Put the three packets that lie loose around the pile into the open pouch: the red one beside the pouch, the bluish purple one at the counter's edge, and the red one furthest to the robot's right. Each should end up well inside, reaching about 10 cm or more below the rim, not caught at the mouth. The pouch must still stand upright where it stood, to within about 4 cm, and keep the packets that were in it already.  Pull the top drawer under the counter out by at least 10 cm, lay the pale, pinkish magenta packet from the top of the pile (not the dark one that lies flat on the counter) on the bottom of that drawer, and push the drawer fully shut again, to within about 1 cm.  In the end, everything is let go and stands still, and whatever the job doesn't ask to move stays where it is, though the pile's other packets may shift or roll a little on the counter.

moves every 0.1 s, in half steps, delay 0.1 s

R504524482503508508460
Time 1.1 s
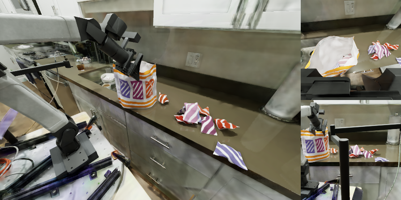C534 R483556380554566553570500429073

R510548466508518514460
R509566457509522520472
R504584450511524526493
R503586456512524528510
R502578462513522525500
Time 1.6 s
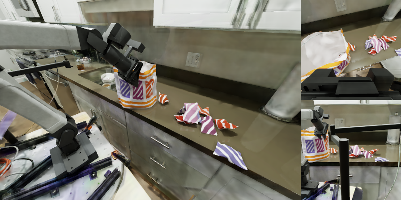C534 R486566371555569548559509420033

R503576463516522526500
R503576463517524524500
R503572463517524524500
R503576466516524526500
R507576468518524526500
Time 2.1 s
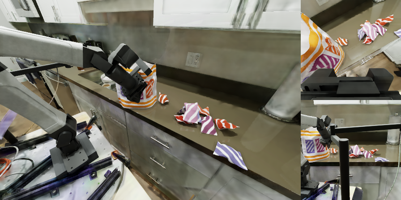C534 R488578362553572544543521412033

R508576473516522526500
R509586471515524528500
R511590475516524530500
R511580477516522526500
R515582480517524527500
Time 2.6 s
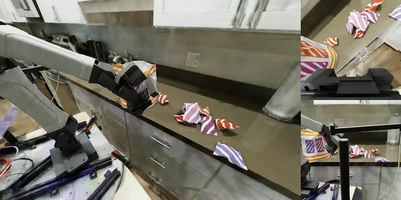C534 R492591354551576541524533409033

R517582483517526527500
R515572487516524526500
R518578487515526528500
R521580488517530527500
R519570492515526524500
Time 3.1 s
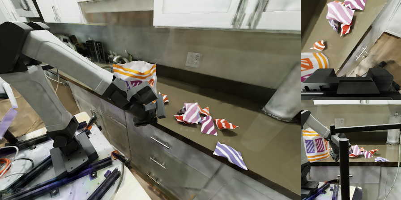C534 R497604350546580539503542409033

R527568493515528524500
R538566498517530524500
R537556501515526521500
R541556503515530521500
R539550507515528521500
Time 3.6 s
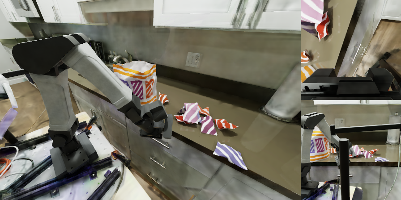C534 R503618348539584536480546414033

R542552507515528521500
R527540503512522516500
R516534501509518516500
R512530504509516516500
R514534502509516516500
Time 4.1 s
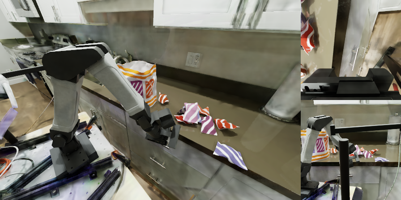C534 R510625348537586536465549420033

R507536503509514516500
R500532503508512514500
R500530503508512514500
R501528502506510513500
R504528502506510513500
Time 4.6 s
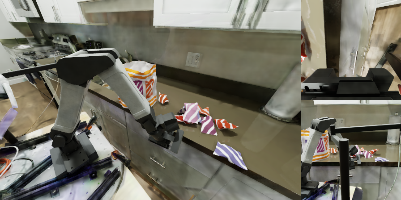C534 R513629348535586536458549424033

R501528502506510513500
R496524501505508511500
R491520501504506509500
R488516501504504509500
R488516501504504509500
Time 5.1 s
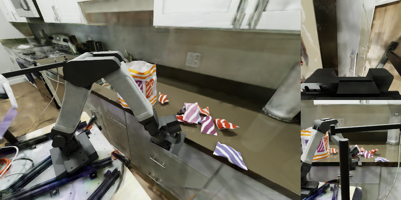C534 R515630349535587536454549426033

R488516501503502508500
R488516501503502508500
R488514501503502508500
R490510500502502506500
R494504499
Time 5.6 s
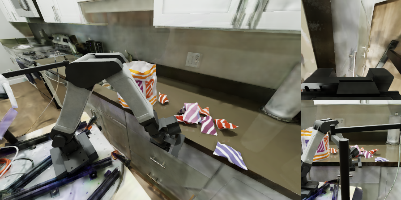C534 R515632349533587536452549427033

R496502501
R496502501
R496502501
R496502501
R496502501
R496502501
R496502501
hold
R509516499
R520532498500500503500
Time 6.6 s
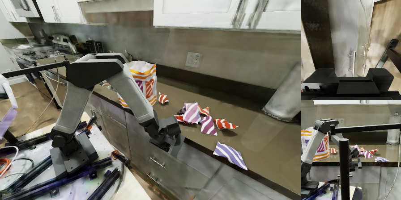C534 R514632349532587536451548428033

R530544498499500506500
R535544497
R528544498500500503500
R519544496499500506500
R512530496
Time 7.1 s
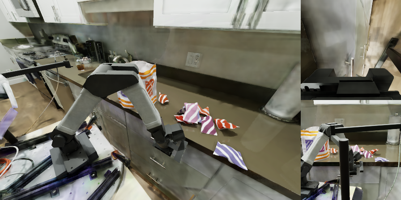C534 R518643349527589536448545427033

R509514496
R507498495
R509494496
R509494496499500496468
R509494496499500496468
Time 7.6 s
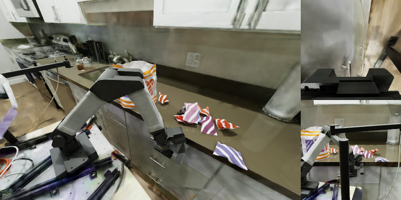C534 R518646349525590536447544428019

R509494496499500496482
R503500490496500498493
R503500490496500498493
R503500490496500498493
R489500471493500500493
R473500451491500501493
R455500426486500505493
R440500405480500509493
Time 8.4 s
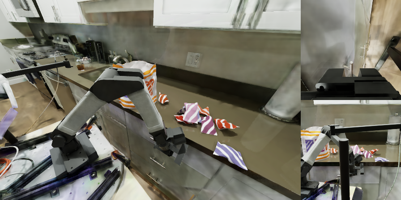C534 R518645348526589538447546429008

R439500404478500513493
R437500400472498515493
R438500402467500516493
R438500402466500517493
R436500399466500517493
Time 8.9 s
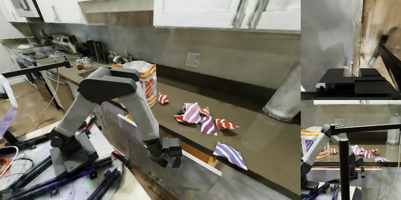C534 R508645334519593532445537425008

R433500395464500518493
R438500402464500515493
R438500402468500513493
R442498404471498511493
R457498425476498507493
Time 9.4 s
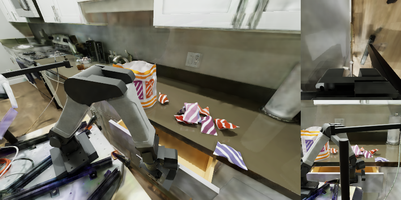C534 R498645321512597522443525422008

R472498446477498506493
R486498466481498504515
R496498481486498500515
R501498487489498498514
R504496495495500496500
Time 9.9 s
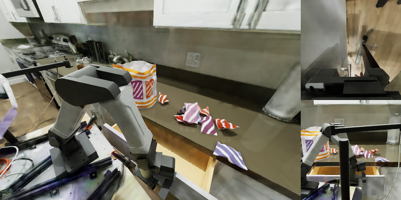C534 R493646312507599513442515420024

R504494502
R504494502
R504496502
R501456502
R498416501
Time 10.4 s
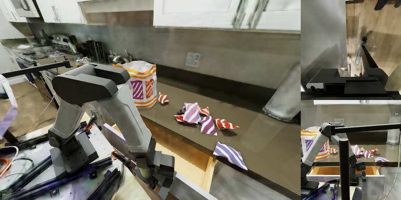C534 R493644312509599511443515419023

R498380504504498499500
R497368510507494500500
R498374521512486499500
R498380531516480498500
R498382546522472497500
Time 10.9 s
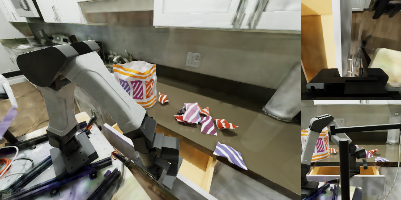C534 R497622310516598509446517417023

R504382554524466493500
R500420549522472497500
R493456539520480501500
R484488529515490507500
R485500523513494508500
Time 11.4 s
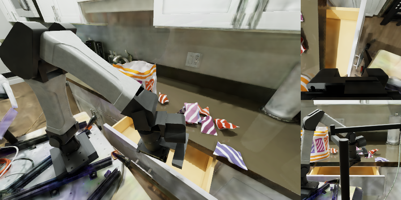C534 R499605315520596518460525412023

R491500519512496506500
R494500519511496505500
R496500515510498503500
R500502510507498503500
R503502505
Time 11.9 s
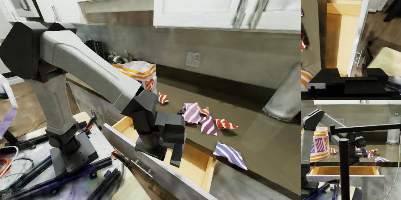C534 R497604317518596522460528412023

R504504502
R504504499
hold
hold
hold
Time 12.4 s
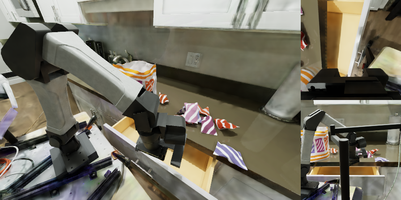C534 R497605317517596524461529413023

hold
R520496511499490488540
R538492522501478477540
R555486532502468469539
R566482534505464462517
R572480532506462459505
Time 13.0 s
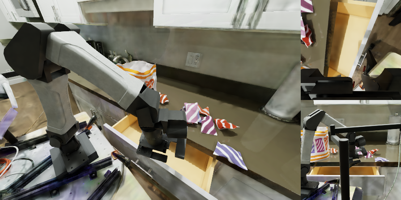C534 R501604321522594527473532409072

R572482532506462459500
R570484534506462459500
R569484535506462459500
R569482535506460459500
R569482535506460459500
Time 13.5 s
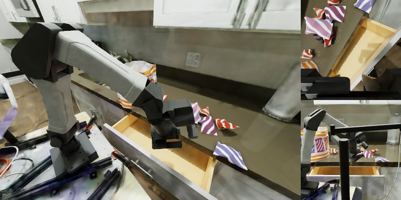C534 R513601328534586537503538408074

R570480536506460457500
R568480537506460457500
R568478537506460457500
R570478536504460458500
R570478536504460458500
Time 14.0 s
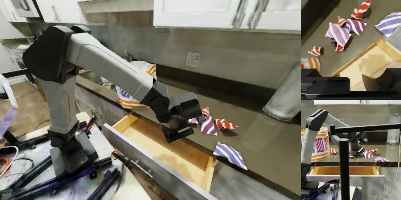C534 R524598335542576550534538414074

R568478537507458458500
R564478538507458458500
R564478538507458458500
R561476540506458459500
R561476540504458458500
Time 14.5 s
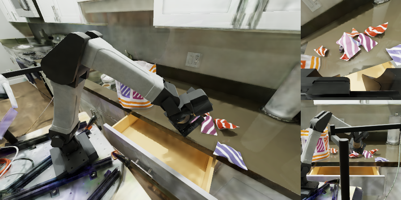C534 R536596342544564563561530427074

R561476540506460457500
R557478538507460458500
R554480535507462461500
R548482533505464465500
R538484527504470470500
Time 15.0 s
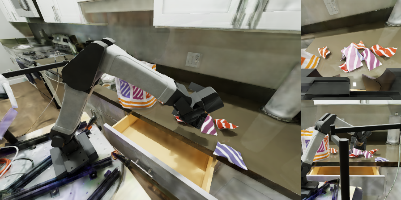C534 R549592350540550576584514447074

R521488519503478480500
R513494515504482485500
R509498513503486490500
R509500513503486490500
R509502513503486493500
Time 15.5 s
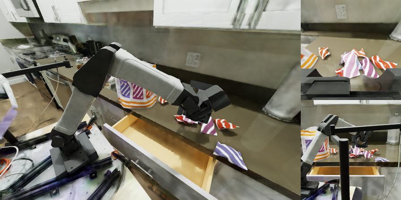C534 R554589353537544582590503457074

R508500514503486493500
R509500513503488493500
R505502511501490494500
R500504507502492499500
R496506505
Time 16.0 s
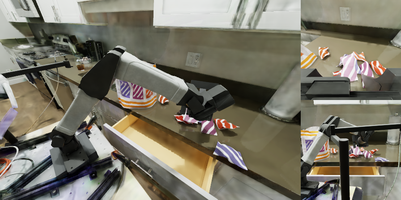C534 R556588355534542584593498463074

R494506502
R493508500
R494508502
R496506501
R497506500
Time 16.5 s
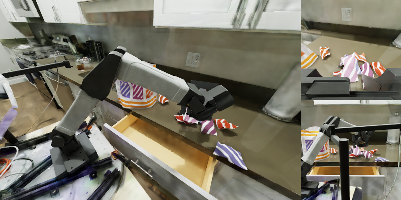C534 R556589356533542585594498465074

hold
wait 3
R504508517500498500500
R508516536500494500500
R511524551500490500500
R516526560500488497500
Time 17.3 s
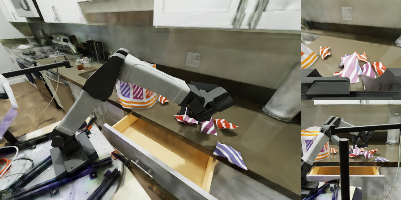C534 R556591358531542586594500466074

R514524558500488497500
R518520553499490496500
R516508533501494494500
R509500516
R507494503
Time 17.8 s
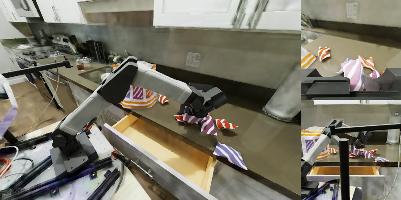C534 R558597369524542588597500474074

R507492500
R508492497
R508492497
R508492497500502497495
R507492500500500497495
R504494499500500497490
R503494500500500497490
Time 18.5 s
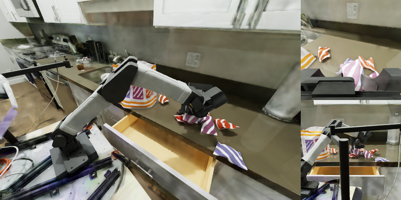C534 R558596369524541588597499474066

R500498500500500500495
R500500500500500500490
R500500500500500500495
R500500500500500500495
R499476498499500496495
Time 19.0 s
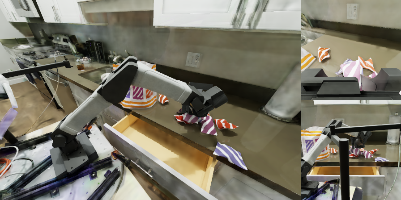C534 R559596369524541588597498474059

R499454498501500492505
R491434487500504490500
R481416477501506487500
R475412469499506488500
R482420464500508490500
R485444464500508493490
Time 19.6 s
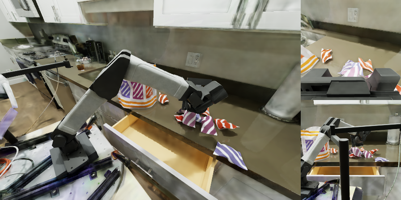C534 R557586367528539588596494472055

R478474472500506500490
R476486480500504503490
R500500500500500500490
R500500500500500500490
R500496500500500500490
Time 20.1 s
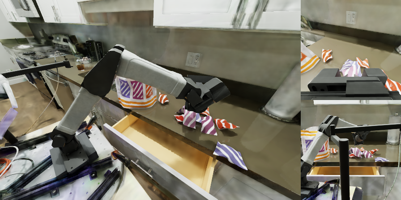C534 R555585363530539587595494470024

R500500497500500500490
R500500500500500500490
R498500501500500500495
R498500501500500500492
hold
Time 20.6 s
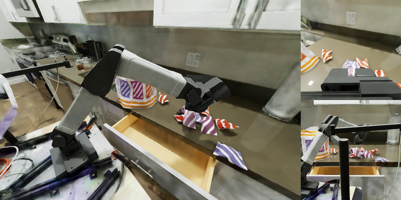C534 R556585364530539587595494470000

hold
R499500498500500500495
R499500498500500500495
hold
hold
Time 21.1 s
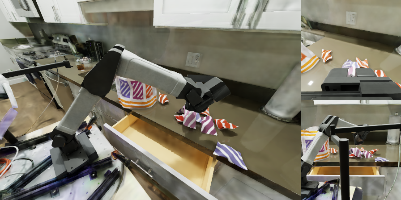C534 R556585364530539587595494470000

R494506477493496500540
R488510459488492501540
R486512446486490500540
R489516456490492503540
R482526464490492507527
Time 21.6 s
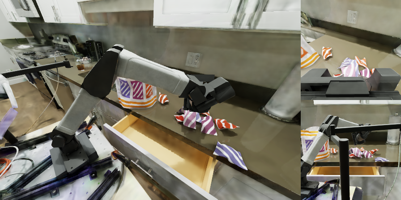C534 R556583358529542586596489473055

R479532473490490510511
R480530475490490510500
R482524478490492507500
R481520479492494506500
R484518474492496506500
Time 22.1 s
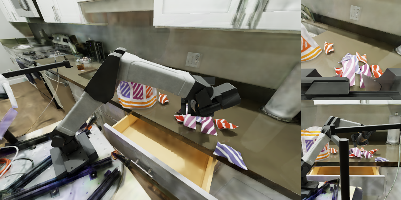C534 R554586353524546585597488479075

R489518474492496506500
R493516473491496504500
R493518480493498505500
R491520487495498506500
R490518490495500506500
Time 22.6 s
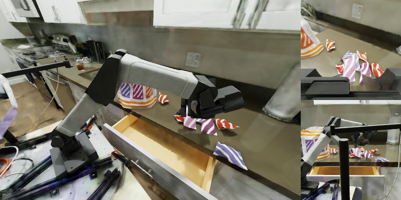C534 R553586350523548585597487481075

R494518492495500506500
R494516492495500506500
R496516491495502506500
R497516492496502505500
R500510493
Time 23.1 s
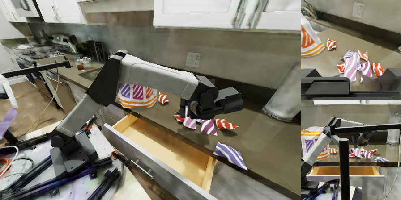C534 R552587350521549584598489482075

R499506496
R500504497
hold
hold
hold
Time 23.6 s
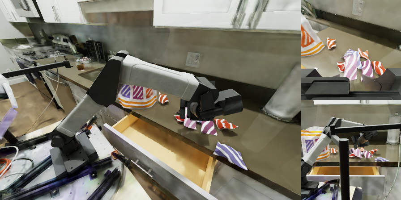C534 R552588349521551584598490481075

R506512513502502506500
R511528526502504513500
R517540537501508519500
R516546543502510523500
R514542551502508523500
R520536552502510520500
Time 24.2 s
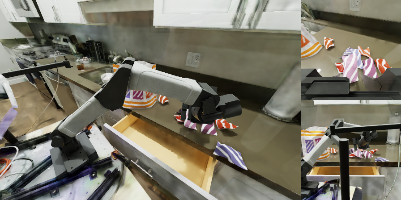C534 R554595352519552583598500478075

R517530552502504513500
R514528554501500509500
R511516539
R507506527
R502498513
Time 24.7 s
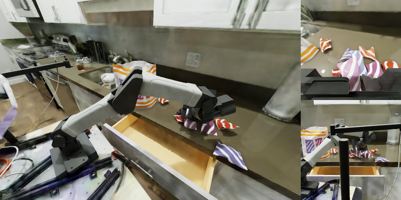C534 R556602361515554583597507478075

R505494507
R505494507
R505494507
R506494505500500497495
R505494504500500497495
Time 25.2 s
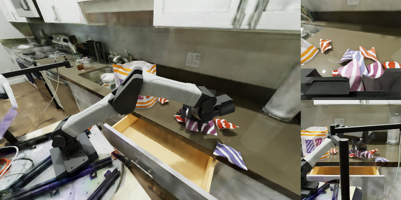C534 R556602361515554583597508477073

R503494505500500497490
R501498504502500499490
R498500504500500500490
R495500503500498500490
R495500503500498500490
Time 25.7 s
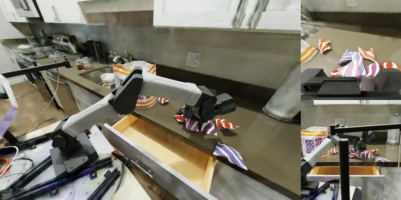C534 R557602362516553583597506477058

R496500501500498500490
R494500499501500502490
R494500499501500502495
R494500499500500500495
R490476497500500497495
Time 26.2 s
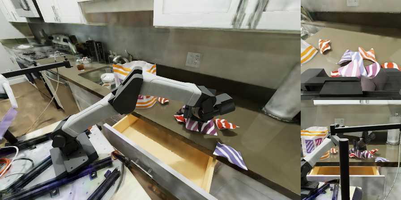C534 R557602362516553583597506477056

R487452495499500496505
R476434483500502497500
R472416471501506494500
R472418464501508494500
R482426464501508494500
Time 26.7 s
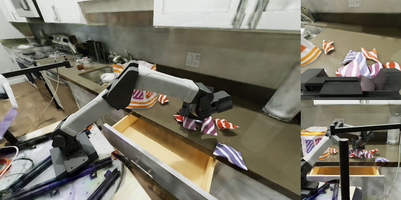C534 R552598361516554583597508477056

R493442463500508493500
R492460469500506497500
R487472475
R488470479500504500500
R488464479
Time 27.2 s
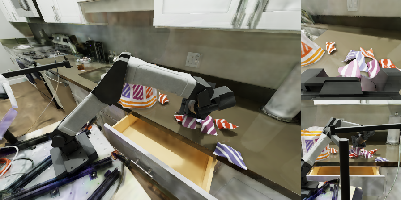C534 R550592356519554582596508473056

R491458480499504496500
R492458479501504494500
R494462482501504494500
R498468487501504494500
R500472490501502494500
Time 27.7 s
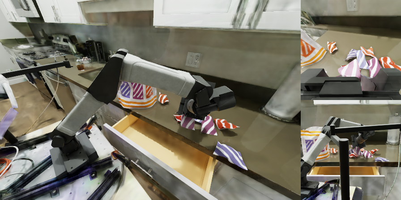C534 R548590354519554582596509472056

R504472492500502493500
R507470493500502493500
R507470493500502493500
R507470493500502493500
R507476493500502493500
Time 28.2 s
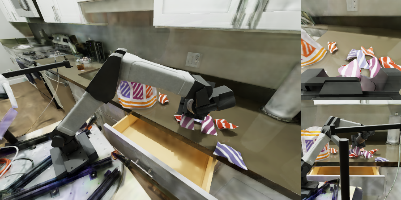C534 R548589354520554582595508471056

R505484497
R504494499
hold
R503506500
R503504500
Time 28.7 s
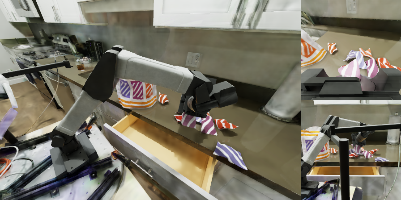C534 R548586353522553582595505471056

R501504502
R501506502
R501504502
R500506500
R500506500
R500506500
R498504501
R500504500
R500504500
R500504500
R500504500
R500504500
R479514481494508502500
R458524461487516502500
R440528447481522501500
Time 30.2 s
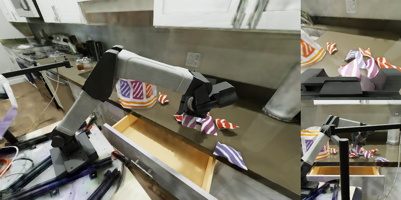C534 R547588352523554581595506469056

R444512434479526495500
R459496431478528486500
R465494434478528483500
R464504435478528486500
R460514433477528489500
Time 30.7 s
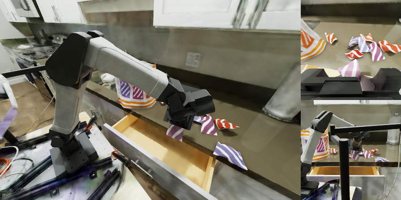C534 R532595340534565568588503453056

R463518438479526491500
R470530448481524491500
R479542456483520490500
R491560474489514491500
R502572486493508493500
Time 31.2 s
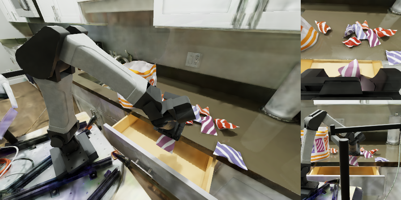C534 R524602331542572556582497443056

R517576496495504493500
R520588503497502495500
R513600508494502502500
R508602511491500504500
R509596516487498506500
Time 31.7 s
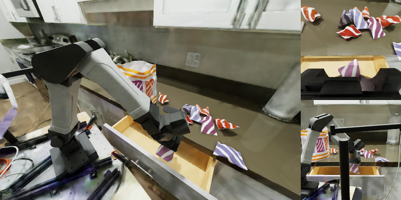C534 R526620330543574551580495440056

R510592517487498506500
R509582513491500504500
R515570507493500500500
R520558503497500495500
R521552505497500492500
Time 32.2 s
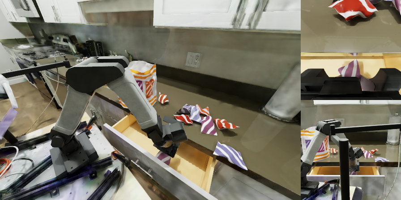C534 R525636332538579548581497441056

R519552509500498493500
R517552510500498493500
R513554511501498494500
R513554511503498493500
R513536511503498493500
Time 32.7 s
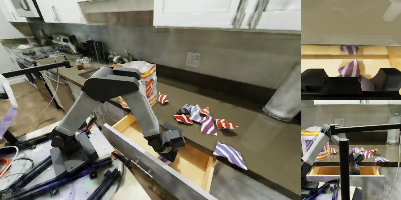C534 R526647333539579547581496441056

R511518509501498494500
R511502509501498494500
R511498509
R507500507
R502502506
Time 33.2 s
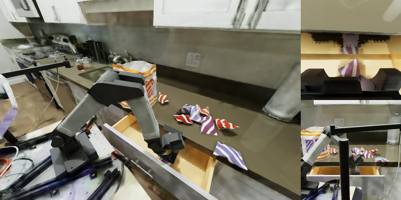C534 R528650333540578548581494441056

R499502506502498499519
R498504504500498500519
R498504504501498502513
R495504503
R494504502
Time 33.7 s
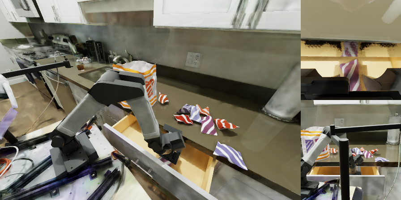C534 R529650334541577548581493442075

R494504502
R492468499
R488434494
R487400489
R491372484
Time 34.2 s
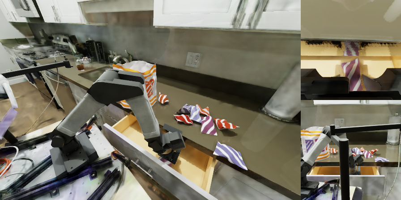C534 R527646334539579548581495442075

R482364474
R463374458
R443386447499500506500
R433392447500500510500
R440430467500498510500
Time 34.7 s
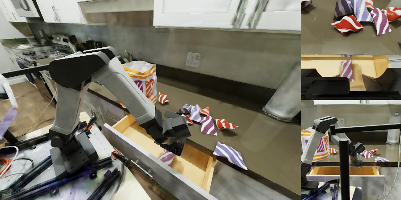C534 R528622328544576548580490441075

R454464486501496509500
R466492497501496509500
R473498500500496507500
R480496499
R484494499
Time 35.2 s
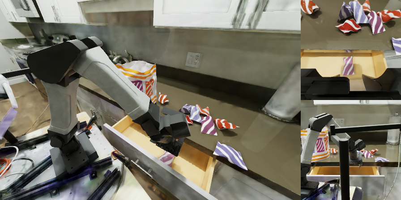C534 R523616325541577548581493441075

R489492498
R492492499
R497490500
R500494500
hold
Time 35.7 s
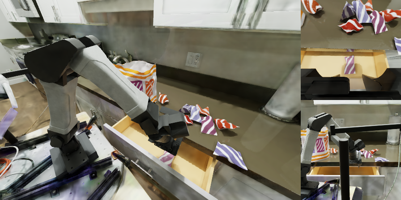C534 R521615325540578549581494442075

hold
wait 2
R485500476501502502500
R470502450502504503500
R454502428505506507500
R462502443503504505500
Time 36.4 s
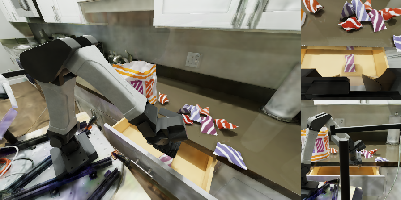C534 R518615318541578548580496440075

R460502450503500505500
R456506452503498505500
R451506449505500507500
R459528453505502507500
R470548468
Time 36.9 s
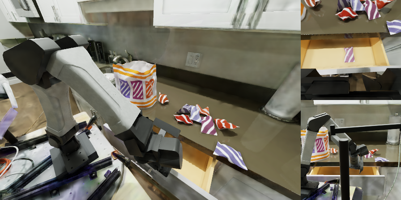C534 R511616308540578548578499437075

R485574493
R499596508502494503500
R506578508
R517550510500498497500
R529524514501498492500
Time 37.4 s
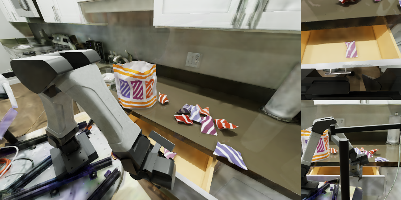C534 R506628306537578550578504437075

R534516517501500492500
R528518522504500495500
R524520527506502498500
R524520530508502497500
R529520541510502497500
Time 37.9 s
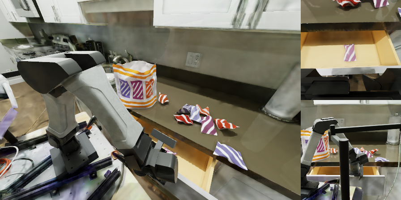C534 R511628309540576551579500438075

R541520554513500494500
R554522572515500490500
R563522585518498487500
R568522592520498486500
R568520592521500485500
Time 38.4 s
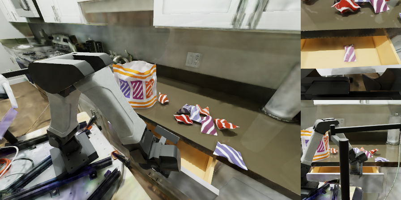C534 R516630316543573553578500438075

R568516589522500487500
R568512586521502485500
R570510585520502486500
R572508584520502486500
R570506578518500487500
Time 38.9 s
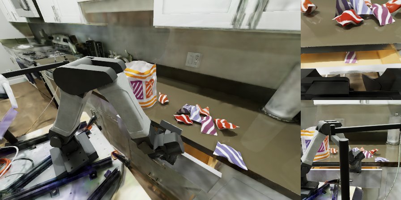C534 R525632331547565560578501438075

R565508571517500486500
R556508558514500488500
R547508550512502489500
R543508543511502492500
R542508542509502491500
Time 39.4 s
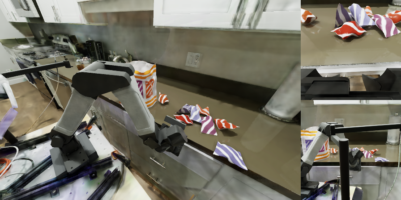C534 R533632342550557565578501438075

R538508532507502493500
R532508524504500492500
R506486491
R484466460
R468444442502504499500
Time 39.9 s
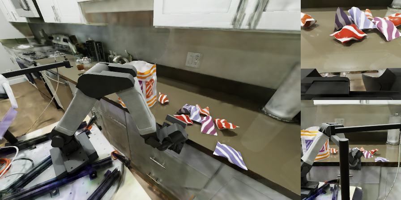C534 R534632344551555566579502438075

R464426428501506502500
R474416442500512507500
R473422462500514514500
R469430480501520526500
R471436486501528536500
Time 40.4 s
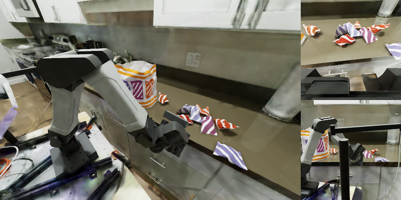C534 R529614332556554563574502432075

R477432482501536539500
R488424479498540538500
R490448485499530530500
R491478491499520523500
R488506494498512518500
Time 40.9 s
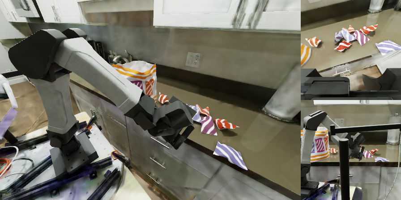C534 R528600330557562555562512422075

R489516495499510516500
R498510497498508511500
R502506496497506507500
R506504498
R508502497
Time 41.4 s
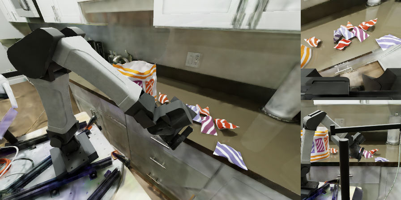C534 R525601329554566552558516420075

R506504498
R503506500
R500506500
hold
hold
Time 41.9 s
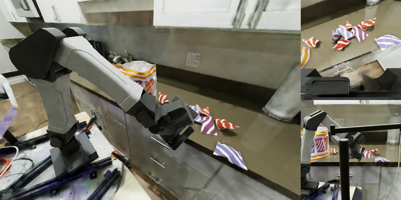C534 R526602329554567551557516419075

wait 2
R531496505512508499495
R560492509521518502495
R559492510521518502490
R569484515526520499490
R574478518532524500495
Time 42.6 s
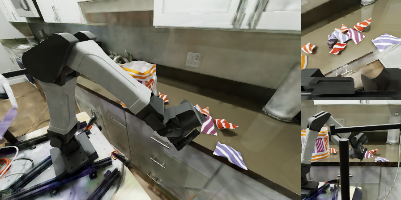C534 R533603329556565551550522416060

R565480515528518498500
R572478518530520498496
R575478520533522499495
R564480518526518499500
R570480519529520499500
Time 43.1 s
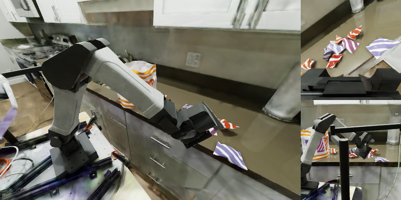C534 R546601331563559551537536414053

R573478520533524501500
R563480517526520499500
R568480516529522499500
R575480516532524500500
R565482513526520499500
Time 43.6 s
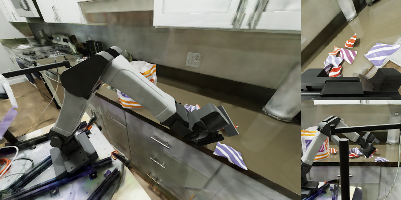C534 R559599333568552551524550417055

R571484511527522500500
R574482511530526504500
R565484508524522500500
R563486509524524500500
R557488508524522503500
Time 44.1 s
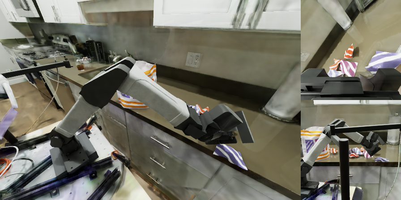C534 R572597336575545549512563423055

R565488508523522501500
R547490504517516500500
R537492503517514500500
R534494503514514500500
R536494502513512498500
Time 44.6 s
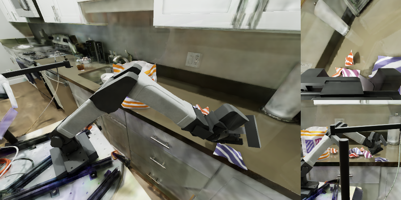C534 R581596337579542546503572430055

R532496504512510499500
R528496505509510499500
R525496504509508499500
R522496504509508499500
R524498503509508499500
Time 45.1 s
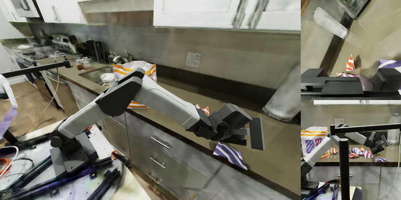C534 R586595337581539543498576435055

R518500502507506500500
R513502501504504499500
R507502500
R504502499
R503504500
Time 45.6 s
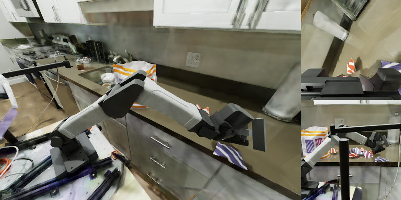C534 R588594338582538542496578437055

R503504500
R503506500
R503504500
hold
R503496500
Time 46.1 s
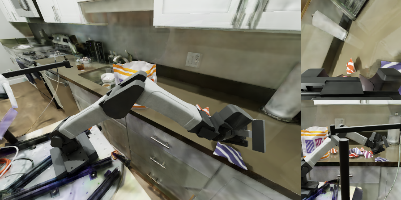C534 R589595338582539542495578437055

R503494500
R501496502
R500496500
hold
hold
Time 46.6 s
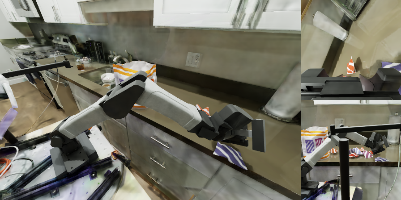C534 R589595338582538542496578437055

R516506508499498496500
R531514520500496493500
R545522529500496490500
R545530536500494490500
R544534535500494490500
R544532530499494488500
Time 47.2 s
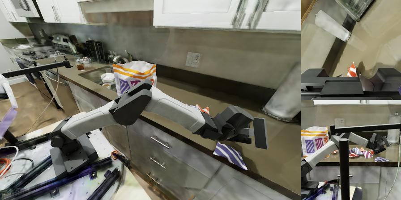C534 R597598343584532545504578437055

R529520516500498493500
R512510504
R500504497
R501500494
R501498494500500500495
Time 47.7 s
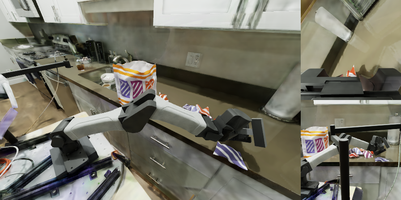C534 R601601346584529546508577437055

R501498494500500500495
R499500496500500500490
R498506497500500503490
R497508500500500503495
R497508500500500503490
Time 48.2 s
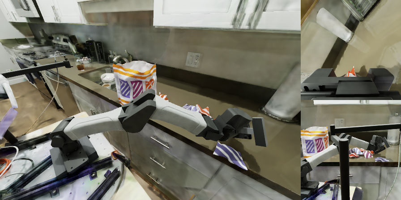C534 R601600346584528546508577437036

R497508500500500503490
R497506500500500503490
R497508500500500503490
R497506500500500503490
R497506500500500503493
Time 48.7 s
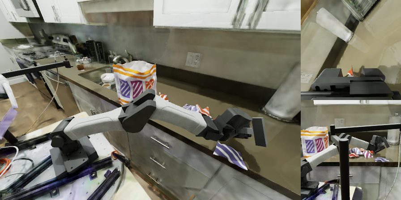C534 R601600346584528546508577437015

R498506501500500503495
R497506500500500503495
R492478499500500500494
R486452498499500498495
R476420497499500496495
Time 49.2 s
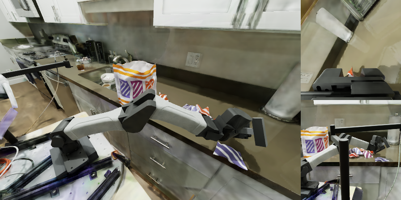C534 R601600346584528546508578438013

R472388498500500493505
R468350496500500486500
R483354497499500481500
R479332495500500476500
R489366495499500478500
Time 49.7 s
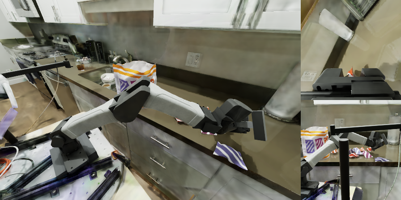C534 R595587346584530546506578438013

R489406495498500484500
R497436495498500487500
R497456495499500491500
R497456495499500491500
R497456495500500490500
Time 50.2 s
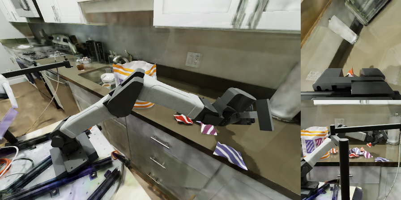C534 R594581346585527546509577437013

R497454495500500490500
R499454496500500490500
R502460499500500490500
R504474502500500493500
R502490503
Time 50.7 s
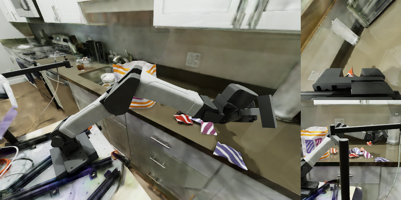C534 R594575345586525545511577437013

R502502503
R502506503
R502506503
R502506503
R501506502
R503506500
R502506499
R502506499
R502506499
R503506500
R503506500
R502506499
R502506499
R502506499
R467480516489494491500
R430454530477490485500
R398428540468486479500
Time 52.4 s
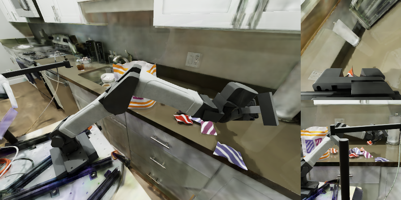C534 R591577345585526545512575434013

R389382554462482468500
R426376545472484464500
R427378539471486462500
R418404533470488468500
R392430537463486475500
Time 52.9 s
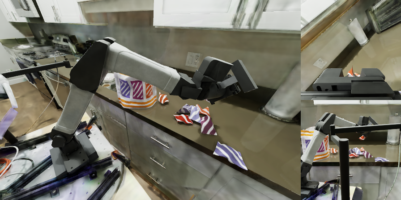C534 R575559354584520550530559425013

R384426540460486474500
R380418548459482473500
R375420549458482476500
R387440538462484481500
R400466529465488488500
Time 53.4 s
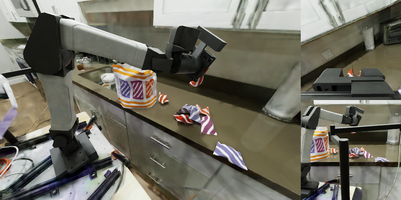C534 R555540364582515556549534419013

R411490524467490494500
R436516513475494503500
R433518516475492503500
R427512518474490501500
R412500525470488499500
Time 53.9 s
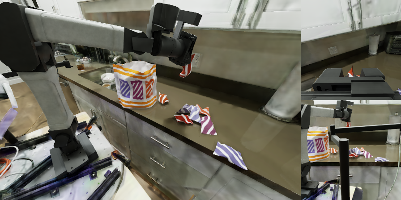C534 R541532371579516560558515420013

R426494520477490499500
R425492519479490498500
R424494517476490497500
R414494524472488498500
R428496519477488499500
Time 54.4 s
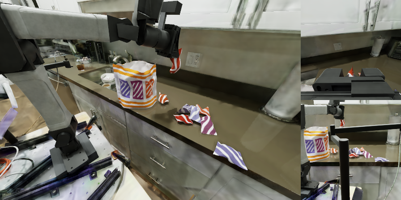C534 R530528377575519563564503423013

R428490519477488499500
R427486518476488497500
R416480523474486494500
R427482518479488495500
R426480516479488495500
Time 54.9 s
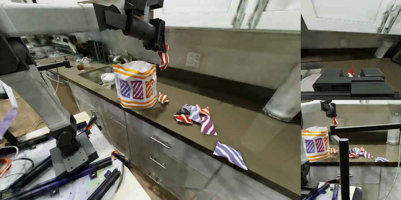C534 R517525385568525569572491432013

R426484513477488495500
R418484519472486495500
R430490513476488497500
R429494514476488497500
R429504514472488498500
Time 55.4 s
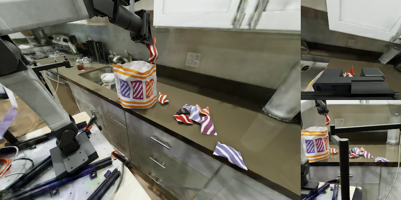C534 R504520393561529573579480442013

R434510510473490500500
R447536518472488505500
R469568519471490511500
R488600521468492518500
R497616524466494521500
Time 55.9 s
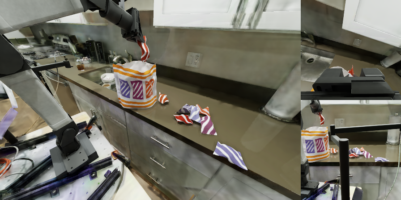C534 R495522400555539574584473453013

R496600518472494520500
R492598513474494518500
R489600513476494517500
R487590509477494516500
R486606512475494520500
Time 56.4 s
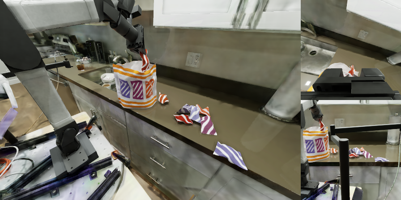C534 R495535404549551571587475458013

R488612511473494521500
R486600505477494519500
R482608503475494520500
R480610499473494521500
R480616499473494521500
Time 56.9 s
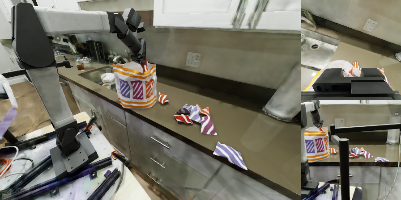C534 R496550407542562566590478463013

R480622497472494522500
R480624492472494522500
R480616492472494522500
R479584491480496517500
R477556489485496513500
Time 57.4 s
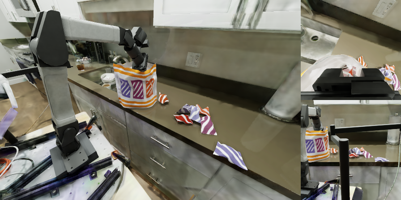C534 R495570409534575557593483467013

R476534487490496510500
R480524489493496507500
R480524489493496507527
R480524489493496507527
R480522489493496507518
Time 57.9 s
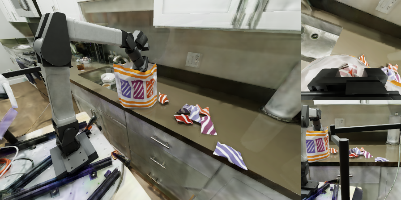C534 R494572408533576556593484468041

R483518490495498506500
R488510494
R495504496
hold
R500496500
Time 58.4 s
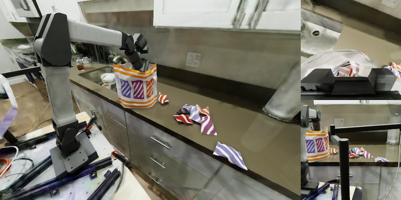C534 R492574407530579554594486469039

R503454498509502491500
R505412497518502484500
R507372490525504477500
R509340489534506471500
R512330482535508470500
R513334476535510470500
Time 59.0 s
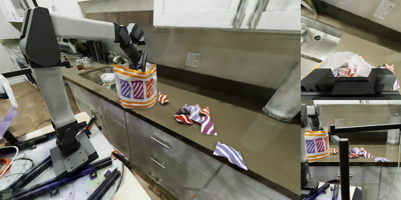C534 R491561406535571561593482468039

R511342467534512471500
R512350462532514472500
R514390471523512481500
R513426484515510487500
R511462492510508493500
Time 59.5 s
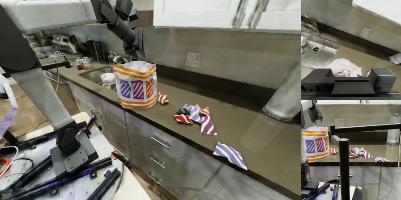C534 R492536402547553571588474461039

R511480495505506497500
R511480495505506497500
R511480495505506497500
R511480495505506497500
R509482496505506497500
R506484498505504497500
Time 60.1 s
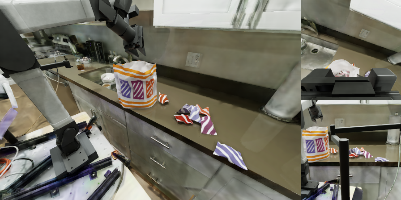C534 R492534401548551571588474459039

R503488500
R503490500
R501490502
R501492502
R500494500
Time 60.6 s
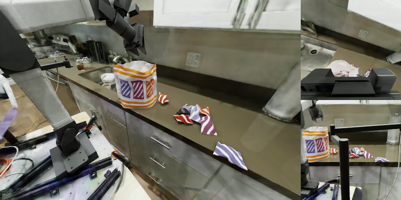C534 R493533401550551571587474458039

R500494500
hold
hold
hold
hold
R518510477501510502535
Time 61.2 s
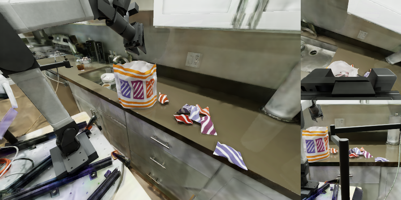C534 R493532401550549571586474457039

R536516455503520500535
R553524436506528501522
R539528451504520502500
R539534455502520503500
R542534456504522502500
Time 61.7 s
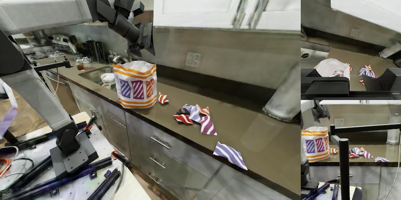C534 R501532391560546565580474445075

R548540444505528504500
R538532453504522502500
R540530452504524502500
R541528451506524501500
R549534441507528503500
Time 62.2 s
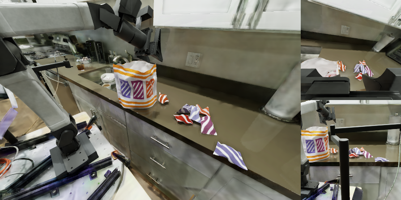C534 R510536380570544556569477432074

R540532452505522504500
R541536454505522504500
R543538453507524503500
R551546444507528503500
R539542455503522505500
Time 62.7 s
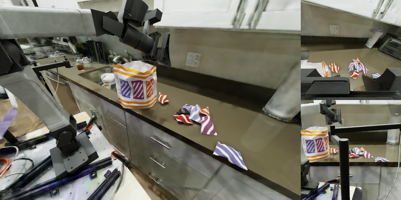C534 R519539370578541547558480421074

R540542457503524505500
R546550458505524504500
R556566451505528507500
R563582440504534509500
R566586441504534509500
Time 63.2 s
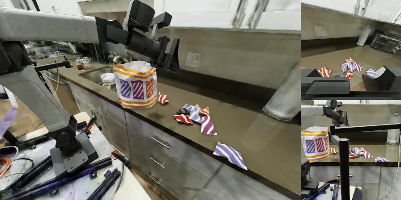C534 R529542357587537532540483410074

R562582446506534508500
R560582450506534505500
R560582450508534504500
R559584451506534505500
R559590451506536505500
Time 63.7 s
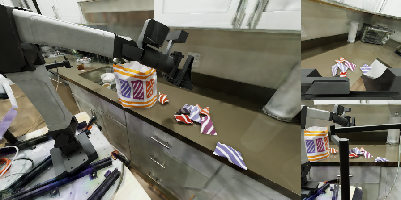C534 R540551347592537516522487403074

R557592452506536505500
R555594453506536505500
R554598455506536505500
R554598455506536505500
R552596456507536503500
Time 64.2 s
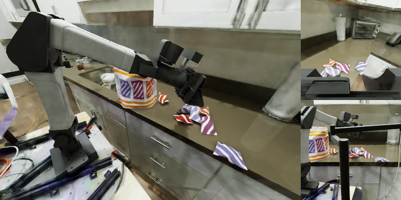C534 R552566337593538495498491400074

R537570469506526501500
R540560469504528499500
R546556468506530498500
R557568462506534498500
R540564469506526501500
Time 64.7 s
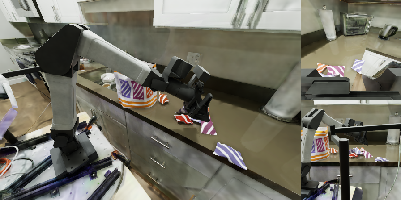C534 R560575332591538482483494402074

R536572467504528502500
R537572466504530502500
R547572466506532501500
R535566470504526502500
R524566471503522505500
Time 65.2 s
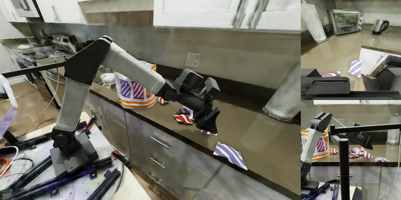C534 R569586325586538466464498407074

R519560474502520503500
R522556479502518503500
R519556482502516503500
R513556484502514506500
R508552484502512506500
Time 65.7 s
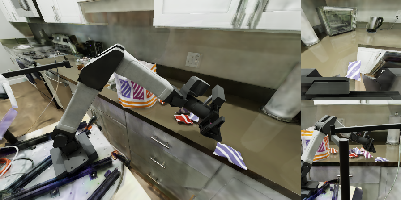C534 R573590321583537459456500410074

R506552488500512507500
R505552489500510507500
R503556490500510510500
R500558490500508510500
R496556491499506513500
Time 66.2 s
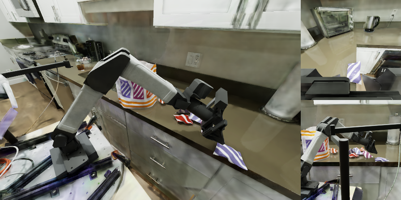C534 R577592319582535455450503413074

R491552491499506513500
R491548494499504513500
R490548497498502514500
R489550498498502514500
R488552496498502514500
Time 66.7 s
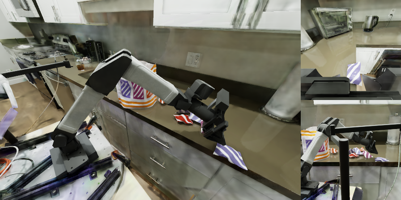C534 R577592319581535453449504414074

R488550496498502514500
R489534498497500510500
R494514499
hold
R500496500
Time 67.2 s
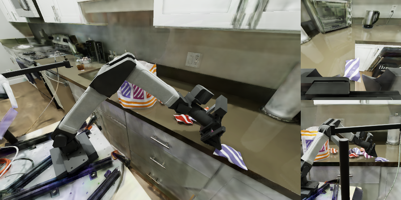C534 R576599318578540452448500414074

R500496500
R500496500
R501496502
R500496500
R501496502
R501496502
R501494502
R501494502
R500496500
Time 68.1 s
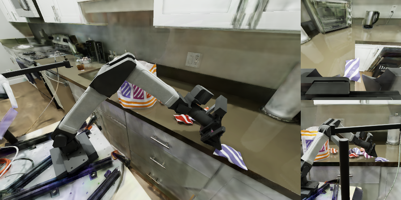C534 R576599318579540452448500414074

R500496500
R500496500
R500496500
R500496500
R500496500
R511508492500502500500
R522522482500504500500
R532534472501506502500
R540548467501508502500
R541560464501508502500
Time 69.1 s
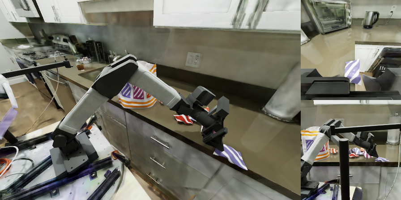C534 R578600316578539451447500415074

R537566469501506504500
R526550482
R516530491
R509514499
R510508500
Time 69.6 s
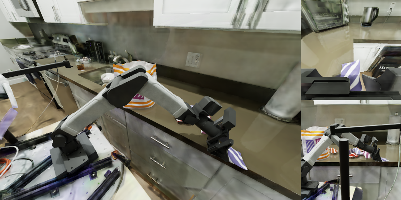C534 R583608311576540449444499417074

R510508500
R507510500
R503514500501500502495
R497522500501500504495
R497520500501500504490
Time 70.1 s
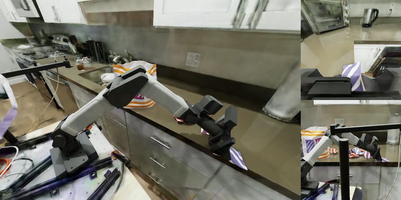C534 R584607311577539449444500417067

R497514500501500504490
R500508503501500502495
R500506507501498502490
R500506507501498502495
R499506506501498502490
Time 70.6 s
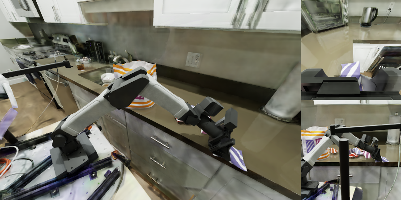C534 R584608310576539448443499418058

R500506503501498502495
R498506501501498502495
R498478501502500496495
R498452501501500492505
R497418502502500486500
R497386500502500482500
R497348500504500475500
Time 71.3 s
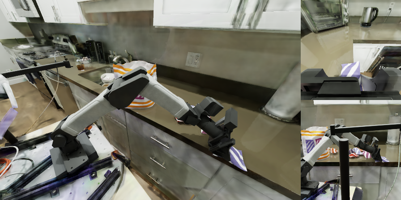C534 R584608311576540448444499417058

R502354499503502473500
R503334498502502469500
R500370497501502474500
R497404495501502480500
R497430495500502486500
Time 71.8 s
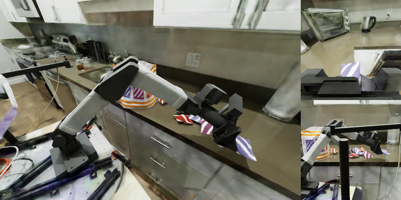C534 R585591311580533450445506417058

R495442496501502487500
R497442495501502487500
R497442495501504487500
R499440496501504487500
R502446496501502487500
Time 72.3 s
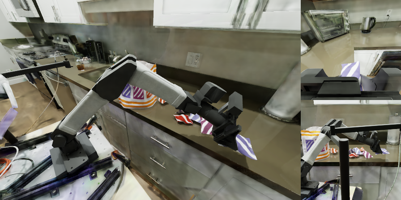C534 R584589311580533450445507417058

R501462494500504490500
R500484497499502496500
R499506498
R498518497
R498518497
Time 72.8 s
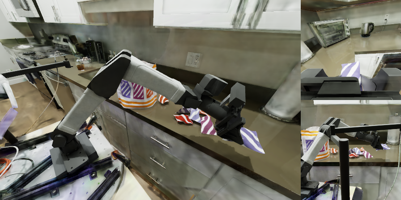C534 R584582311582528450445510417058

R499516498
R500516500
R500514500
R500514500
R500514500
R500514500
R500514500
R500514500
R500512500
R500510500
R500506500
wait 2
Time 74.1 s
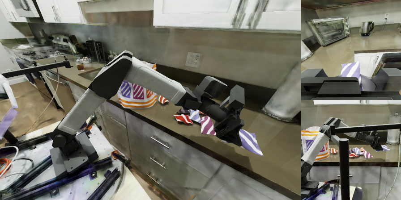C534 R584584311581529449445509417058

hold
R478486518497490502500
R457472536493478507500
R447464540491474509500
R448424554492466503500
R451394566493462497500
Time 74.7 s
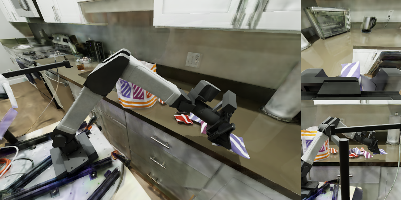C534 R577590313580536453449501414058

R453394562495462496500
R448406561494462499500
R442424560492460503500
R440444554491464509500
R437446560491462511500
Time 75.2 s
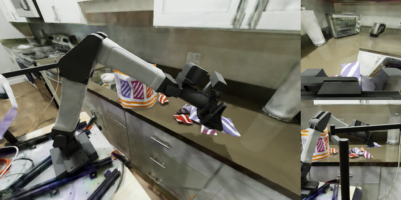C534 R567576323588537469468497405058

R433442562491460511500
R434446556491462509500
R430442557491460509500
R428444558491460509500
R432450553493464510500
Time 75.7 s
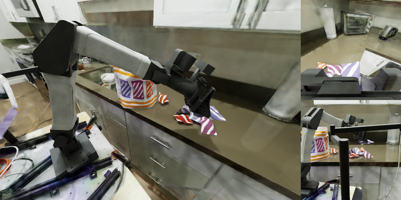C534 R556569333589543487491489401058

R427450556493462510500
R426452558491460511500
R428458551491462511500
R425456553491462511500
R422454555492460513500
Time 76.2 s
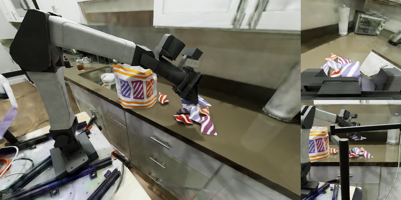C534 R545563342587549502510485402058

R427454549493464510500
R425442553493462510500
R426432555493460507500
R433430550495464503500
R428430551496462505500
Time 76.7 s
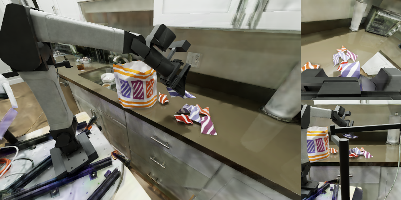C534 R533559352580558515532481407058

R423434550496462508500
R428440546496464508500
R421440548496462508500
R416442547494462509500
R422444543496466508500
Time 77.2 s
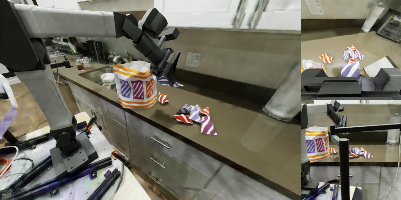C534 R522552361571565528552480417058

R421442544496464508500
R418444543494462509500
R425450539494466509500
R422456543494464512500
R421466544492462516500
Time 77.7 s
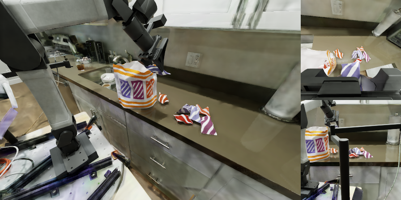C534 R509542371560570539569480430058

R427476539492466516500
R421478541490464517500
R417476542490462517500
R428476536492466516500
R437496542493466517500
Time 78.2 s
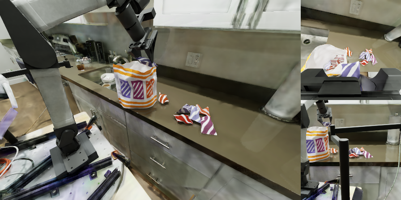C534 R496536382544577547585483450058

R444516545488468521500
R455544554486470522500
R465558561485470520500
R474548543489478515500
R482546540490480514500
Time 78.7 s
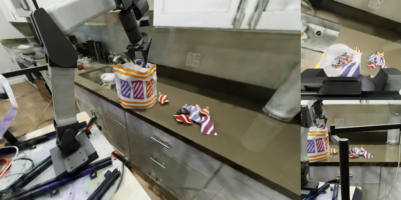C534 R490544391527585545593489465058

R484542543494482512500
R486530539497484510500
R484538543495484511500
R484544543495486511500
R484550546494486512500
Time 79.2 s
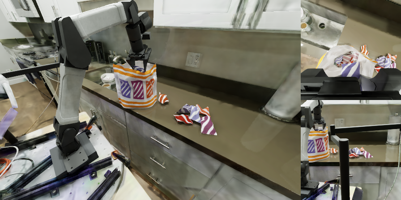C534 R488556397515591539596495473058

R485556548492486513500
R488536535497488510500
R491512521502492503500
R493488510507496500500
R493480507509496499500
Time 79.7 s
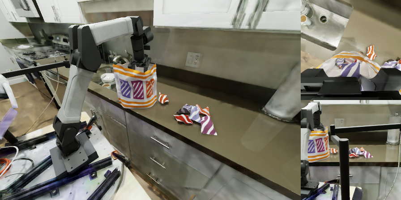C534 R487566403507594532598500479058

R493480507509496499514
R493480507509496499514
R495480506508496497510
R496480505506498498500
R498482504505498497500
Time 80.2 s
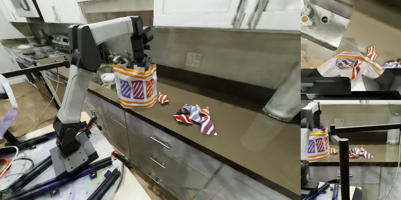C534 R486566403506594533598501480072

R498486504
R498490501
R501494502
R506466484507506493500
R510436466514510488500
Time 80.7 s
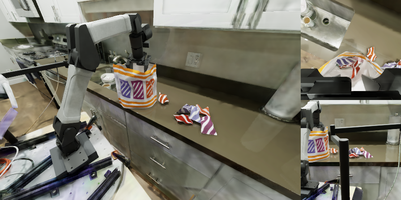C534 R486564404506593535598501481071

R512410448519514482500
R515400435521518481500
R518414428517522483500
R518432428512524486500
R515444428511528487500
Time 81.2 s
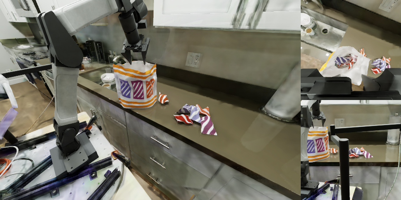C534 R487542394522584549596490473071

R516448425509530489500
R513472446504524495500
R512496469500518500500
R512518489495512503500
R514526495495510506500
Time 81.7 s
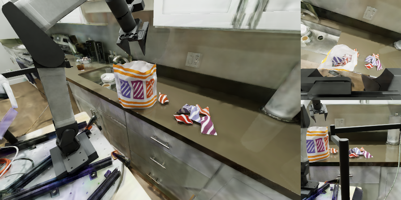C534 R488531384534577553591486462071

R514526495493508505500
R512524496493508505500
R510520497493506505500
R509514499495504503500
R508512501
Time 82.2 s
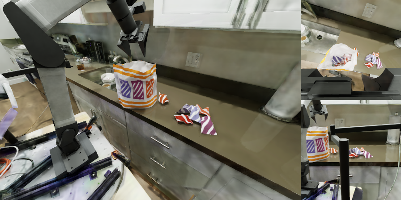C534 R488532384535579551591486460071

R506510501
R503506500
hold
R499496498
R499496498
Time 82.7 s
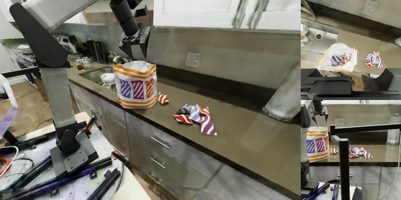C534 R489534384534580550590487460071

R499496498
hold
hold
R497502500
hold
hold
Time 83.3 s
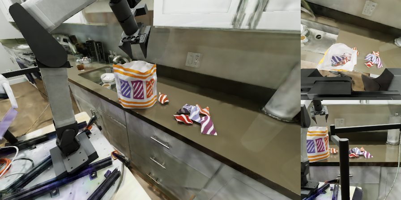C534 R489534384534580550590486459071

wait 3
R520512483506492501500
R540524467511482502500
R558536454516474501500
R561534464520464498500
R555528488527456493500
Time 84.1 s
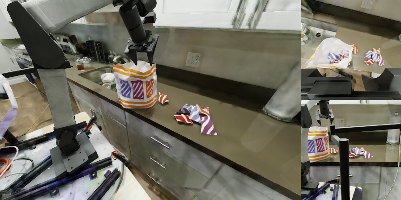C534 R498542374527581551592494461071

R547522504529456489500
R546538516529456492500
R549554524527456493500
R548558527524460495500
R549564531524462495500
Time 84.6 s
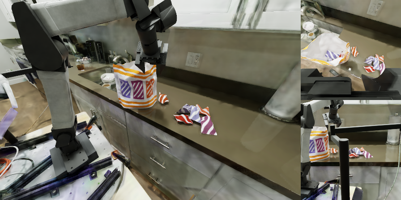C534 R507550372515573567598498480071

R545564539524464493500
R541566544526466491500
R539570548524468493500
R542572549524470493500
R542572549523470491500
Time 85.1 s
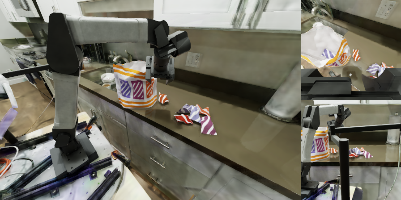C534 R514565378502565576600501497071

R532554538520476491500
R531554537520478493500
R529556538521478492500
R536566543523476494500
R531552534519480492500
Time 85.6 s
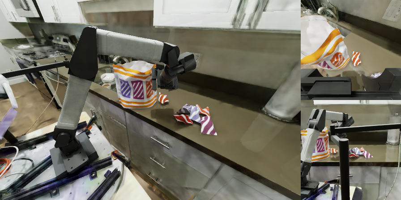C534 R519579384491558581600502509071

R534548537519480492500
R538540539522478489500
R541544544524476488500
R525542536520480493500
R514542530518482497500
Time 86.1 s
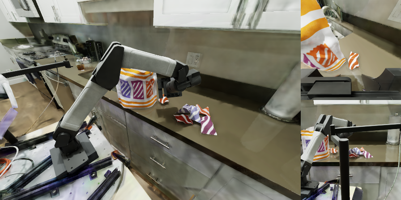C534 R526590390484552584598498519071

R509530526516484498500
R512522528517484496500
R509520526513486498500
R502518520512488499500
R500516517510490500500
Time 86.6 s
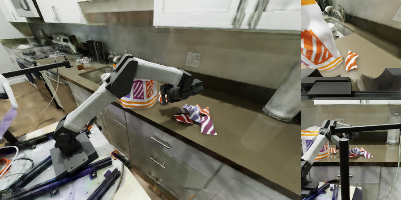C534 R529597393478548585596496526071

R498514514510492500500
R500512514510492500500
R500512514508492501500
R503514515508492501500
R499510513508494501500
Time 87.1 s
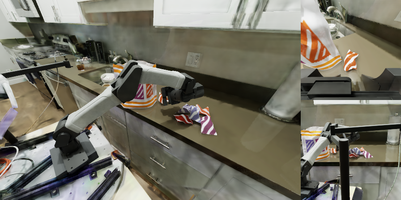C534 R531600395475545586595495530071

R493506510507496503500
R491502509506496501500
R493500507506496501500
R493500507506496501500
R495500506506498501500
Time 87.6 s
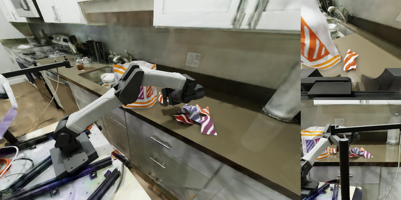C534 R531601395474544586595495531071

R497500507
R499502506
R498504504
R500506503
R498506501
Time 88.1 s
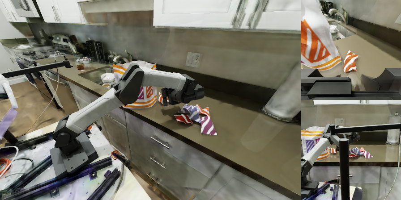C534 R531601396473542587595495532071

hold
hold
hold
hold
hold
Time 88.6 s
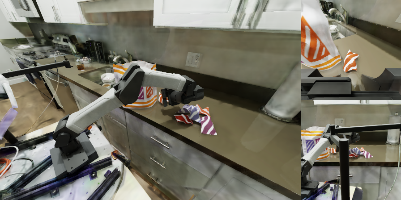C534 R531601396473542587595495532071

R493506517500496500500
R487514534500492500500
R482522547500488500500
R480528555499486498500
R481530553500488500500
R479526547500488500500
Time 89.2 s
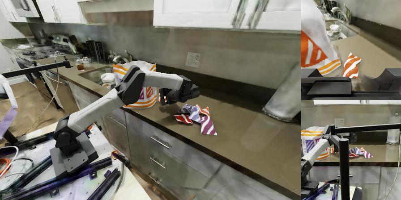C534 R527605404468542585592494538071

R490516527500494500500
R500506510
R506498498
R507498495
R507498495500502500495
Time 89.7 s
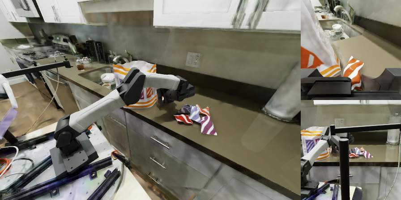C534 R524608409464542583590494542071

R507498495500502500495
R506498498500502500490
R504498499500500500490
R503500498500500500495
R500502497498500501490
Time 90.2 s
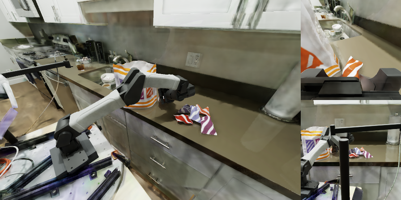C534 R525607409464542583590493542057

R497502495497500502495
R499502496498500501490
R500502497498500501490
R503502498500500500495
R502500499499500498490
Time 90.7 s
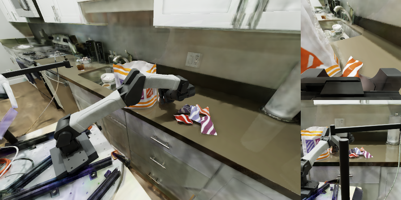C534 R524607409464542583590495542054

R502500499500500497495
R500500500499500498495
R493474505501498494495
R486448512503496490505
R476416512504496488500
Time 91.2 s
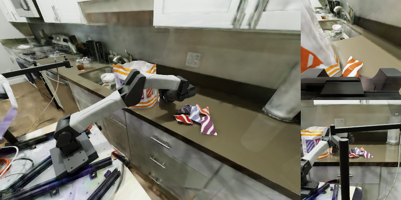C534 R524608409463542583591495542054

R476386507506496484500
R473350504508498477500
R473330500510498473500
R477370499508498480500
R485420503505498487500
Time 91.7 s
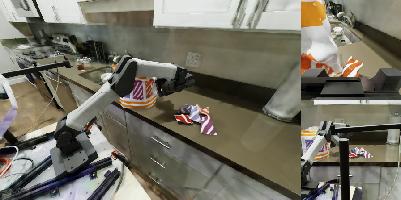C534 R520586408467542585589485542054

R488472504
R488494504
R488496504
R488494504
R489496505
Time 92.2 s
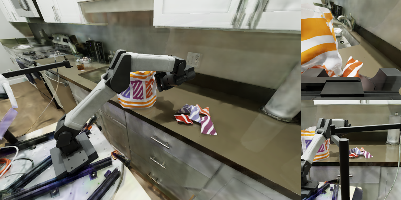C534 R520583408467542585589483543054

R492494503
R496492501
R497490500
R499490498
R500488500
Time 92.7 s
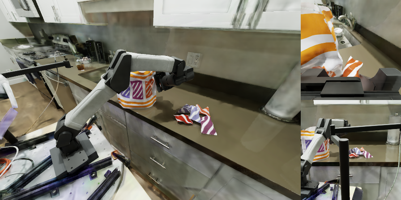C534 R519584408466542584589485543054

R500488500
R500488500
R501490502
R501496502
hold
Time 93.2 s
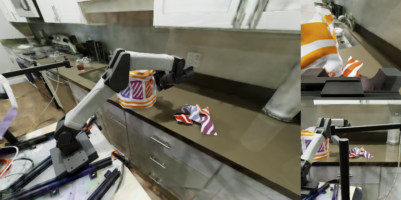C534 R519583408467543584589483543054

hold
R511464475501514504500
R520428449500526510500
R528394426499538513500
R538374412499544513500
R536380409497546517500
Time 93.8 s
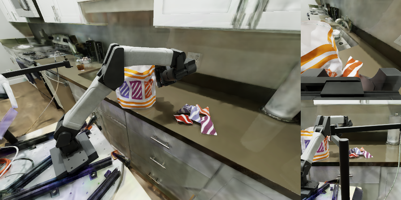C534 R520572402474542587593487534054

R531398416495546521500
R514414434491544521500
R498420442488544521500
R476424459483542517500
R464428469479540515500
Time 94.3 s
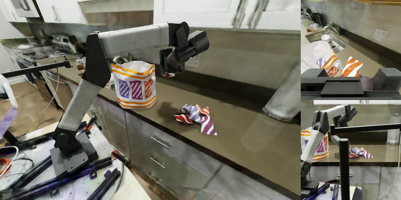C534 R524549387498544590600495505054

R450446484475538513500
R438466500472536512500
R451492503476530515500
R454500508475528510500
R456506511474528509500
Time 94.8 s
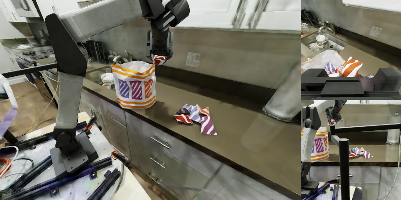C534 R510536388510556582599497490054

R450510513471530508500
R441502520472528505500
R435498519471528504500
R436498513469530505500
R462506502476526505500
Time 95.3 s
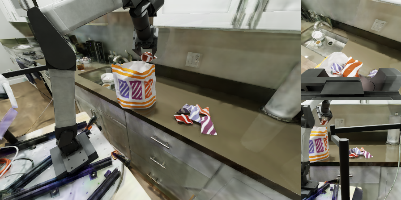C534 R497535393516568572598496482054

R466514504475526506500
R461524511469524508500
R471522508475520506500
R483552517475512513500
R502590513471510521500
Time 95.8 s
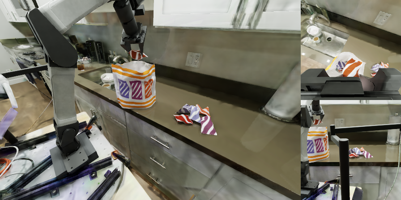C534 R484534397520576561597493476054

R514592510473510521500
R510606515470506524500
R501610519471500525500
R500594517476500522500
R497600517475498523500
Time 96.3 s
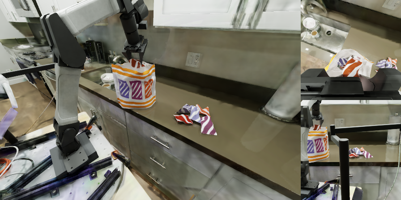C534 R484546399513586549597500475054

R496604515473498524500
R492612516471498525500
R490618514470498526500
R494592509477500519500
R499562506485502513500
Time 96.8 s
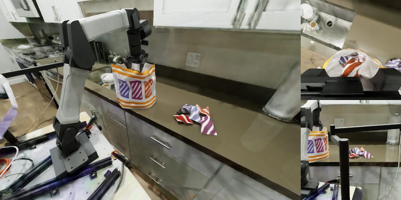C534 R481562401501593537597508477054

R504536502492502506500
R507526503495502503500
R507526503495502503514
R507526503493502505514
R507524503495502503510
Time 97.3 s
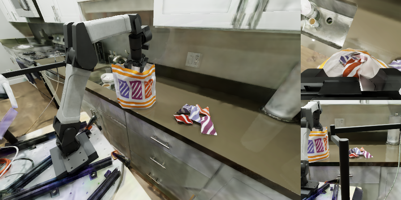C534 R481565401498594534597510477064

R507522503
R507514503
R503510500
R503510500
R503510500
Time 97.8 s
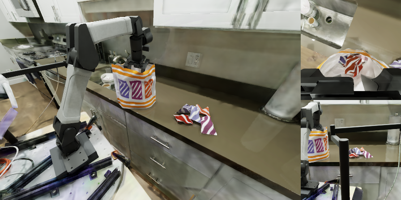C534 R481566401498594533597511477067

R511464495510504490500
R519418489521506481500
R522374482531508471500
R526330472544512462500
R516342474541508464500
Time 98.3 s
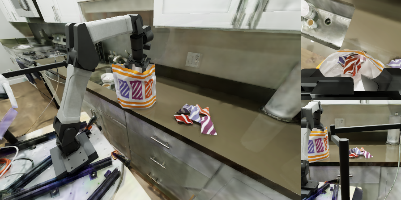C534 R484563401502593537596508474067

R504338468539506462500
R497346465538506463500
R478368452531506471507
R456380441524504475507
R459406448519502482505
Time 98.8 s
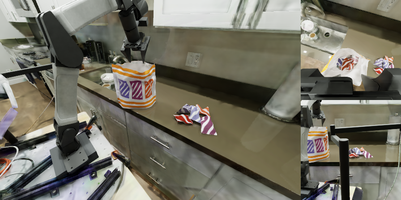C534 R485540395520583553595496470072

R469438466511500487500
R481470479505500494500
R487484485
R487484485
R488476486
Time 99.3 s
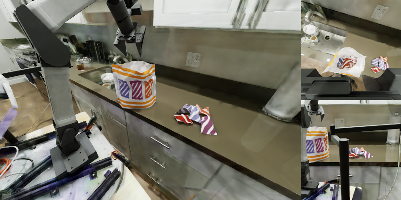C534 R482533391525579556595493468074

R486476488
R487478489
R490482490
R495490493
hold
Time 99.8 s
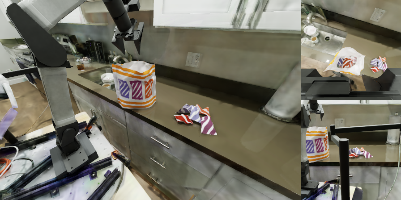C534 R481530390526577558594492468074

hold
R502502503
R502502503
R502502503
R502502503
R502502503
R502502503
R502502503
R502504503
R502504503
R502504503
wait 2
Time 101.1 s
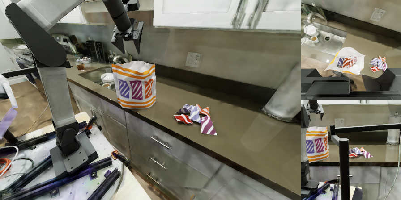C534 R480530390526577558594492468074

hold
hold
hold
hold
hold
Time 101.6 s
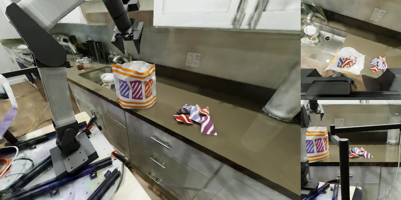C534 R480530390526577558594492468074

hold
hold
hold
hold
hold
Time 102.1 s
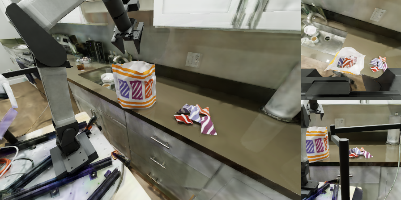C534 R480530390526577558594492468074

hold
hold
hold
hold
hold
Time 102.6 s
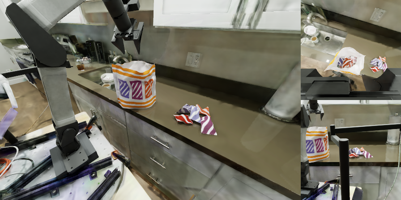C534 R481530390526577558594492468074

done
